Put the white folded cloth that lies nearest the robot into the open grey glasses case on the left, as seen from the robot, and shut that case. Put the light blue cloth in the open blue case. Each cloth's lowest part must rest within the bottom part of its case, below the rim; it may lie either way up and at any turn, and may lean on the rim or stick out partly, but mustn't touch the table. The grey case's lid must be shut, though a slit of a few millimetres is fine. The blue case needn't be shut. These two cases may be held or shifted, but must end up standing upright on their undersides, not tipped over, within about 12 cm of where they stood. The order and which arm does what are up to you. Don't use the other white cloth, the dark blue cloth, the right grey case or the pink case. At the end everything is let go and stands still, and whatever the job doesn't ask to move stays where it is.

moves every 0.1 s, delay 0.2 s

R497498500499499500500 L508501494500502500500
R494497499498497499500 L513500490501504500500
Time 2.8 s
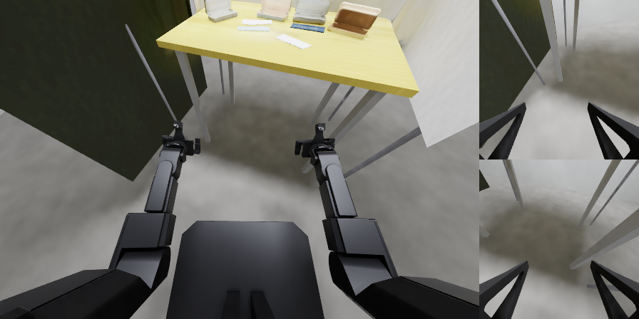C561 R578629352512552585599484495099e580607234 L438630354492554584599514501099e432607236

R489492500497495498500 L523503481500507500500
R485489500496493498500 L529503477501508500500
R486486502497493498500 L529500479502508500500
R485482502496493497500 L530500479501508500500
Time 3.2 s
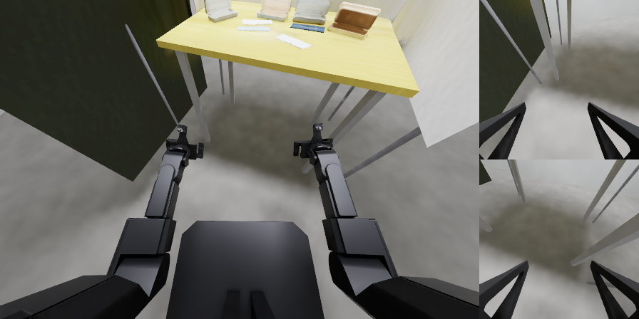C561 R573630350508558581599484502099e581606234 L445632348499555583599514492099e432607232

R479481502495490497500 L530499479502508500500
R477479503496490497500 L529499480502507499500
R479479502495490496494 L530501478501507499500
R476479501493488496495 L531499479501508499500
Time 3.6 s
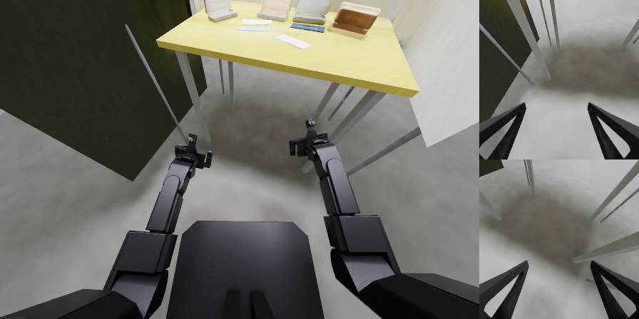C561 R566625350502566575597481514099e582605238 L456634339508555583597514481099e432607225

R478480502495490497500 L529499480501508499500
R478478503495490497500 L528499481502507500500
R474481499492488497500 L529500479502507500500
R479481502495490497500 L527500482501507499500
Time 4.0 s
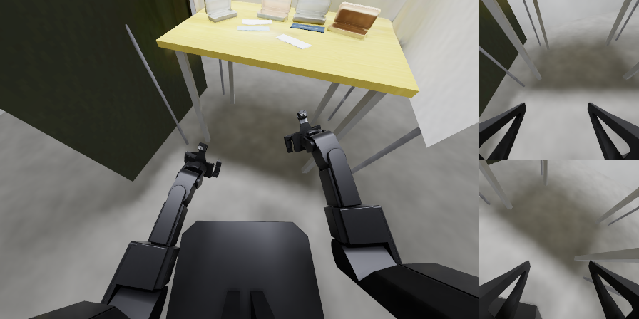C561 R557620349494575566593480531094e584604245 L467636332517555582595514471099e433607219

R479480502495490497495 L526500482501507499500
R473482498491487496495 L527498481502507499500
R478483502495490497500 L522499483501505499500
R476481503496490498500 L523500483500506499500
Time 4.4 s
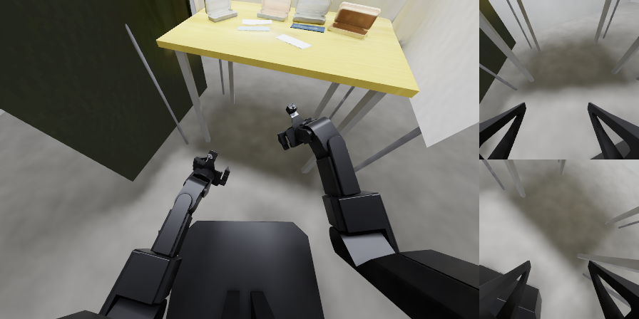C561 R549615348489583555587481545091e584602252 L476637325525555580591514462099e434607216

R469484496490487497500 L527498483501507500500
R474486501494490498500e503486527 L520497486502505500500
R473484504495491499500e529466541 L520499485501505498500
R475488497489487495500 L522499484501506499500
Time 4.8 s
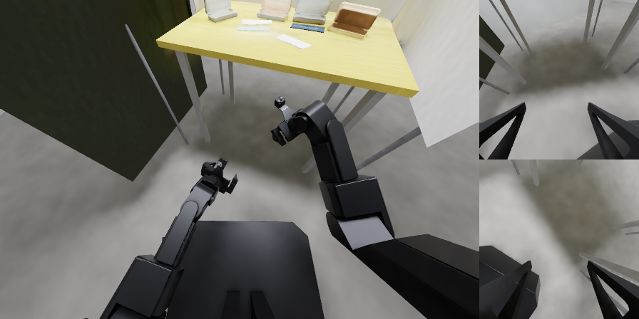C561 R539607347485588544579484559089e584597263 L485638318532555577588514454099e435607213

R492491501494490491500 L518498487501504499500
R489488504495491492494e521449543 L518499487501504499500
R476494493488488495494e512441547 L521498486502505499500
R491491503496490491500 L517498488501504499500
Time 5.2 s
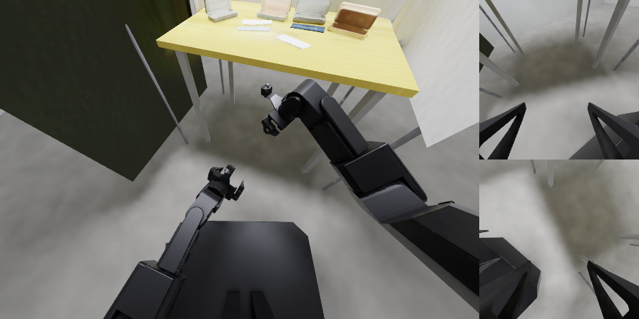C561 R526601345478594528568495573086e595578283 L493640313538555574584514447099e435607210

R494483505497492493500 L517499487500504499500
R486487492490489494500e498447533 L518497488501505499500
R492486501496493494500e499451527 L515497490501503499500
R502476506500495494495 L513497491501502499500
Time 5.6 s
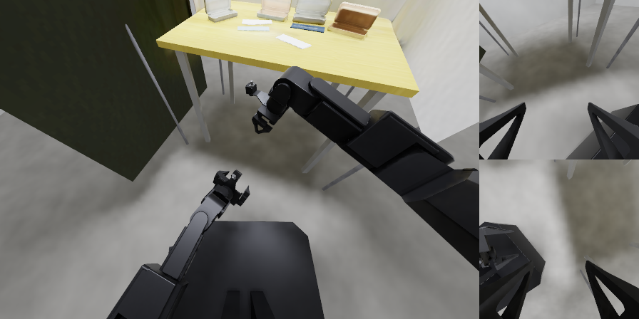C561 R519596343481597515555498583083e596562295 L499641308543555572580514442099e436607209

R503479493494492494495 L515497490501503499500
R501480495497492495500e501456514 L513497492501503499500
R506469502502493496500 L512498492501502499500
R509470494499493496500 L511498493501502499500
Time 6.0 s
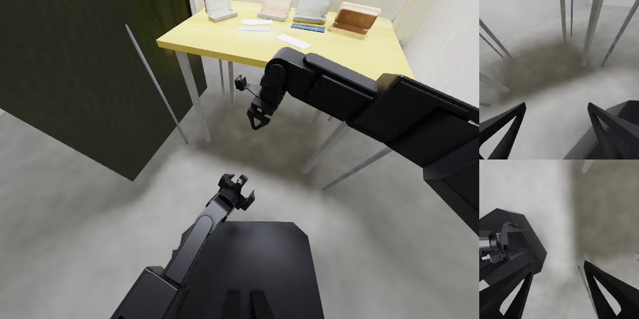C561 R515585342486599508544499590078e595542304 L504641304547555569577513437099e437607208

R507469491499492495500e505448505 L512499491500503498500
R506476496501494496500e502455504 L508499494
R507475497502494497493 L506500495
R509476490498493496493 L507500494500501500500
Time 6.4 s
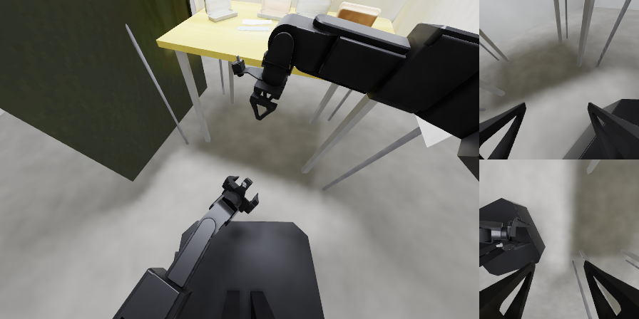C561 R516574340489599505535499594078e596526307 L507641302549554568575513435099e438607208

R507469490499492496500e502453497 L510500492500502500500
R506471498502495497500e500455497 L507500494
R508474497501495496500 L507500495500501499500
R509477490497493496500 L507500494
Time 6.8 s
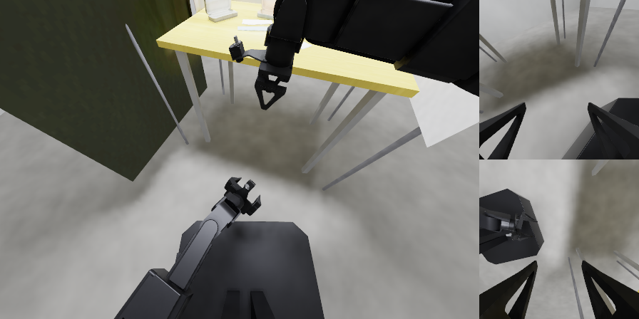C561 R517560337493600505525497597071e595510307 L510641300551554567573514433099e438607207

R508473494500494497500e500460491 L507500495501501499500
R507474499502497498500e499462491 L506500495
R508482498500497497500 L504501496500501500500
R507489496499497498500 L504501496
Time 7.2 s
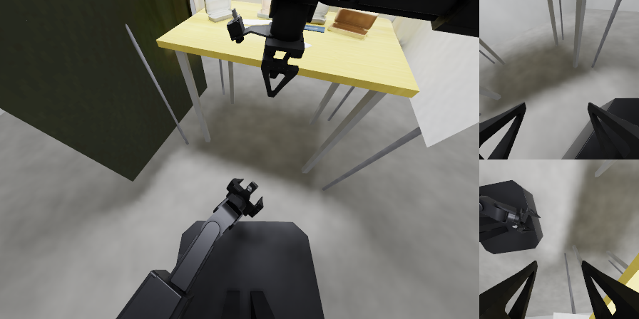C561 R519551334496600502516499599071e595498305 L512641299552554567572514432099e439607207

R505489498499498499500e498477493 L504501496
R505488498e496471491 L503501496
R507488502502500497500 L504501496
R503494500 L503501497500501499500
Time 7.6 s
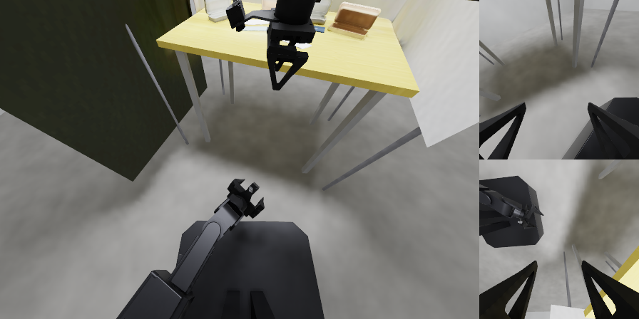C561 R520545332498600501510499599071e594489303 L513641298553554566572514432099e439607207

R502496499499499499495e494481494 L503501497
R503495499499499499495e492476492 L502502498
R504490502 L502502497
R500494501500499499500 L502502497
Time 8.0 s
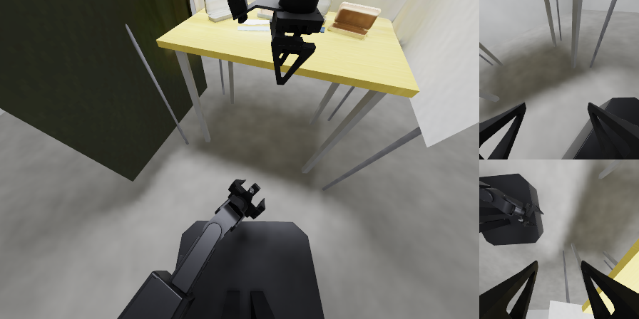C561 R521543331498600500508500600067e593483300 L514640298553553566571514431099e439607207

Re493488497 L501503498
Re493489497 L501503498
R501499502 L501503498
L501502498
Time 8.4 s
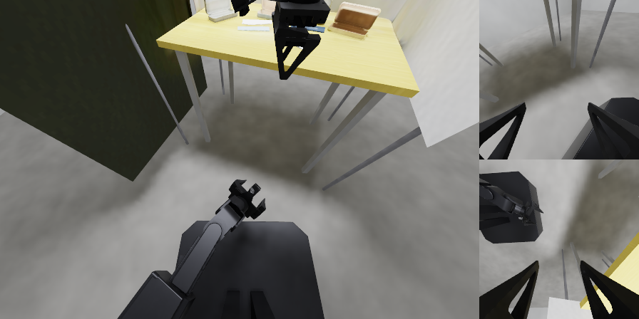C561 R522541331500600501507499600066e591477298 L514641297554553566571514431099e439607207

hold
hold
hold
B505501501
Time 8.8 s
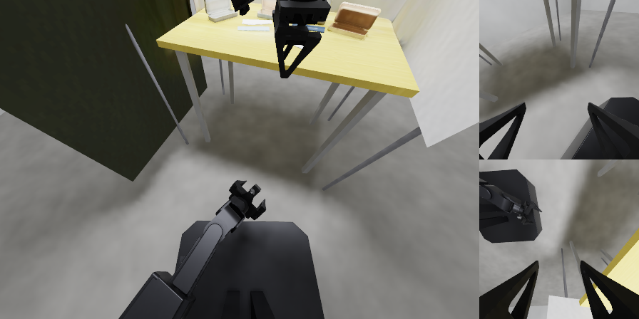C561 R522541331500600501507499600066e591476298 L515641297554553565571513431099e439607206

B510502501
B514503500
B518504500
B519505500
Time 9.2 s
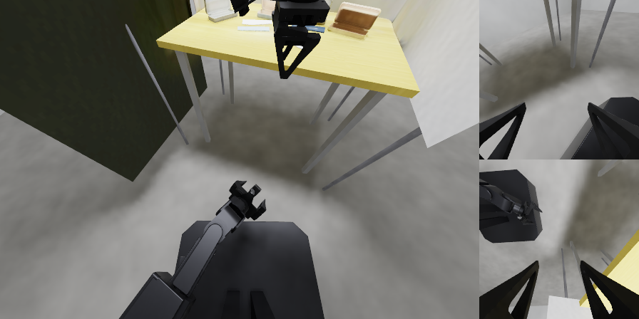C561 R521541332500600501507499600066e590476299 L515641297554553565571513431099e439607207

B520505500
B520506500
B520505500
B520506500
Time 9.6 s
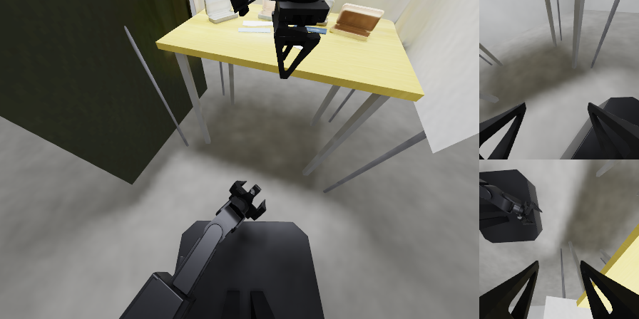C560 R521541327500600501507499600066e589475294 L514641293554553565571513431099e438606203

B520505500
B520505500
B520505500
B520505500
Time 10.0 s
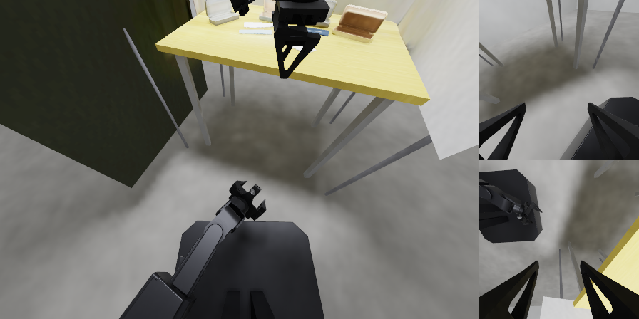C560 R518541325500600501508499600066e587476291 L511641290554553565571513430099e435606201

B519506500
B519506500
B519506500
B520505500
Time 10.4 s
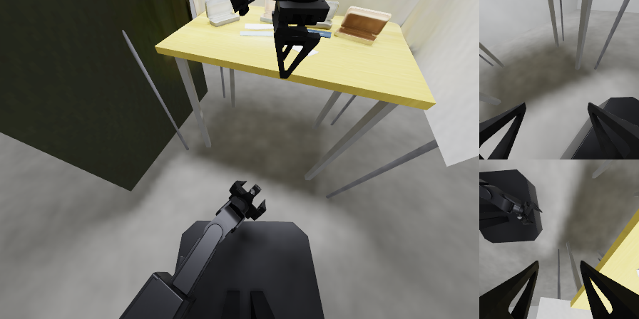C560 R518541327500600501508499600066e587476293 L511641292554553565570513430099e435607203

B520505500
B520505500
B520505500
B520505501
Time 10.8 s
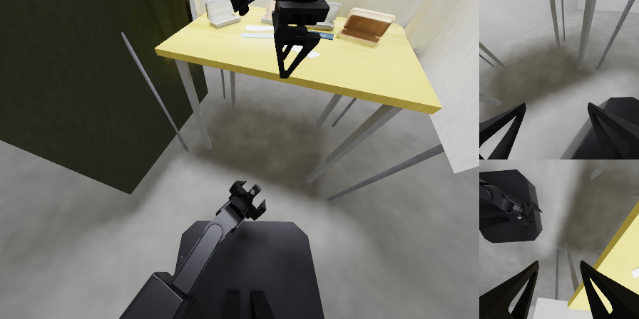C560 R523541328500600501508499600066e592475294 L516641294555553565570513430099e440606204

B520505501
B520505500
B520506500
B520506500
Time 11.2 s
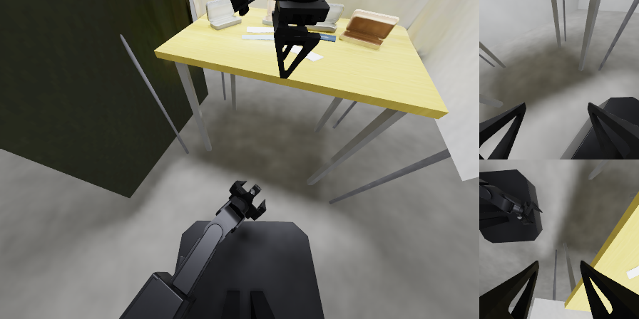C560 R520539331500600501507499600066e589474297 L513639296554553565571513431099e438604206

B520506500
B520505500
B519505500
B519505500
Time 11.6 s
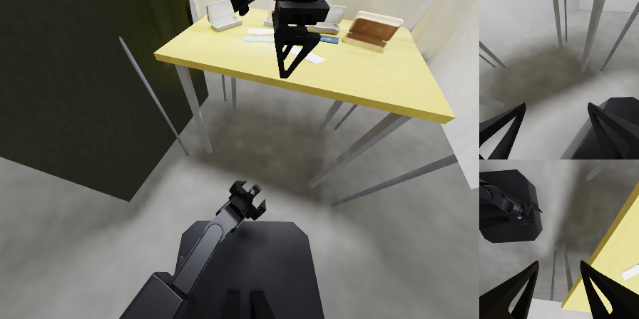C560 R521541332500600501507499600066e590475299 L515641297554553565571513431099e440606207

B519505500
B520505500
B520505501
B520506500
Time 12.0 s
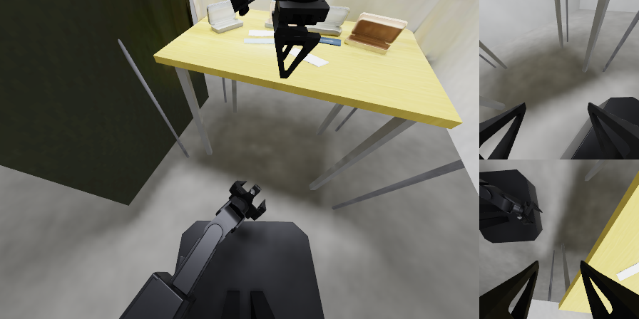C560 R522541328500600501508499600066e590476294 L515641293554553565571513430099e439606203

B520506500
B520506501
B520505500
B520505500
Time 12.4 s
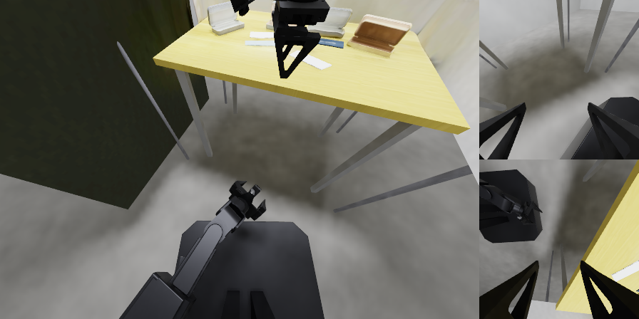C560 R522540329500600501508499600066e590474295 L515640295555553565570513430099e438605205

B520505501
B520505500
B519505500
B519505501
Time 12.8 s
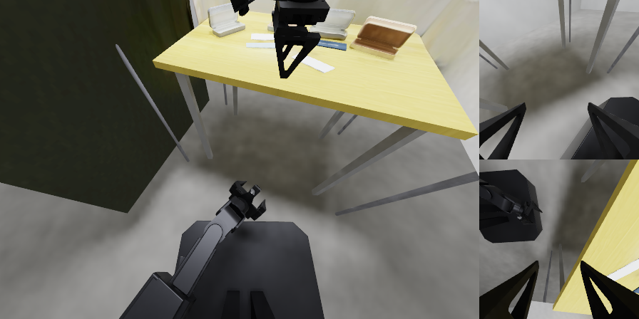C561 R525544329500600501508499600066e593479296 L518644295554553565571513430099e442609205

B519506501
B520506500
B520506500
B520505500
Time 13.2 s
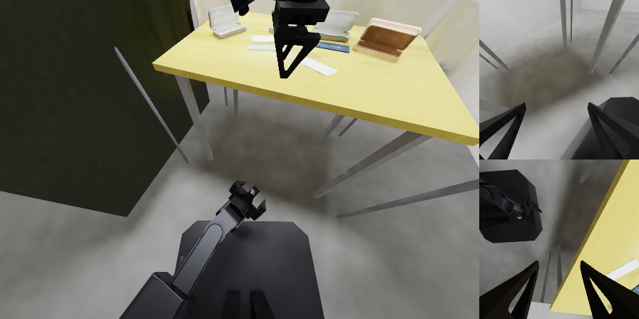C559 R521538332500600501507499600066e590473299 L514638298554553565571513431099e438604207

B520505500
B520505500
B520505501
B520505501
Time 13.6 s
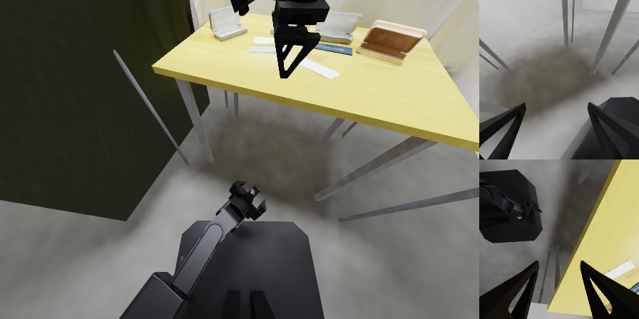C560 R521540329500600501507499600066e590475296 L515640294553553566571513431099e440606203

B520505500
B520506500
B520506500
B519506500
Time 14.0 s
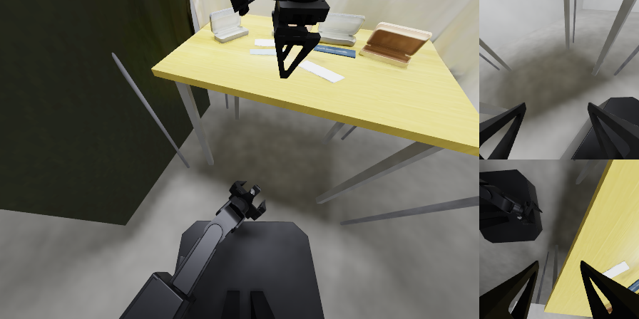C560 R521542328500600501507499600066e590477295 L514642293554553565571513431099e439608203

B519505501
B519505501
B520505500
B520505500
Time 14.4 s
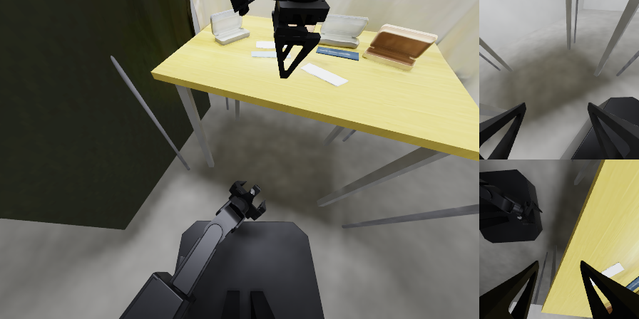C560 R525545325500600501508499600066e593480292 L517646291554553565570513430099e442611201

B520505500
B520505500
B520506500
B520506500
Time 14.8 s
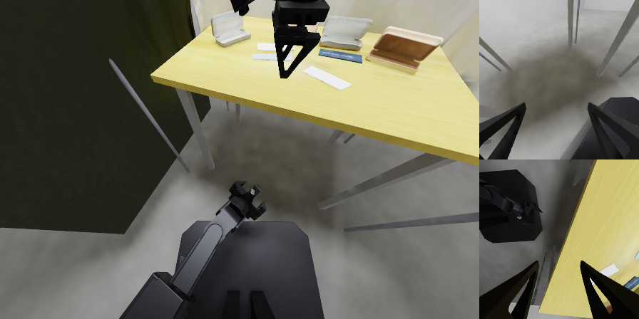C558 R518542330500600501508499600066e587476297 L511642295554553565571513430099e435607205

B520506500
B520505501
B520505501
B520505500
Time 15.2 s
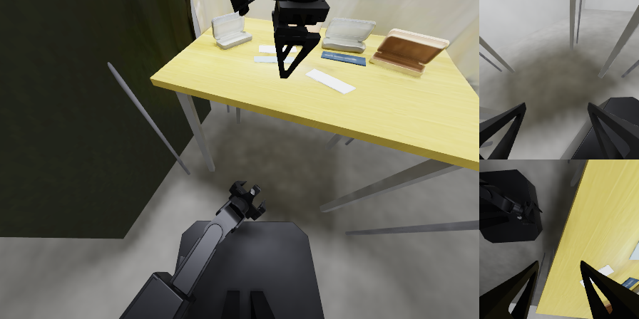C561 R523539328500600501508499600066e591474294 L515639294554553565570513430099e439605204

B520505500
B519505500
B519506501
B519506500
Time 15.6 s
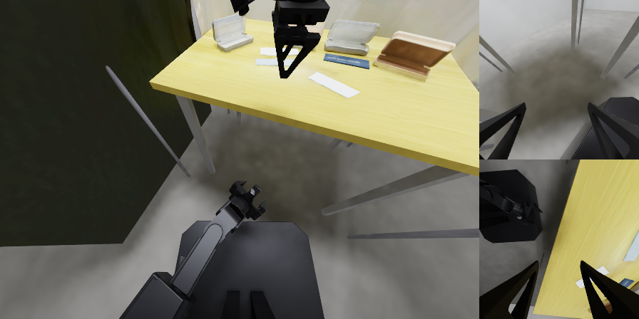C560 R524546327500600501508499600066e593480294 L517646293554553565570513430099e441611203

B520506500
B520505500
B520505501
B520505501
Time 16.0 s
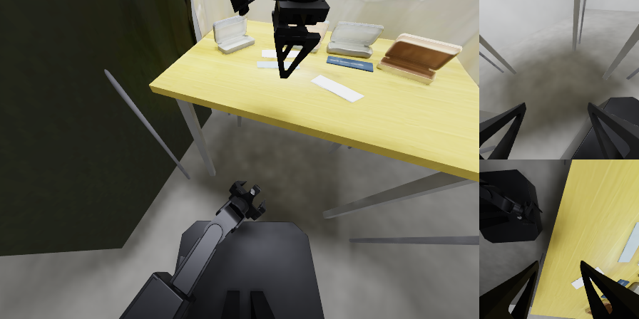C561 R523541328500600501508499600066e591475294 L515641294554553565570513430099e439606204

B520505500
B520505500
B520505500
B520505500
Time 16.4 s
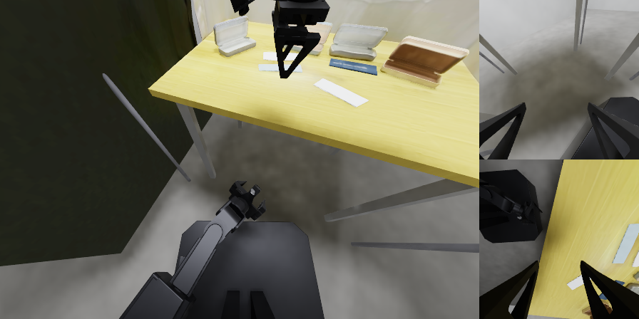C560 R522541328500600501508499600066e591476295 L515641294554553565571513430099e439607204

B520506501
B520506501
B520506500
B519505500
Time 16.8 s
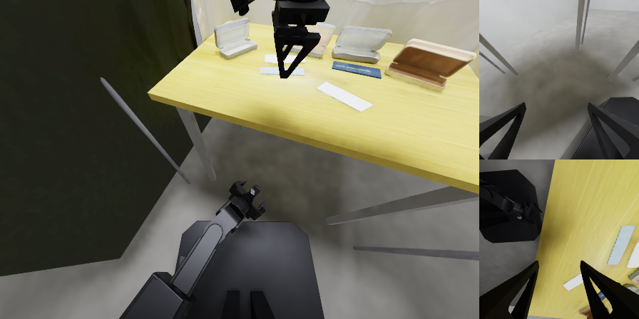C560 R521543329500600501507499600066e590478296 L514643295554553565571513431099e439608204

B519505501
B519505500
B520505500
B520505501
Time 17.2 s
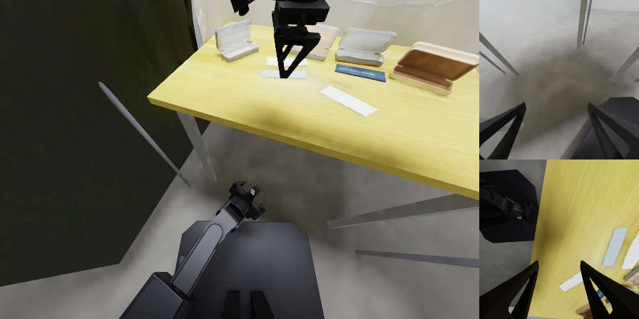C560 R521539330500600501508499600066e590474297 L514639296554553565571513430099e438604206

B520506500
B520506500
B520506500
B520505500
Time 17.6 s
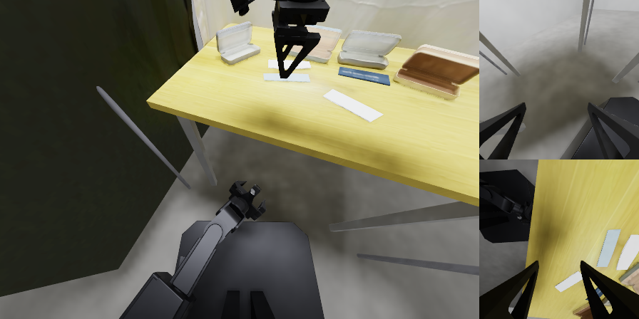C560 R521539334500600501507499600066e590474301 L515639299554553565571513431099e440605209

B520505500
B520505500
B520505501
B520505501
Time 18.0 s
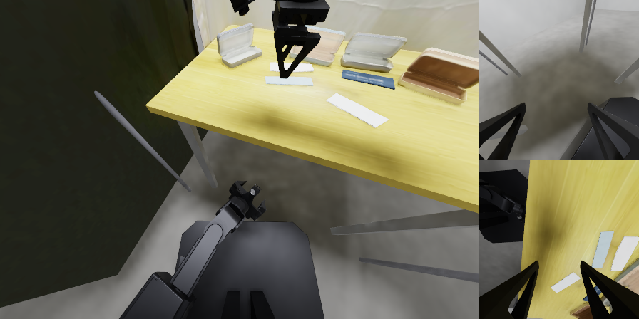C560 R523543329500600501507499600066e591478295 L516643294554553565571513431099e440609204

B519505500
B519506500
B519506500
B520506500
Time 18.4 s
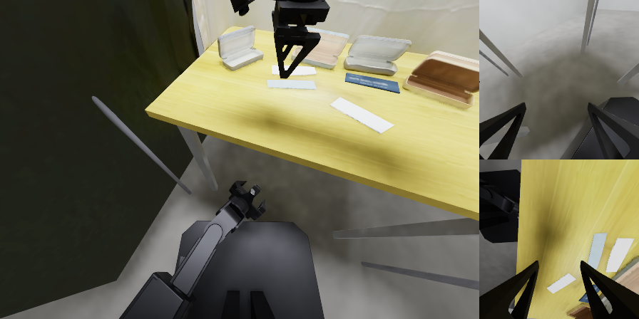C560 R523540332500600501507499600066e592475299 L516640298554553565571513431099e440606207

B520505500
B520505501
B520505501
B520505500
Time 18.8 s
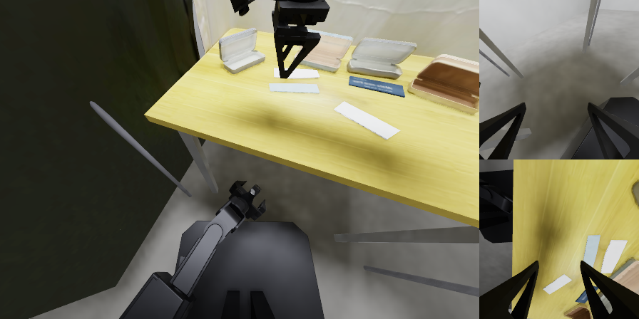C560 R521541332500600501508499600066e590476298 L514641297554553565570513430099e438606207

B520505500
B520505500
B520506500
B520506501
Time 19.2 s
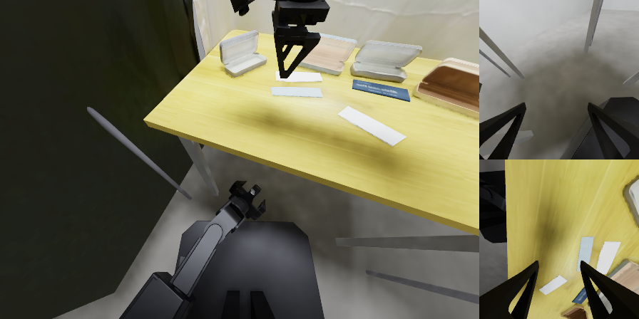C560 R521541330500600501508499600066e589476297 L514641296554553565571513430099e438607206

B520506501
B520505500
B519505500
B519505500
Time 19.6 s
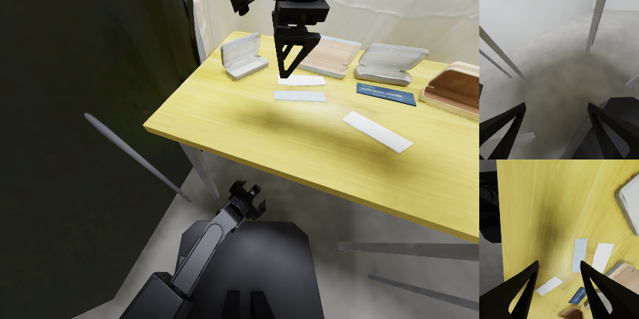C560 R521539329500600501508499600066e590474295 L514640295555553565570513430099e438605205

B519505500
B520505501
B520505501
B520505500
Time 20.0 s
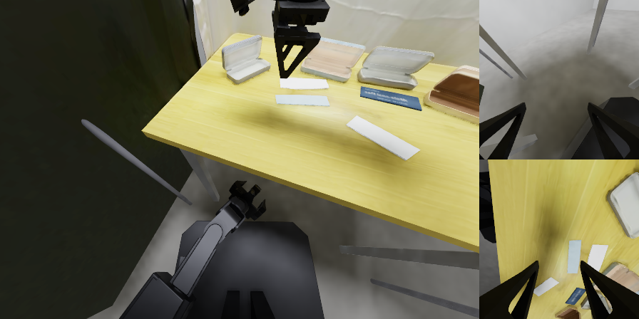C560 R522543327500600501507499600066e590478294 L515644293554553565571513431099e439609203

B520506500
B515505500
B510503500
B506502500
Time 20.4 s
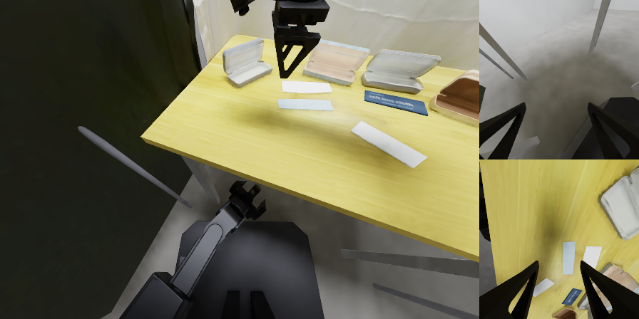C560 R523541329500600501508499600066e592476294 L516641294554553565570513430099e441607204

hold
hold
hold
hold
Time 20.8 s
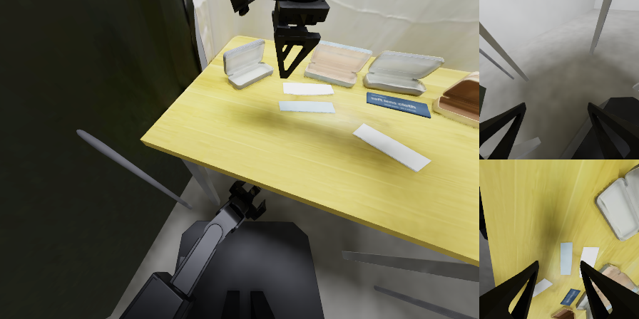C561 R521540327500600501507499600066e590475294 L514640292553553566571513431099e440606201

R507504501
R513508502
R524516504e511497493
R533522504e515497490
R536519504
R532517502
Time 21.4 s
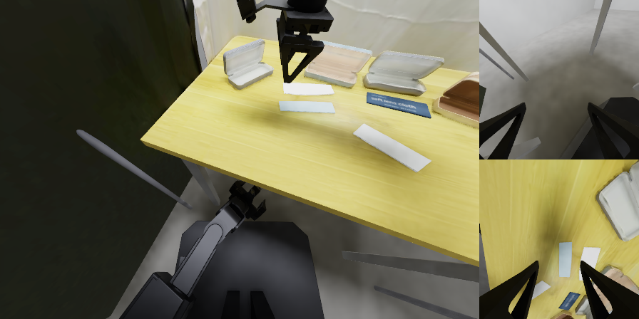C561 R526544328499600501505499600066e593475293 L514640292553553566571513431099e440606201

R531521502
R531524500
R523519499497501500500
R516516499
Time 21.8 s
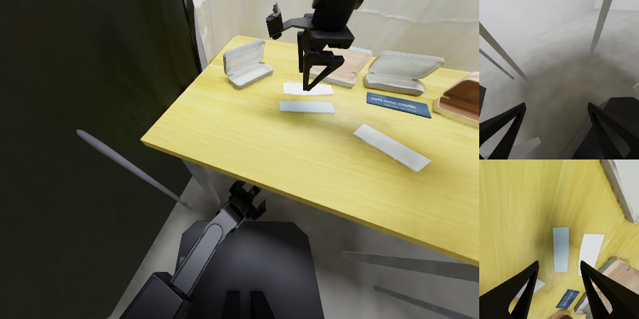C561 R540551330500600502506498600066e600477290 L514640292553553566571513431099e440606201

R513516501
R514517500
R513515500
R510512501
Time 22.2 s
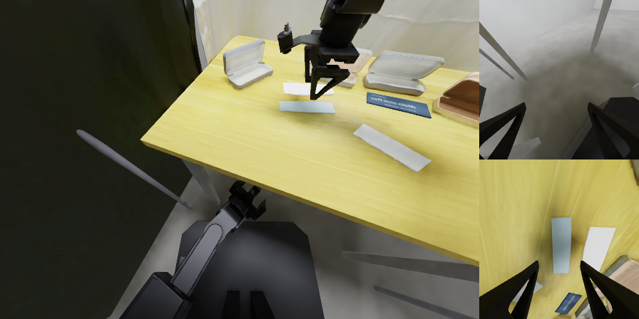C561 R543556330500600501505499600066e603481290 L514640292553553566571513431099e440606201

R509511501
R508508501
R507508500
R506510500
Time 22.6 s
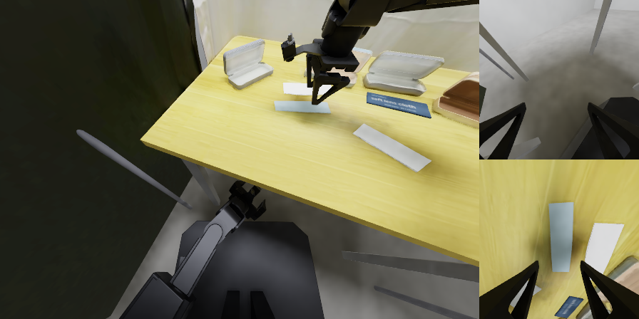C561 R546559330500600501505499600066e605483290 L514640292553553566571513431099e440606201

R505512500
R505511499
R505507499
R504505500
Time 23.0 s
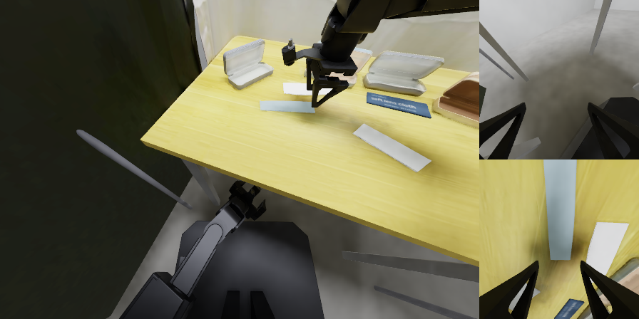C561 R546561331500600501505499600066e605484290 L514640292553553566571513431099e440606201

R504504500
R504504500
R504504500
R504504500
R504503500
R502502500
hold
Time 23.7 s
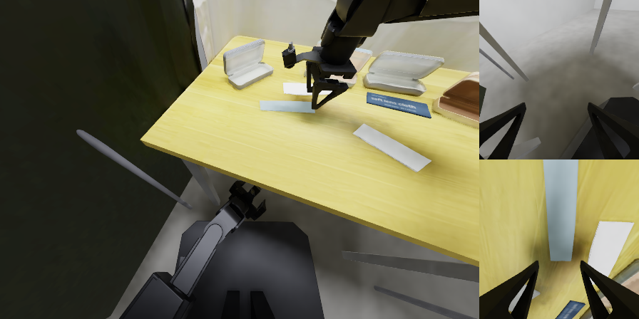C561 R547562330500600500506500600066e605485290 L514640292553553566571513431099e440606201

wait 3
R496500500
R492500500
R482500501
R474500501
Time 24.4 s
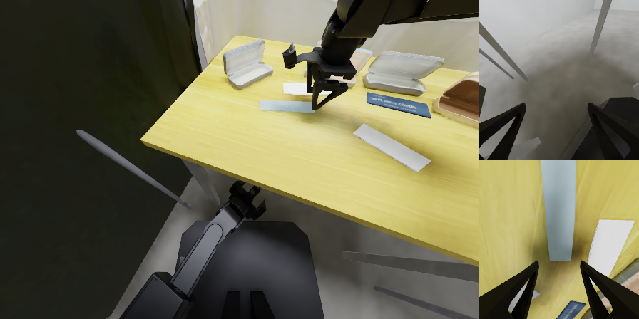C561 R547562331500600501507499600066e604485291 L514640292553553566571513431099e440606201

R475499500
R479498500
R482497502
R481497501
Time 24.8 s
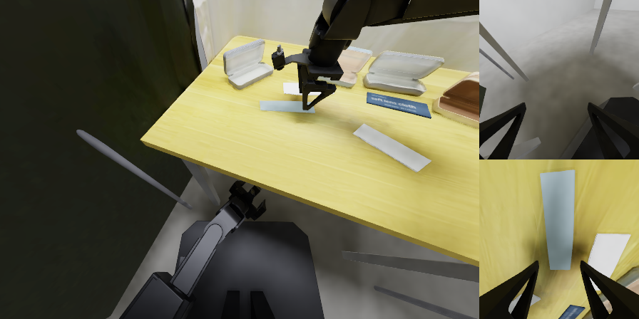C561 R541563332501600500508500600066e600485293 L514640292553553566571513431099e440606201

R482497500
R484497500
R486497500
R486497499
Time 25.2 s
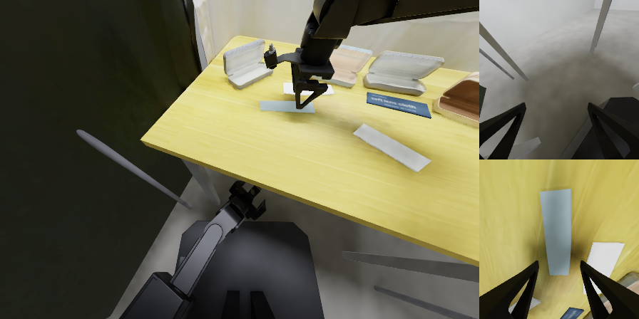C561 R538563332501600500507500600066e598484295 L514640292553553566571513431099e440606201

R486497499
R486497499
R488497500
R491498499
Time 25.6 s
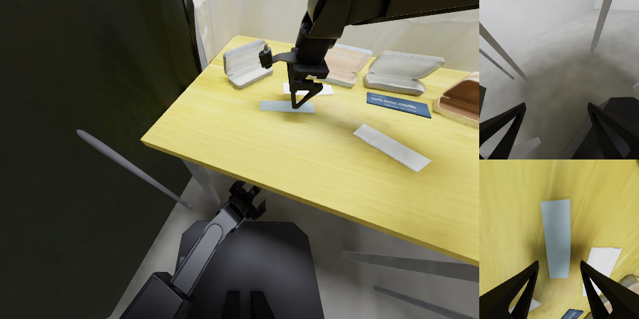C561 R535563332501600500507500600066e596484296 L514640292553553566571513431099e440606201

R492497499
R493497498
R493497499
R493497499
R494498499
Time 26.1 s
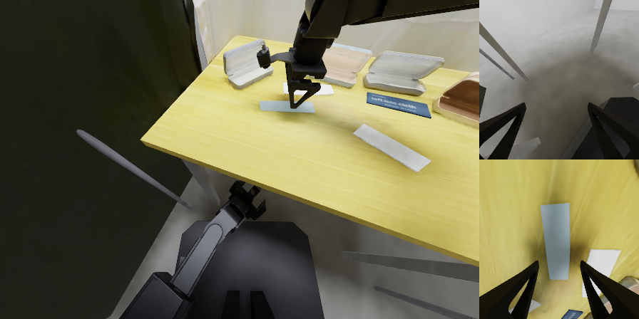C561 R534563332500600500507500600066e595484296 L514640292553553566571513431099e440606201

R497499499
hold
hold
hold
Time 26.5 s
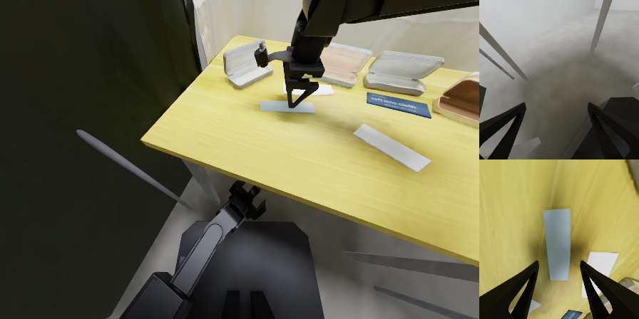C561 R533563332500600500506500600066e594484297 L514640292553553566571513431099e440606201

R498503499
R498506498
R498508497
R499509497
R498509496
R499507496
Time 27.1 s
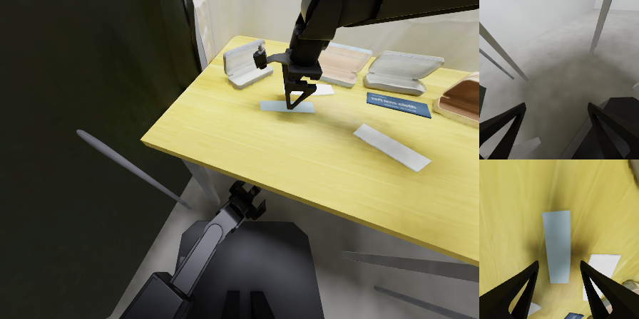C561 R532564332499600500507500600066e594485297 L514640292553553566571513431099e440606201

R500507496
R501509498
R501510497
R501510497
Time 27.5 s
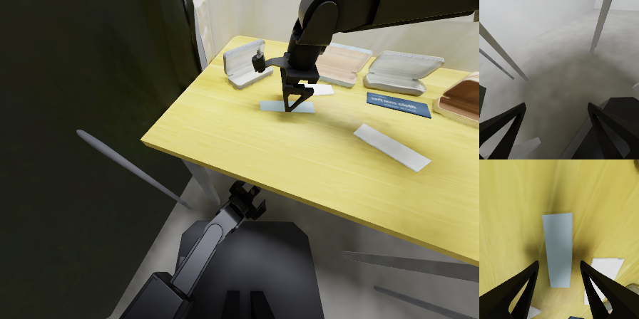C561 R531566332499600500507500600066e594486298 L514640292553553566571513431099e440606201

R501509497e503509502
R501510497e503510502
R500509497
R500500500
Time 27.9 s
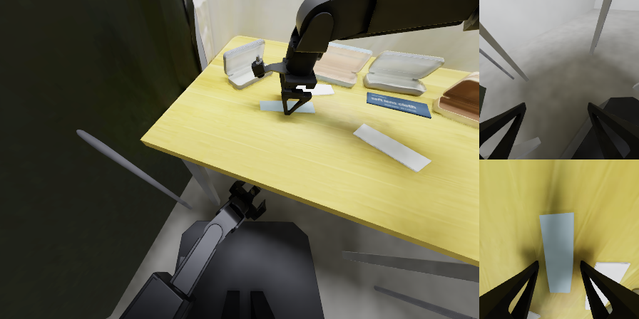C561 R532569332500600501507499600066e594488299 L514640292553553566571513431099e440606201

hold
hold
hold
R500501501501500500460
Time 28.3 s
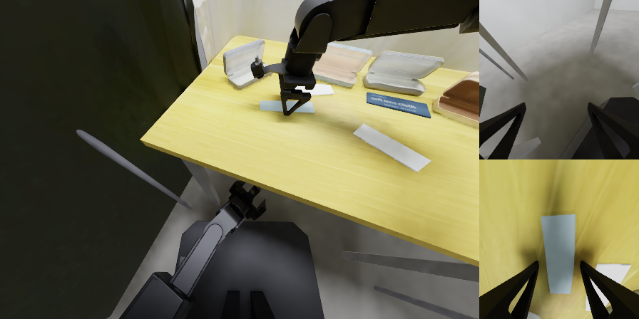C561 R531569332500600500506500600066e594489299 L514640292553553566571513431099e440606201

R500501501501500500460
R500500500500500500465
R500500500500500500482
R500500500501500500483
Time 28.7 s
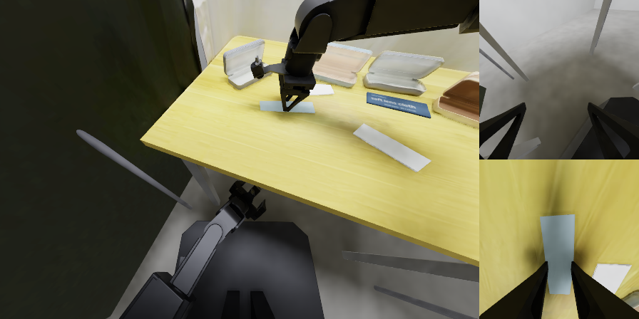C561 R531569332500600500506500600034e594489299 L514640292553553566571513431099e440606201

R500500500501500500484
R500500500500500500484
hold
hold
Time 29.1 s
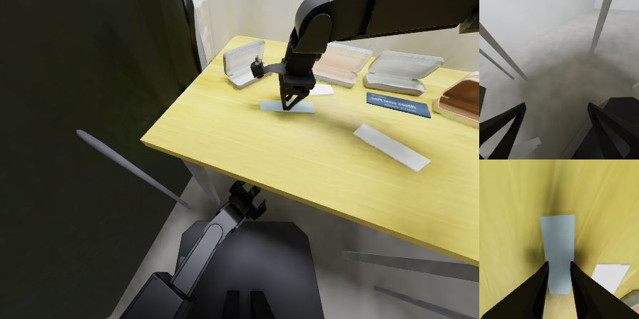C561 R531569332500600501507499600033e594489299 L514640292553553566571513431099e440606201

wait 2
R501496500
R501492500
R508484506503503499490
R514476512506505499490
R523474518510507498490
R530478521511509498490
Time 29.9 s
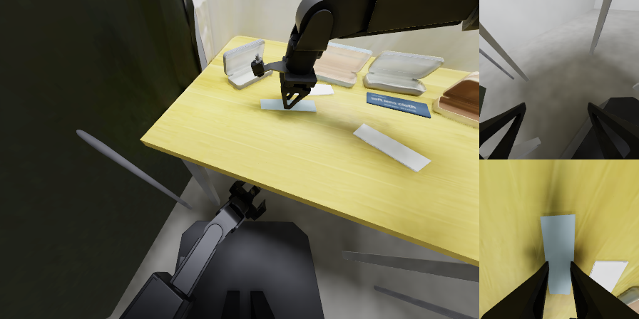C561 R533565334502600503509497600033e595487297 L514640292553553566571513431099e440606201

R527485515508507498490
R527488516509507497490
R530489519511509496490
R529491515509508497490
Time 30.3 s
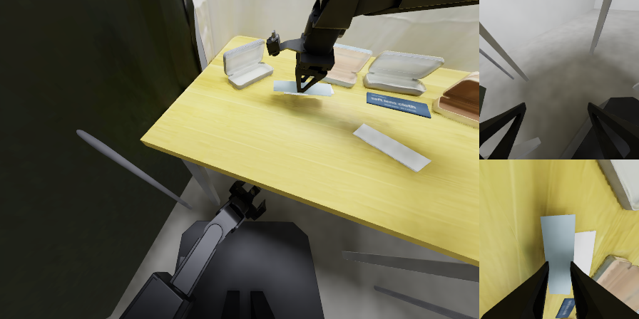C561 R541559341505599515518484597033e600484293 L514640292553553566571513431099e440606201

R530494515508508497490
R532495518510509497490
R529496516508508498490
R531496516508508498490
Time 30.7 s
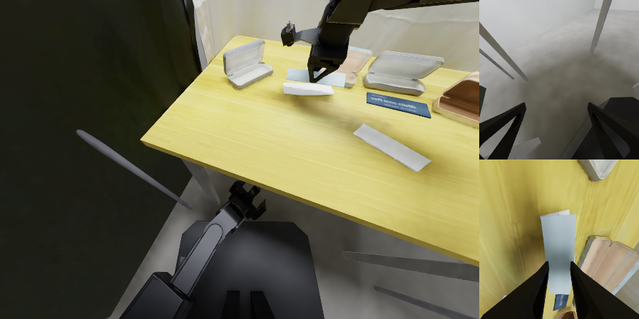C561 R551556348512595528527469591033e604483290 L514640292553553566571513431099e440606201

R531496519510509497490
R531496517508509497490e514508494
R521497510504505498490e511508496
R514501509503504501490
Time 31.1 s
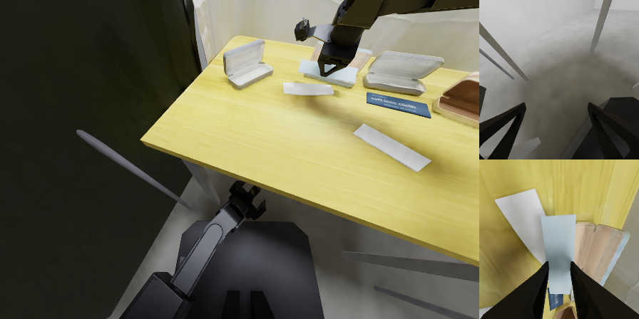C561 R561555355519590539534457583033e607484288 L514640292553553566571513431099e440606201

R515501511504504500490
R517500511503505500490
R517501509502504499490
R514501508502503499490
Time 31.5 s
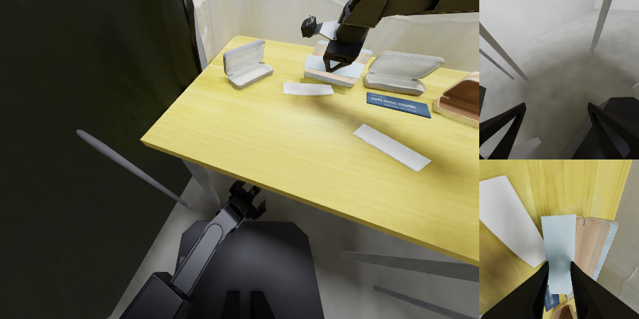C561 R566554359521588543538452579033e609486288 L514640292553553566571513431099e440606201

R513502506502504500490
R512503504501503500490
R512503504
R512503506
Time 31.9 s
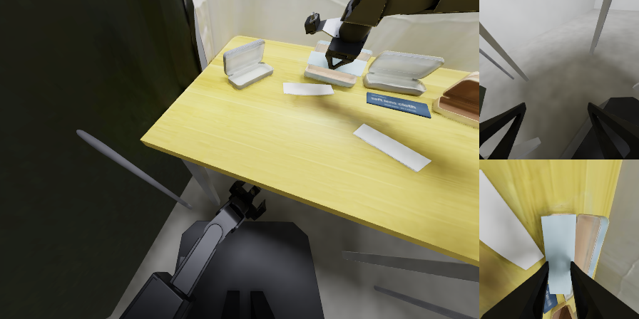C561 R567554362522587545539450577033e609486288 L514640292553553566571513431099e440606201

R513504507500503499490
R511504504e504508500
R508503502e504507500
R504502501
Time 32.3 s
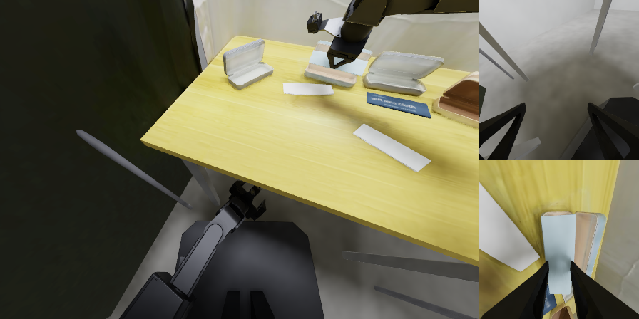C561 R570555364524586545540449577033e610487288 L514640292553553566571513431099e440606201

R507498501
R506498501
R506498501
R505498501
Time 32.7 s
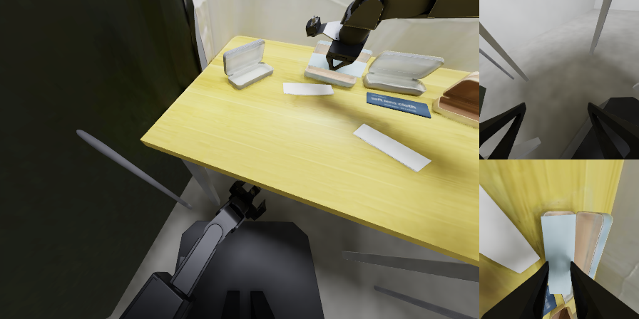C561 R570556363523587544540450577033e610489288 L514640292553553566571513431099e440606201

R503499501
R502499501
hold
hold
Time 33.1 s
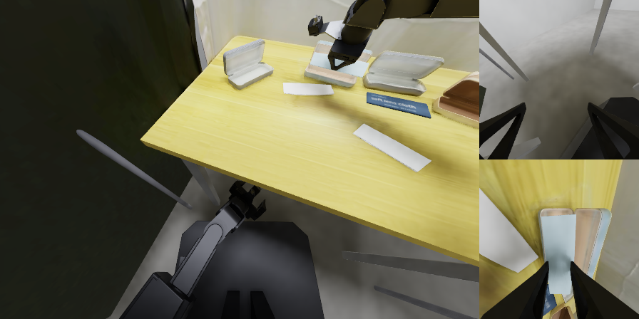C561 R571556364524587544541450576033e610489288 L514640292553553566571513431099e440606201

hold
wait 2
R501503503
R502506506
R503510507
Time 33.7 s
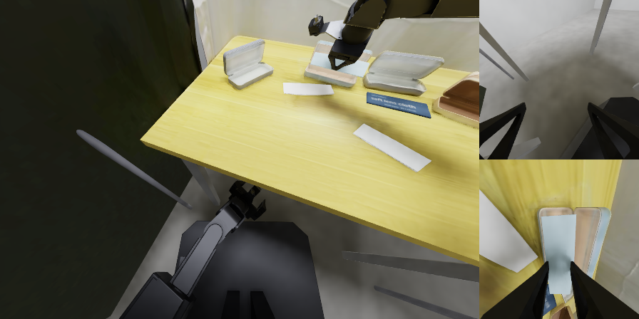C561 R571556364524586545541450576033e610489288 L514640292553553566571513431099e440606201

R501513505
R501513504
R499511504
R498510503
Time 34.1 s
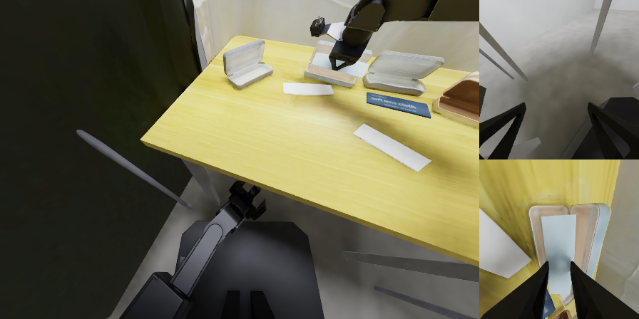C561 R574558367523586545542449575033e610490289 L514640292553553566571513431099e440606201

R496511502
R496512502e498510505
R496513501e498510505
R494509500499499500514
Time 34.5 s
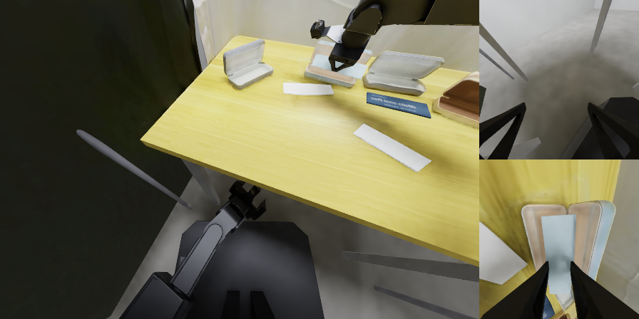C561 R575560368525586545541449575033e610492289 L514640292553553566571513431099e440606201

R495502500500499500509
R495501500500498500506
R495501500
R496501500
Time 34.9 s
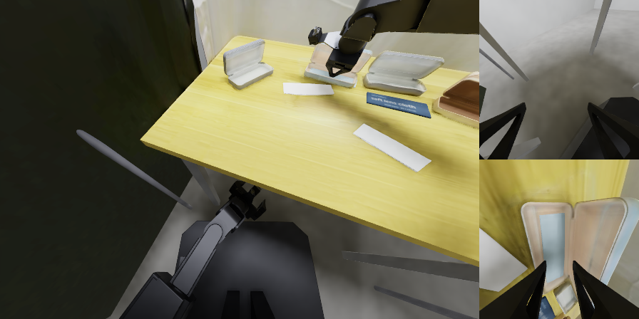C561 R575562368524586545541449576042e610494290 L514640292553553566571513431099e440606201

R496501500
R496501500
R496501500
R496501500
R498501500
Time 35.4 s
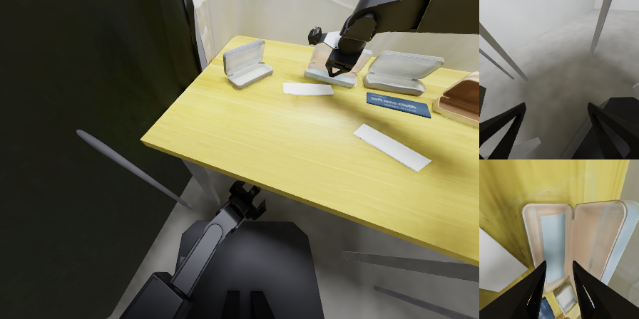C561 R574562368524586545541449576042e610494290 L514640292553553566571513431099e440606201

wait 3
R500498499
R499496499
R497488495
R495481491
R493476480500501502500
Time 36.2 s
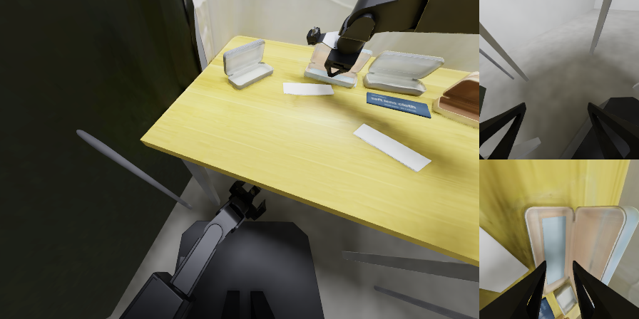C561 R574562368525586544540450576042e610493290 L514640292553553566571513431099e440606201

R494477471498502503500
R499485475498501503500
R505492474498502504507
R508497466495504505507
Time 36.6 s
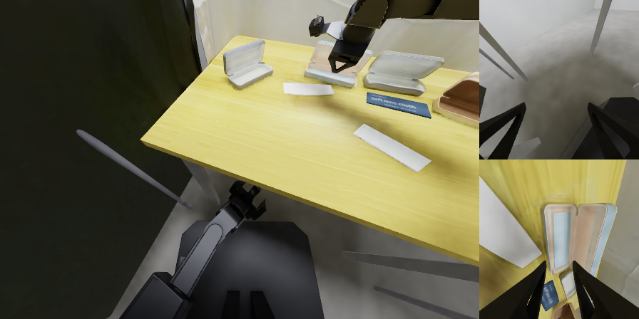C561 R571554360524588542542452577042e613490286 L514640292553553566571513431099e440606201

R511497461495505505500e520492475
R510497462495505506507e519491475
R511500461494504504507
R514505460493505505500
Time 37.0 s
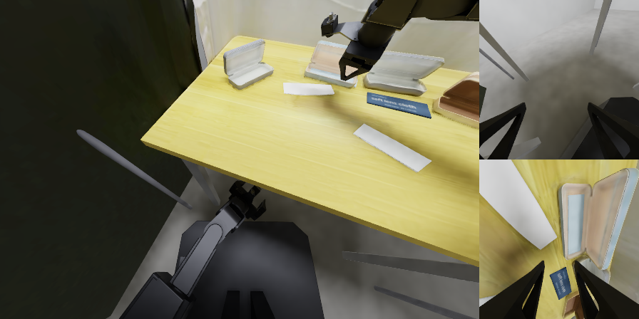C561 R573553347520592534551461577051e620489279 L514640292553553566571513431099e440606201

R509504472495503503500
R509501474497503503507
R510501467495504505507
R513502459493505506500e520501470
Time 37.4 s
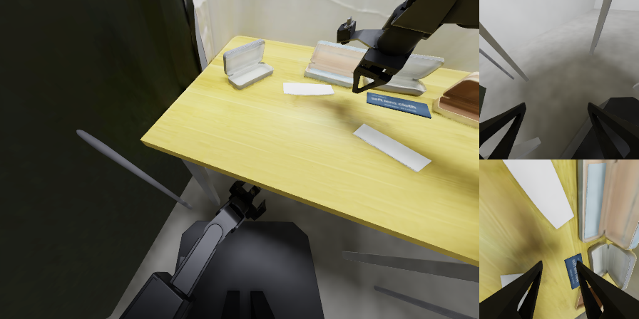C561 R576555335517595526557469576057e626488271 L514640292553553566571513431099e440606201

R510501473496504504500e512498479
R508501474497503502506
R509503466494505504506
R512504459493506506500
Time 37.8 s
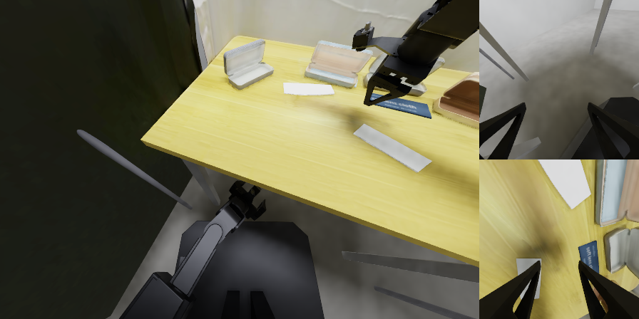C561 R580555324513597519563477574063e631489262 L514640292553553566571513431099e440606201

R509502473496504504500
R508503473496503504507
R508503468494504504507
R511503465495505505500
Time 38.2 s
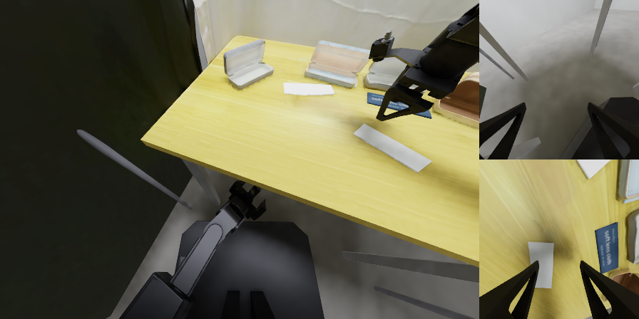C561 R583556312508599511568486572068e637492253 L514640292553553566571513431099e440606201

R507503473496504504500
R505505478497503503500
R504507482497502503500
R505508483497502503500
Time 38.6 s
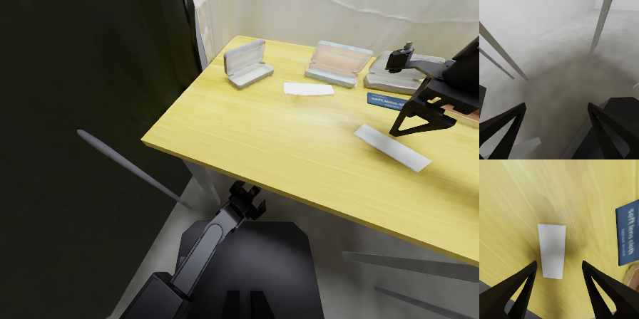C561 R586557303504600505572493569072e640495246 L514640292553553566571513431099e440606201

R504507486497502502500
R503506487498502501500
R502505488498502502500
R502507490
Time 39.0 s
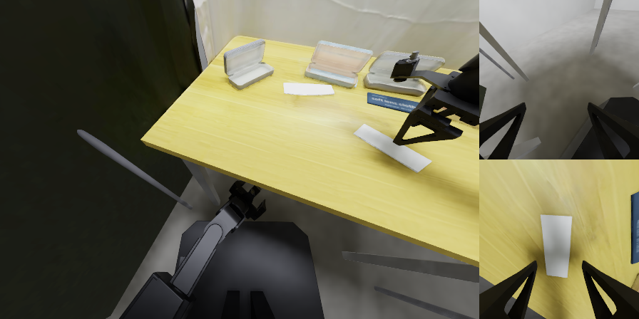C561 R587559299502600503574496567072e642497242 L514640292553553566571513431099e440606201

R502509493
R501511493
R501509493
R501506494
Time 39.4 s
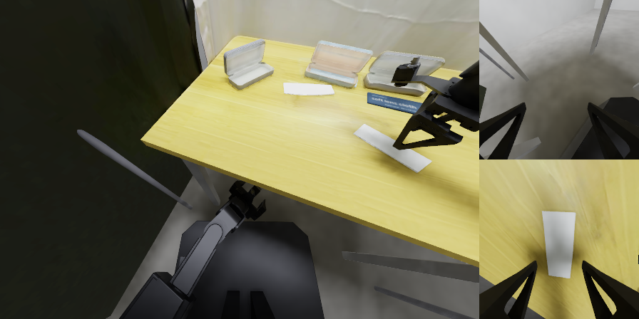C561 R588561297501600502575498566072e642498241 L514640292553553566571513431099e440606201

R501503496
R502503495
R502503495
R502503496
R501503497
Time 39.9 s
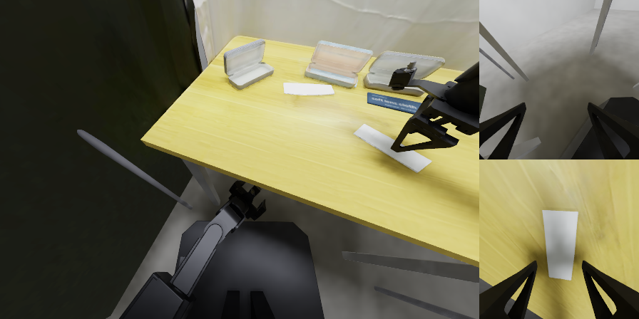C561 R588562297500600502575498566072e642498241 L514640292553553566571513431099e440606201

R500502498
R500501498
hold
hold
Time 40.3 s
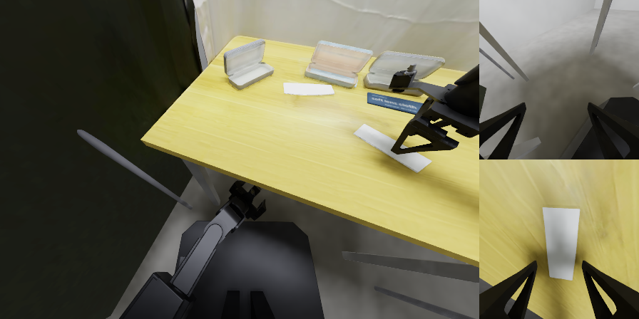C561 R588563296500600501575499566072e643499240 L514640292553553566571513431099e440606201

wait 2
R501503500
R502506500
R502508499
R503507500
R503506500
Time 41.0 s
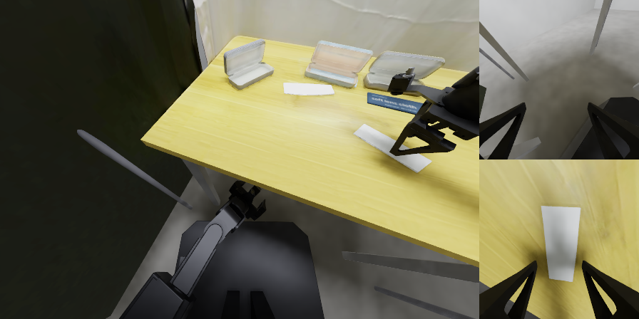C561 R588565295500600501575499566072e643499240 L514640292553553566571513431099e440606201

R502506501
R501507501
R501507501
R501507501
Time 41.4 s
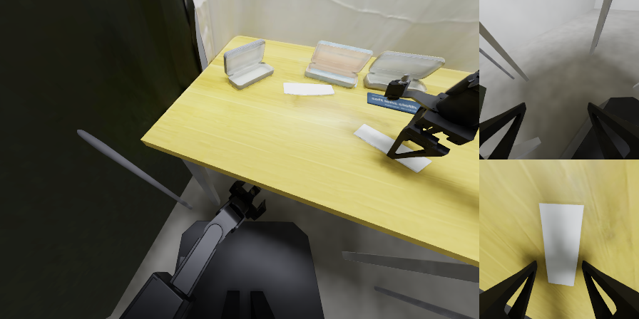C561 R589567295500600501575499566072e643500240 L514640292553553566571513431099e440606201

R501506501e501507502
R501506501e501507503
R500500500
hold
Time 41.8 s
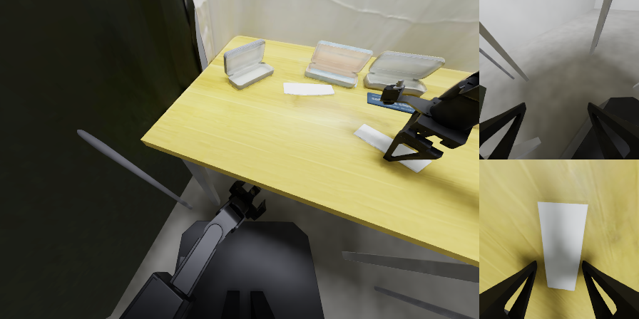C561 R589569295500600502574499567072e643501240 L514640292553553566571513431099e440606201

hold
hold
R501500501500500500460
R500500501500500500460
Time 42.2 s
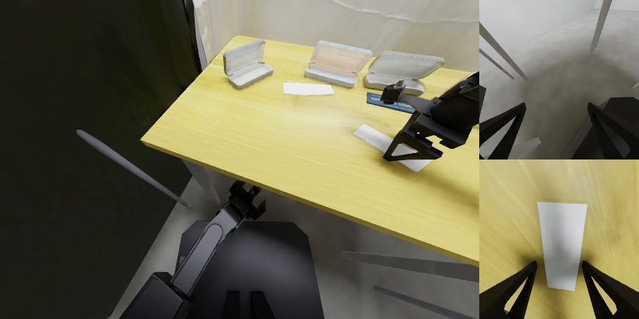C561 R589569295500600502575499567072e643501240 L514640292553553566571513431099e440606201

R501500501500500500468
R501500501500500500482
R501500501500501500484
R501500501500500500485
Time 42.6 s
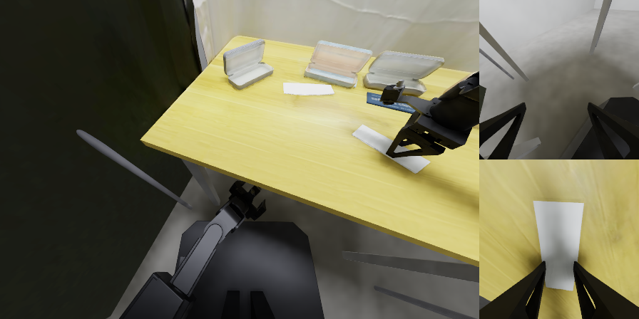C561 R588569295500600501574499567042e643501240 L514640292553553566571513431099e440606201

R501500501500500500485
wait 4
R499496501
R499491501
R492483507502495500490
R484476515504491500490
R477474524506487500490
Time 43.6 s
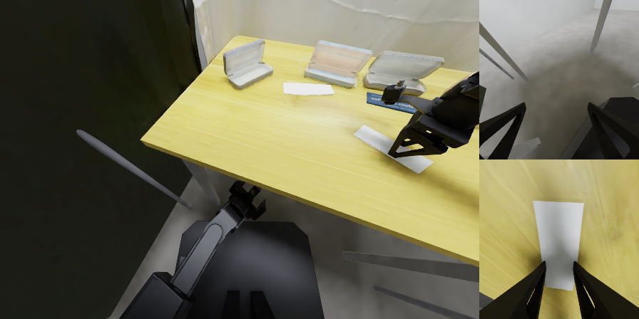C561 R589567295500600500574500567042e642500242 L514640292553553566571513431099e440606201

R472477528507484500490
R477483522505487500490
R476485523505487499490
R473486526506485500490
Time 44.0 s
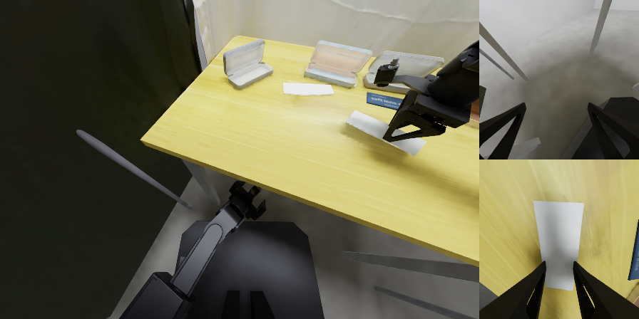C561 R582561302500600505562496578042e640497248 L514640292553553566571513431099e440606201

R475488523506487500490e483480526
R477492523505488499490e482481526
R476494524505485498490
R478497521504488499490
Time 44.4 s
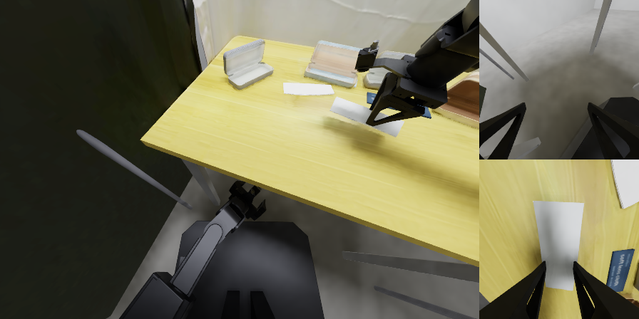C561 R572557311498599511545491589042e634492260 L514640292553553566571513431099e440606201

R477498520503488499490
R473497524505485499490
R475496521505487499490
R475496520504487500490
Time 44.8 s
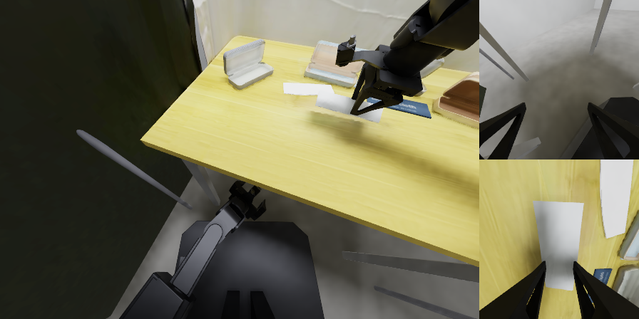C561 R563557320497599516527485595042e627488269 L514640292553553566571513431099e440606201

R473496524505485500490
R475496522504488499490
R474496520504488499490
R472496524505485500490
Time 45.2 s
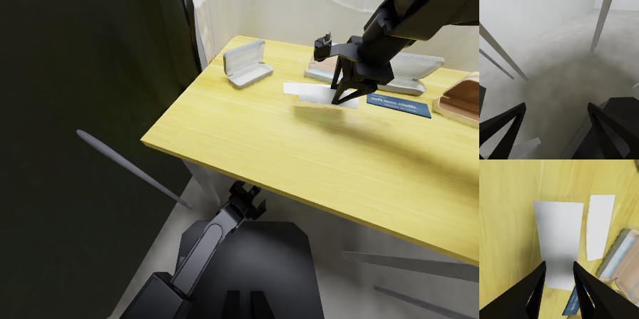C561 R556556327494598520512481598042e621487277 L514640292553553566571513431099e440606201

R474497520503488500490
R475496521504489500490
R472496524505485500490
R473496520504488500490
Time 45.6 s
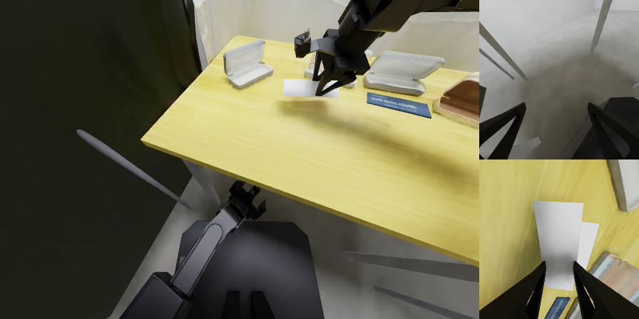C561 R547556336491597524492475597042e612487285 L514640292553553566571513431099e440606201

R473496521504489500490
R472496522504485500490
R473496520504488500490
R472495520504489501490
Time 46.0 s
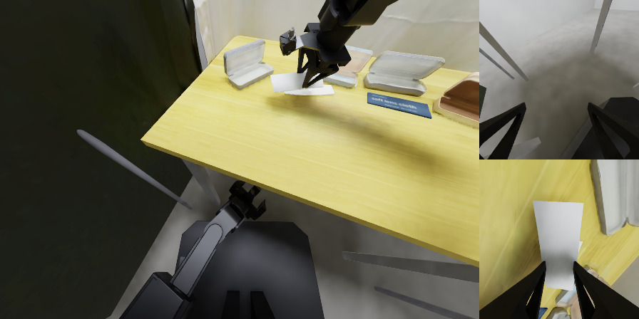C561 R538556344486596526473471592042e604487292 L514640292553553566571513431099e440606201

R471495522504485500490
R473496519503489500490
R470495520504489501490
R472496521505486500490
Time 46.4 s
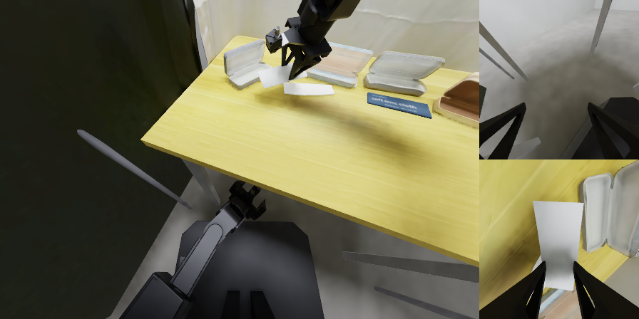C561 R529555352482594528458467585042e595489298 L514640292553553566571513431099e440606201

R471496517502489502490
R475496513502492501490e480510511
R481497513502495501490e483508509
R480499510501496502490
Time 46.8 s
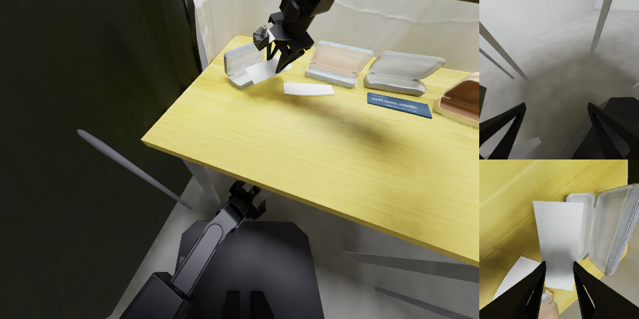C561 R522555360479593530445464575042e587492303 L514640292553553566571513431099e440606201

R483498507501496500490
R484497505501496501490
R486497504501497501490
R488499503
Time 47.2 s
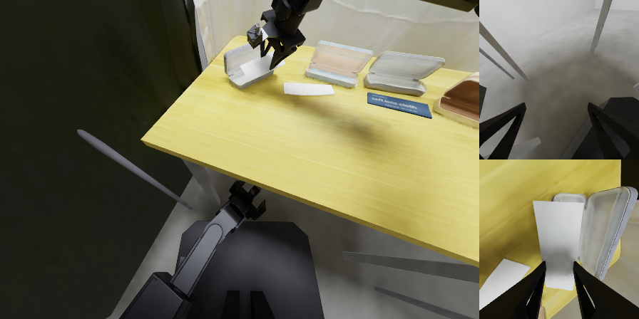C561 R518555364477593530442462572042e583494305 L514640292553553566571513431099e440606201

R487499503
R486499503
R488499502500497500490
R490498500
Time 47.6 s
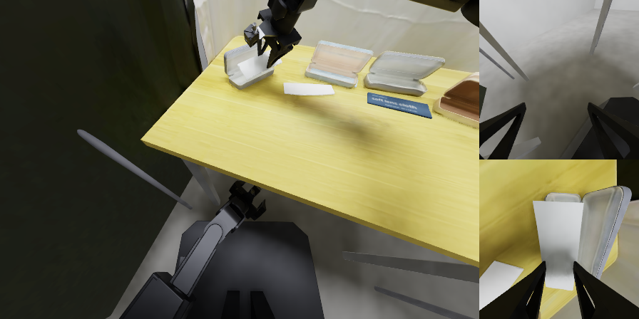C561 R516556366476593530442462572042e581494306 L514640292553553566571513431099e440606201

R491498498e494494500
R491497497
R493498497
R493494498
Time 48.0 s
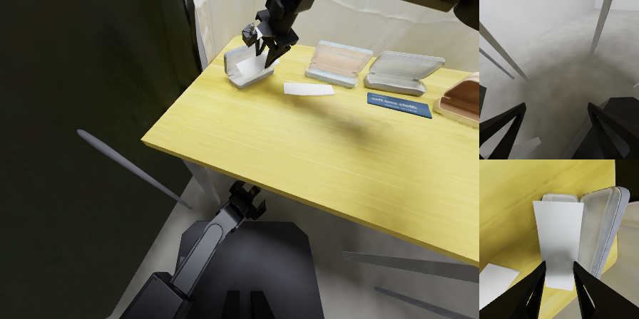C561 R515557367476593529442463572042e579494306 L514640292553553566571513431099e440606201

R496496499
R498498500
R499500499
hold
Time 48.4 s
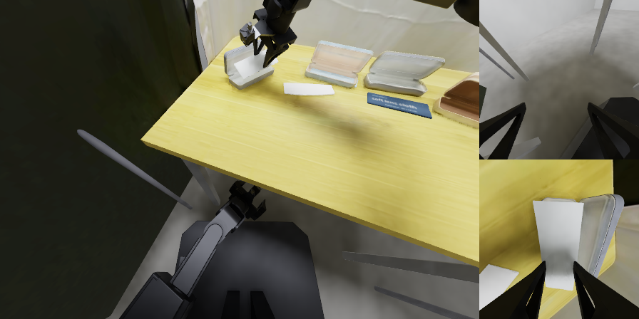C561 R514556367476593529441462571042e578493306 L514640292553553566571513431099e440606201

hold
hold
hold
hold
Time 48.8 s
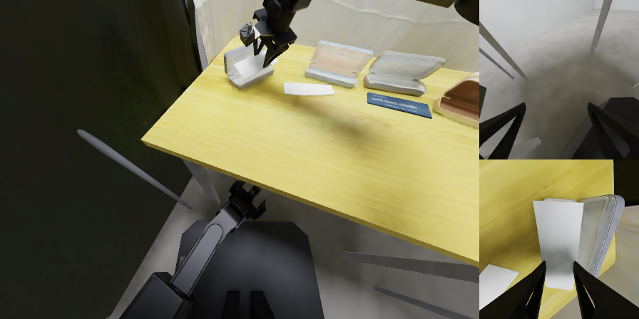C561 R514556366476593529440462571042e577493306 L514640292553553566571513431099e440606201

R498502501
R497505502
R496510505
R497514506
R499515506
R501513504
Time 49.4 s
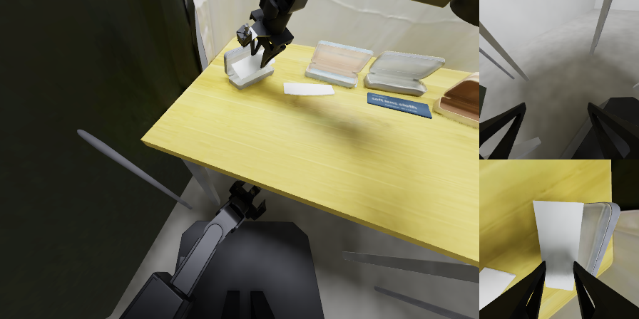C561 R511557367475592529439461569042e576494307 L514640292553553566571513431099e440606201

R502510504
R501510504
R501513504
R501514504
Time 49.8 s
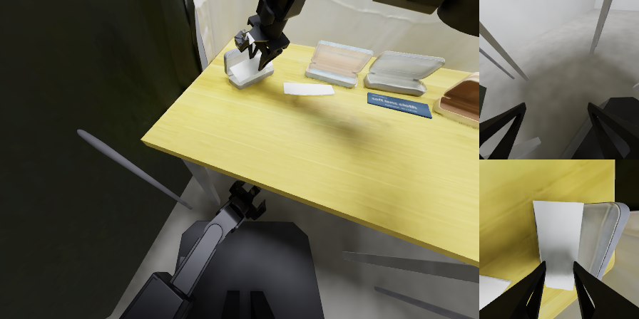C561 R511559368475592529439462570042e574495308 L514640292553553566571513431099e440606201

R501512504
R502510504
R503508503500502500514
R503507502500502500509
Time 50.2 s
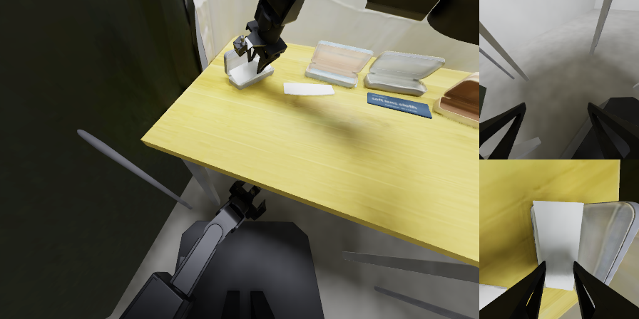C561 R510562369475592529439462570042e573496308 L514640292553553566571513431099e440606201

R503506500499501500506
R503506500
R503505501
R503505501
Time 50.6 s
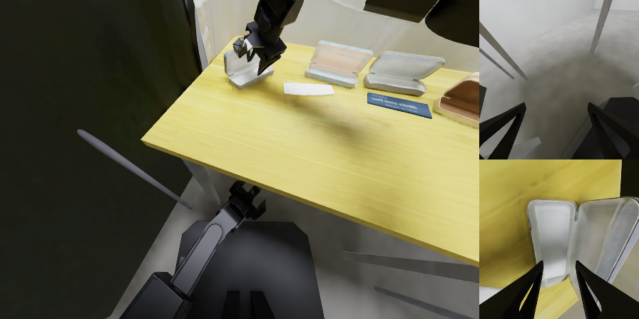C561 R510562369476592530440461570051e573497308 L514640292553553566571513431099e440606201

R503504501
R503503501
R502501501
R502501501
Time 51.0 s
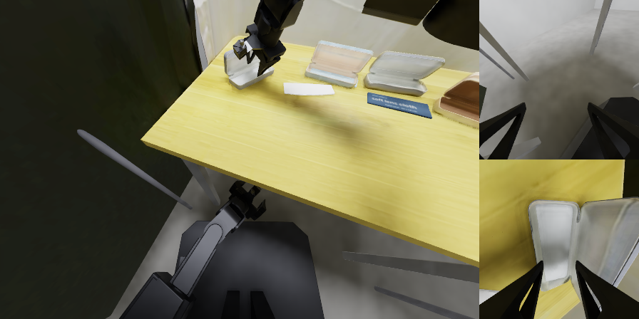C561 R510563369476592530440462570051e573497308 L514640292553553566571513431099e440606201

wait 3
R500497500
R500494500
R500483499
R500473497
R501461496501500500500
R501454493500500500500
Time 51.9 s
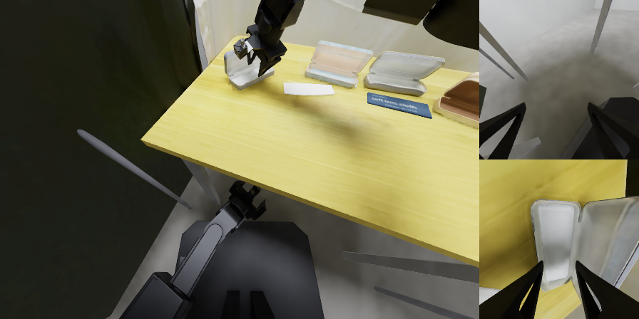C561 R511561368477593527440464571051e573495308 L514640292553553566571513431099e440606201

R499465499500501499519
R497478505499501498519
R493491506498501497531
R488496506499499497522e471486499
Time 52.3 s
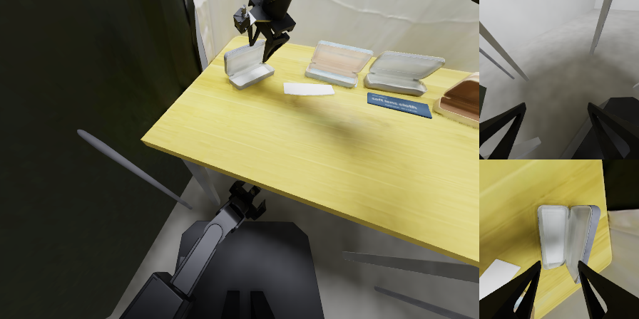C561 R512549366479595524440468573068e571488306 L514640292553553566571513431099e440606201

R491496506498499497512e472485498
R498493508500501495512
R495493507500501498510
R497496504500500498506
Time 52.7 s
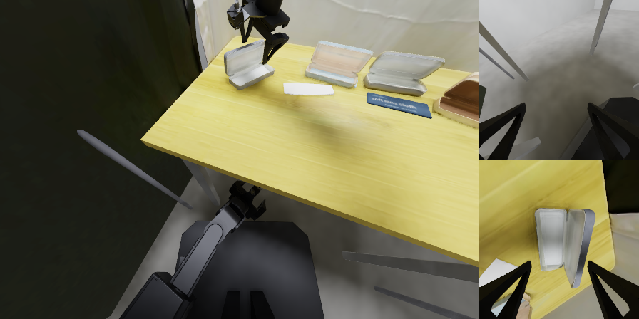C561 R509550367481596520438473574092e563486306 L514640292553553566571513431099e440606201

R497496502e492492497
R498496501e496493497
R499494500
R496494500
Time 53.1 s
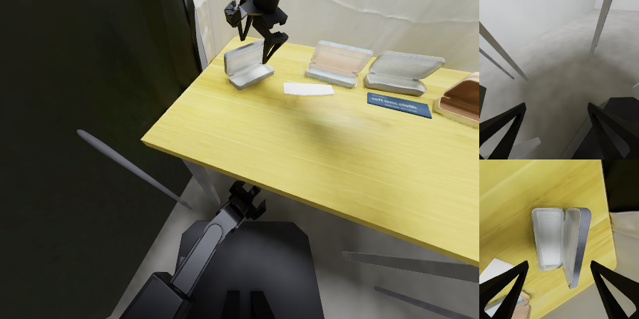C561 R509550369484597519439475575099e559485306 L514640292553553566571513431099e440606201

R496494500
R496495500
R498497500
hold
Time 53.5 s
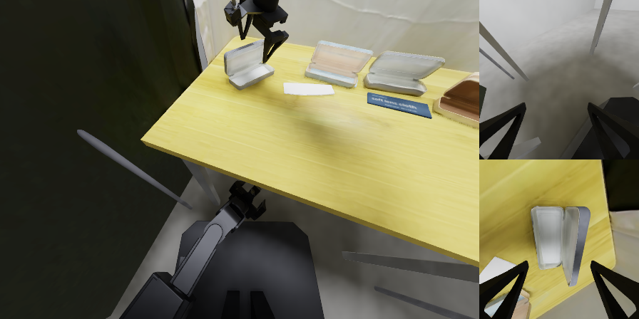C561 R508549369484597520438474574099e559484306 L514640292553553566571513431099e440606201

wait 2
R499509499500501500500
R499518498499503499500
R501526494497502499500
R504534493496500498500
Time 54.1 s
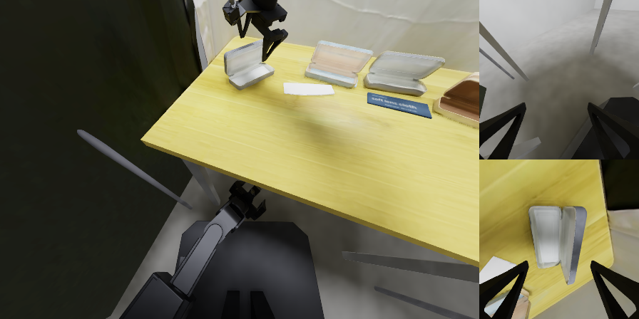C561 R508549369485596522439474575099e558484306 L514640292553553566571513431099e440606201

R506532492496499499500e502509503
R507526493e504505502
R510520494499500498500
R509516496500501500500
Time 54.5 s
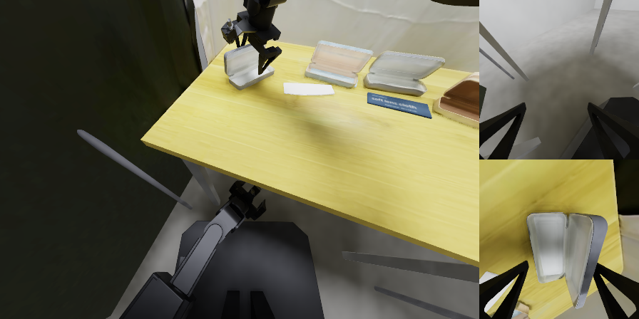C561 R507559367485597519439476575099e559488307 L514640292553553566571513431099e440606201

R507516496502501502500
R507516495502500503500
R506512493503499505500
R504506495506499507500
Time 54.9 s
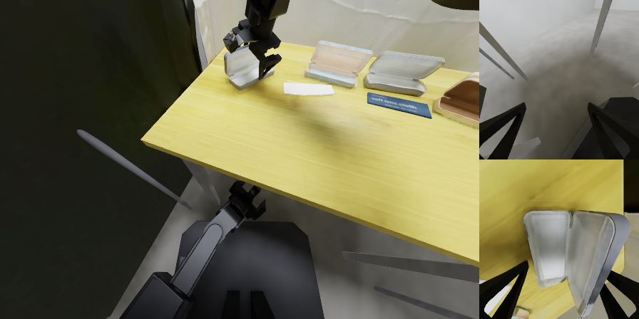C561 R507562368482595525441469575099e564489307 L514640292553553566571513431099e440606201

R505504491507499508495
R506504489509499508495
R506506486508498509488
R506507485508498509491
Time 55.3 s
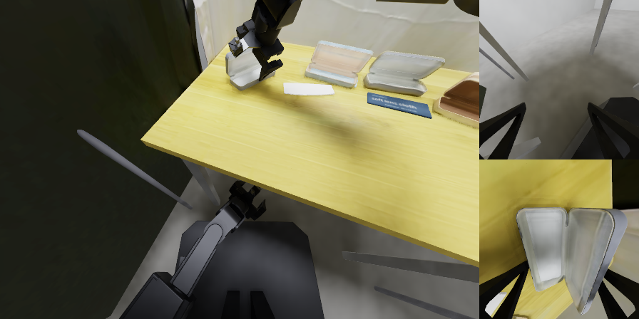C561 R508560369473588539446452569095e575491306 L514640292553553566571513431099e440606201

R506507485507498507484
R506508485505498506489
R504507488503499505492
R504507490501499503500
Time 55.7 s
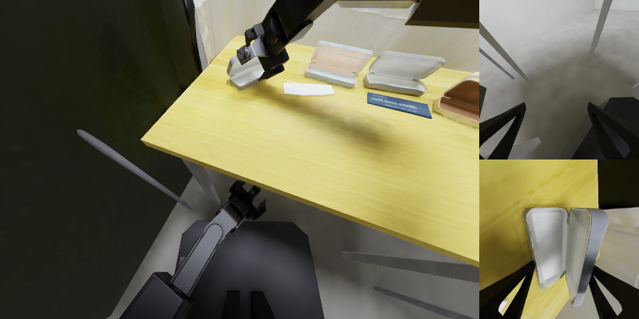C561 R510560366463578550451438561074e587495304 L514640292553553566571513431099e440606201

R506503490500499501494
R508501488
R507503491497500500489
R505506493496500498491
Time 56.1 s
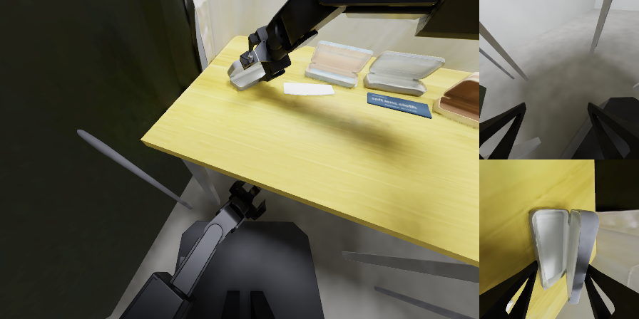C561 R511560364460576552452435558067e591497303 L514640292553553566571513431099e440606201

R505507496496501497485
R505506497495501497489
R503507499495501496487
R502507501496501496493
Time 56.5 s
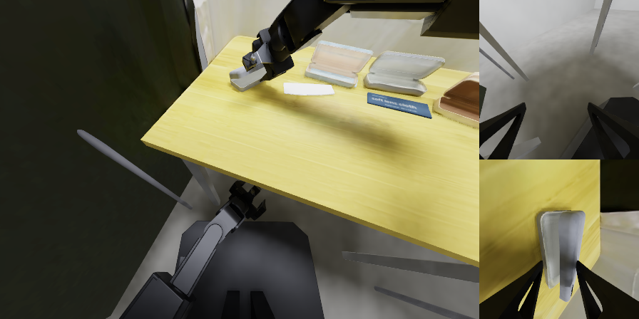C561 R512561361462580547450440562047e591496302 L514640292553553566571513431099e440606201

R501508501497500497494
R502509501497500498500
R503508500
R502507500
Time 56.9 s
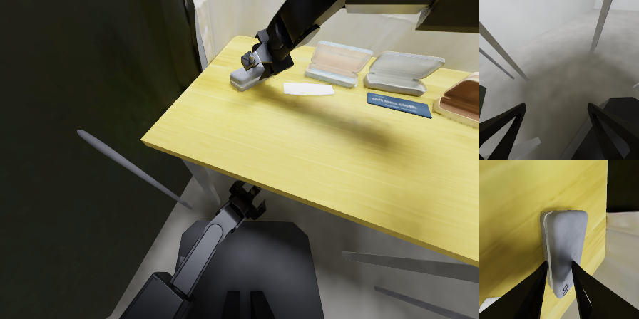C561 R512562362465583544448444564037e589495303 L514640292553553566571513431099e440606201

R502506499
R502506499
R502506499
R502506499
R501504499
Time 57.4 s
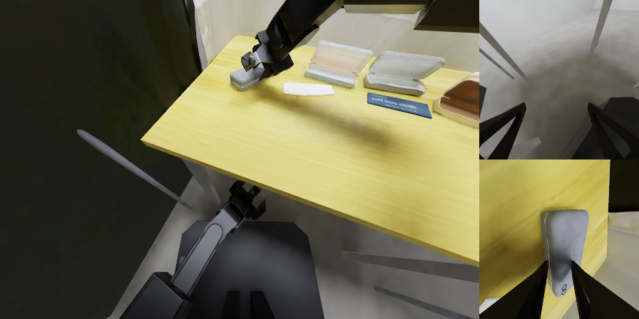C561 R512563362465583544448444564037e589495303 L514640292553553566571513431099e440606201

R501503500
R501503500
R502499499
R503495497
R505483494499500499522
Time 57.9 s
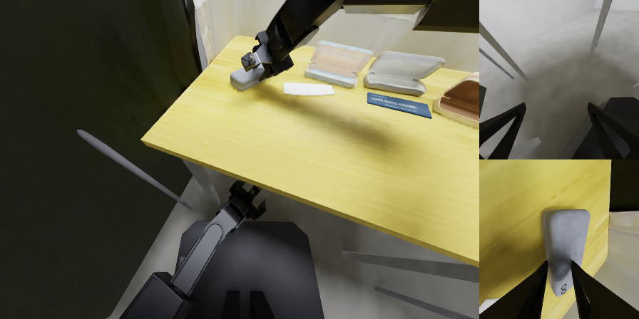C561 R512563362465583544448444565037e589494303 L514640292553553566571513431099e440606201

R507472493498500498522
R506458495499500498540
R507453496499500498531
R505463499499501499529
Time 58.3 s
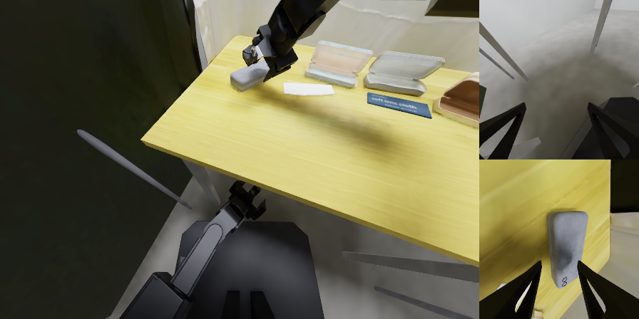C561 R514558358468586539446450567064e588491302 L514640292553553566571513431099e440606201

R504473502500501499515
R501487501500500500507
R498494501e502502500
R498496500
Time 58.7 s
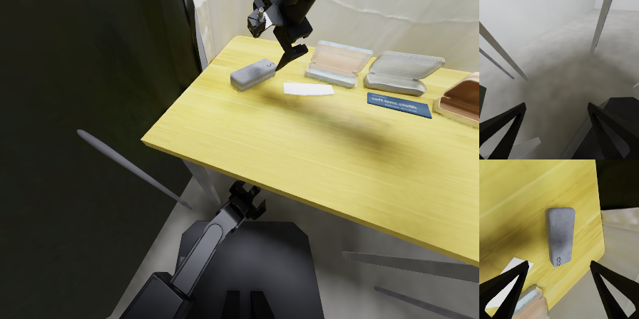C561 R517546357471588537445453569099e588483299 L514640292553553566571513431099e440606201

R497495500
R498497500
R498497500
R498498500
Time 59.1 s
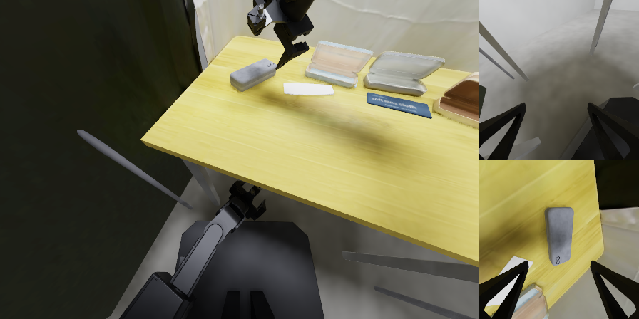C561 R517545357471588537445453569099e588482299 L514640292553553566571513431099e440606201

hold
hold
hold
hold
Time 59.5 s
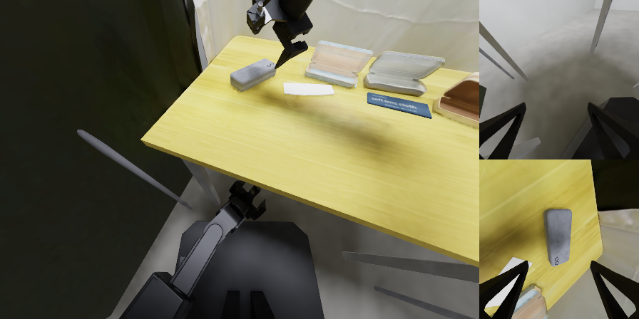C561 R516545357470588537445452569099e588483299 L514640292553553566571513431099e440606201

hold
hold
hold
hold
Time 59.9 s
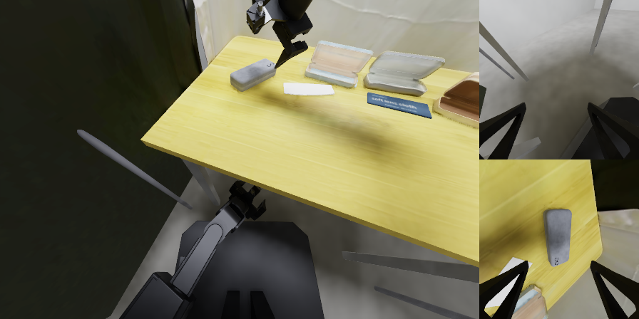C561 R516545357470588537445452569099e588483299 L514640292553553566571513431099e440606201

hold
hold
hold
hold
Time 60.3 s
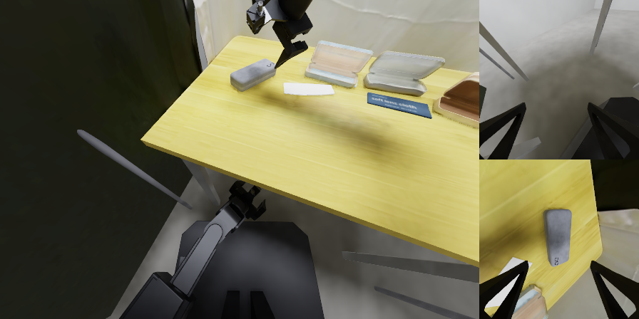C561 R516545357470588537445452569099e588483299 L514640292553553566571513431099e440606201

hold
hold
hold
hold
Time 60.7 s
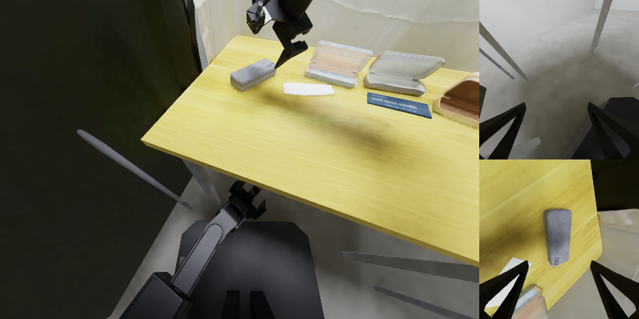C561 R516545357470588537445452569099e588483299 L514640292553553566571513431099e440606201

done
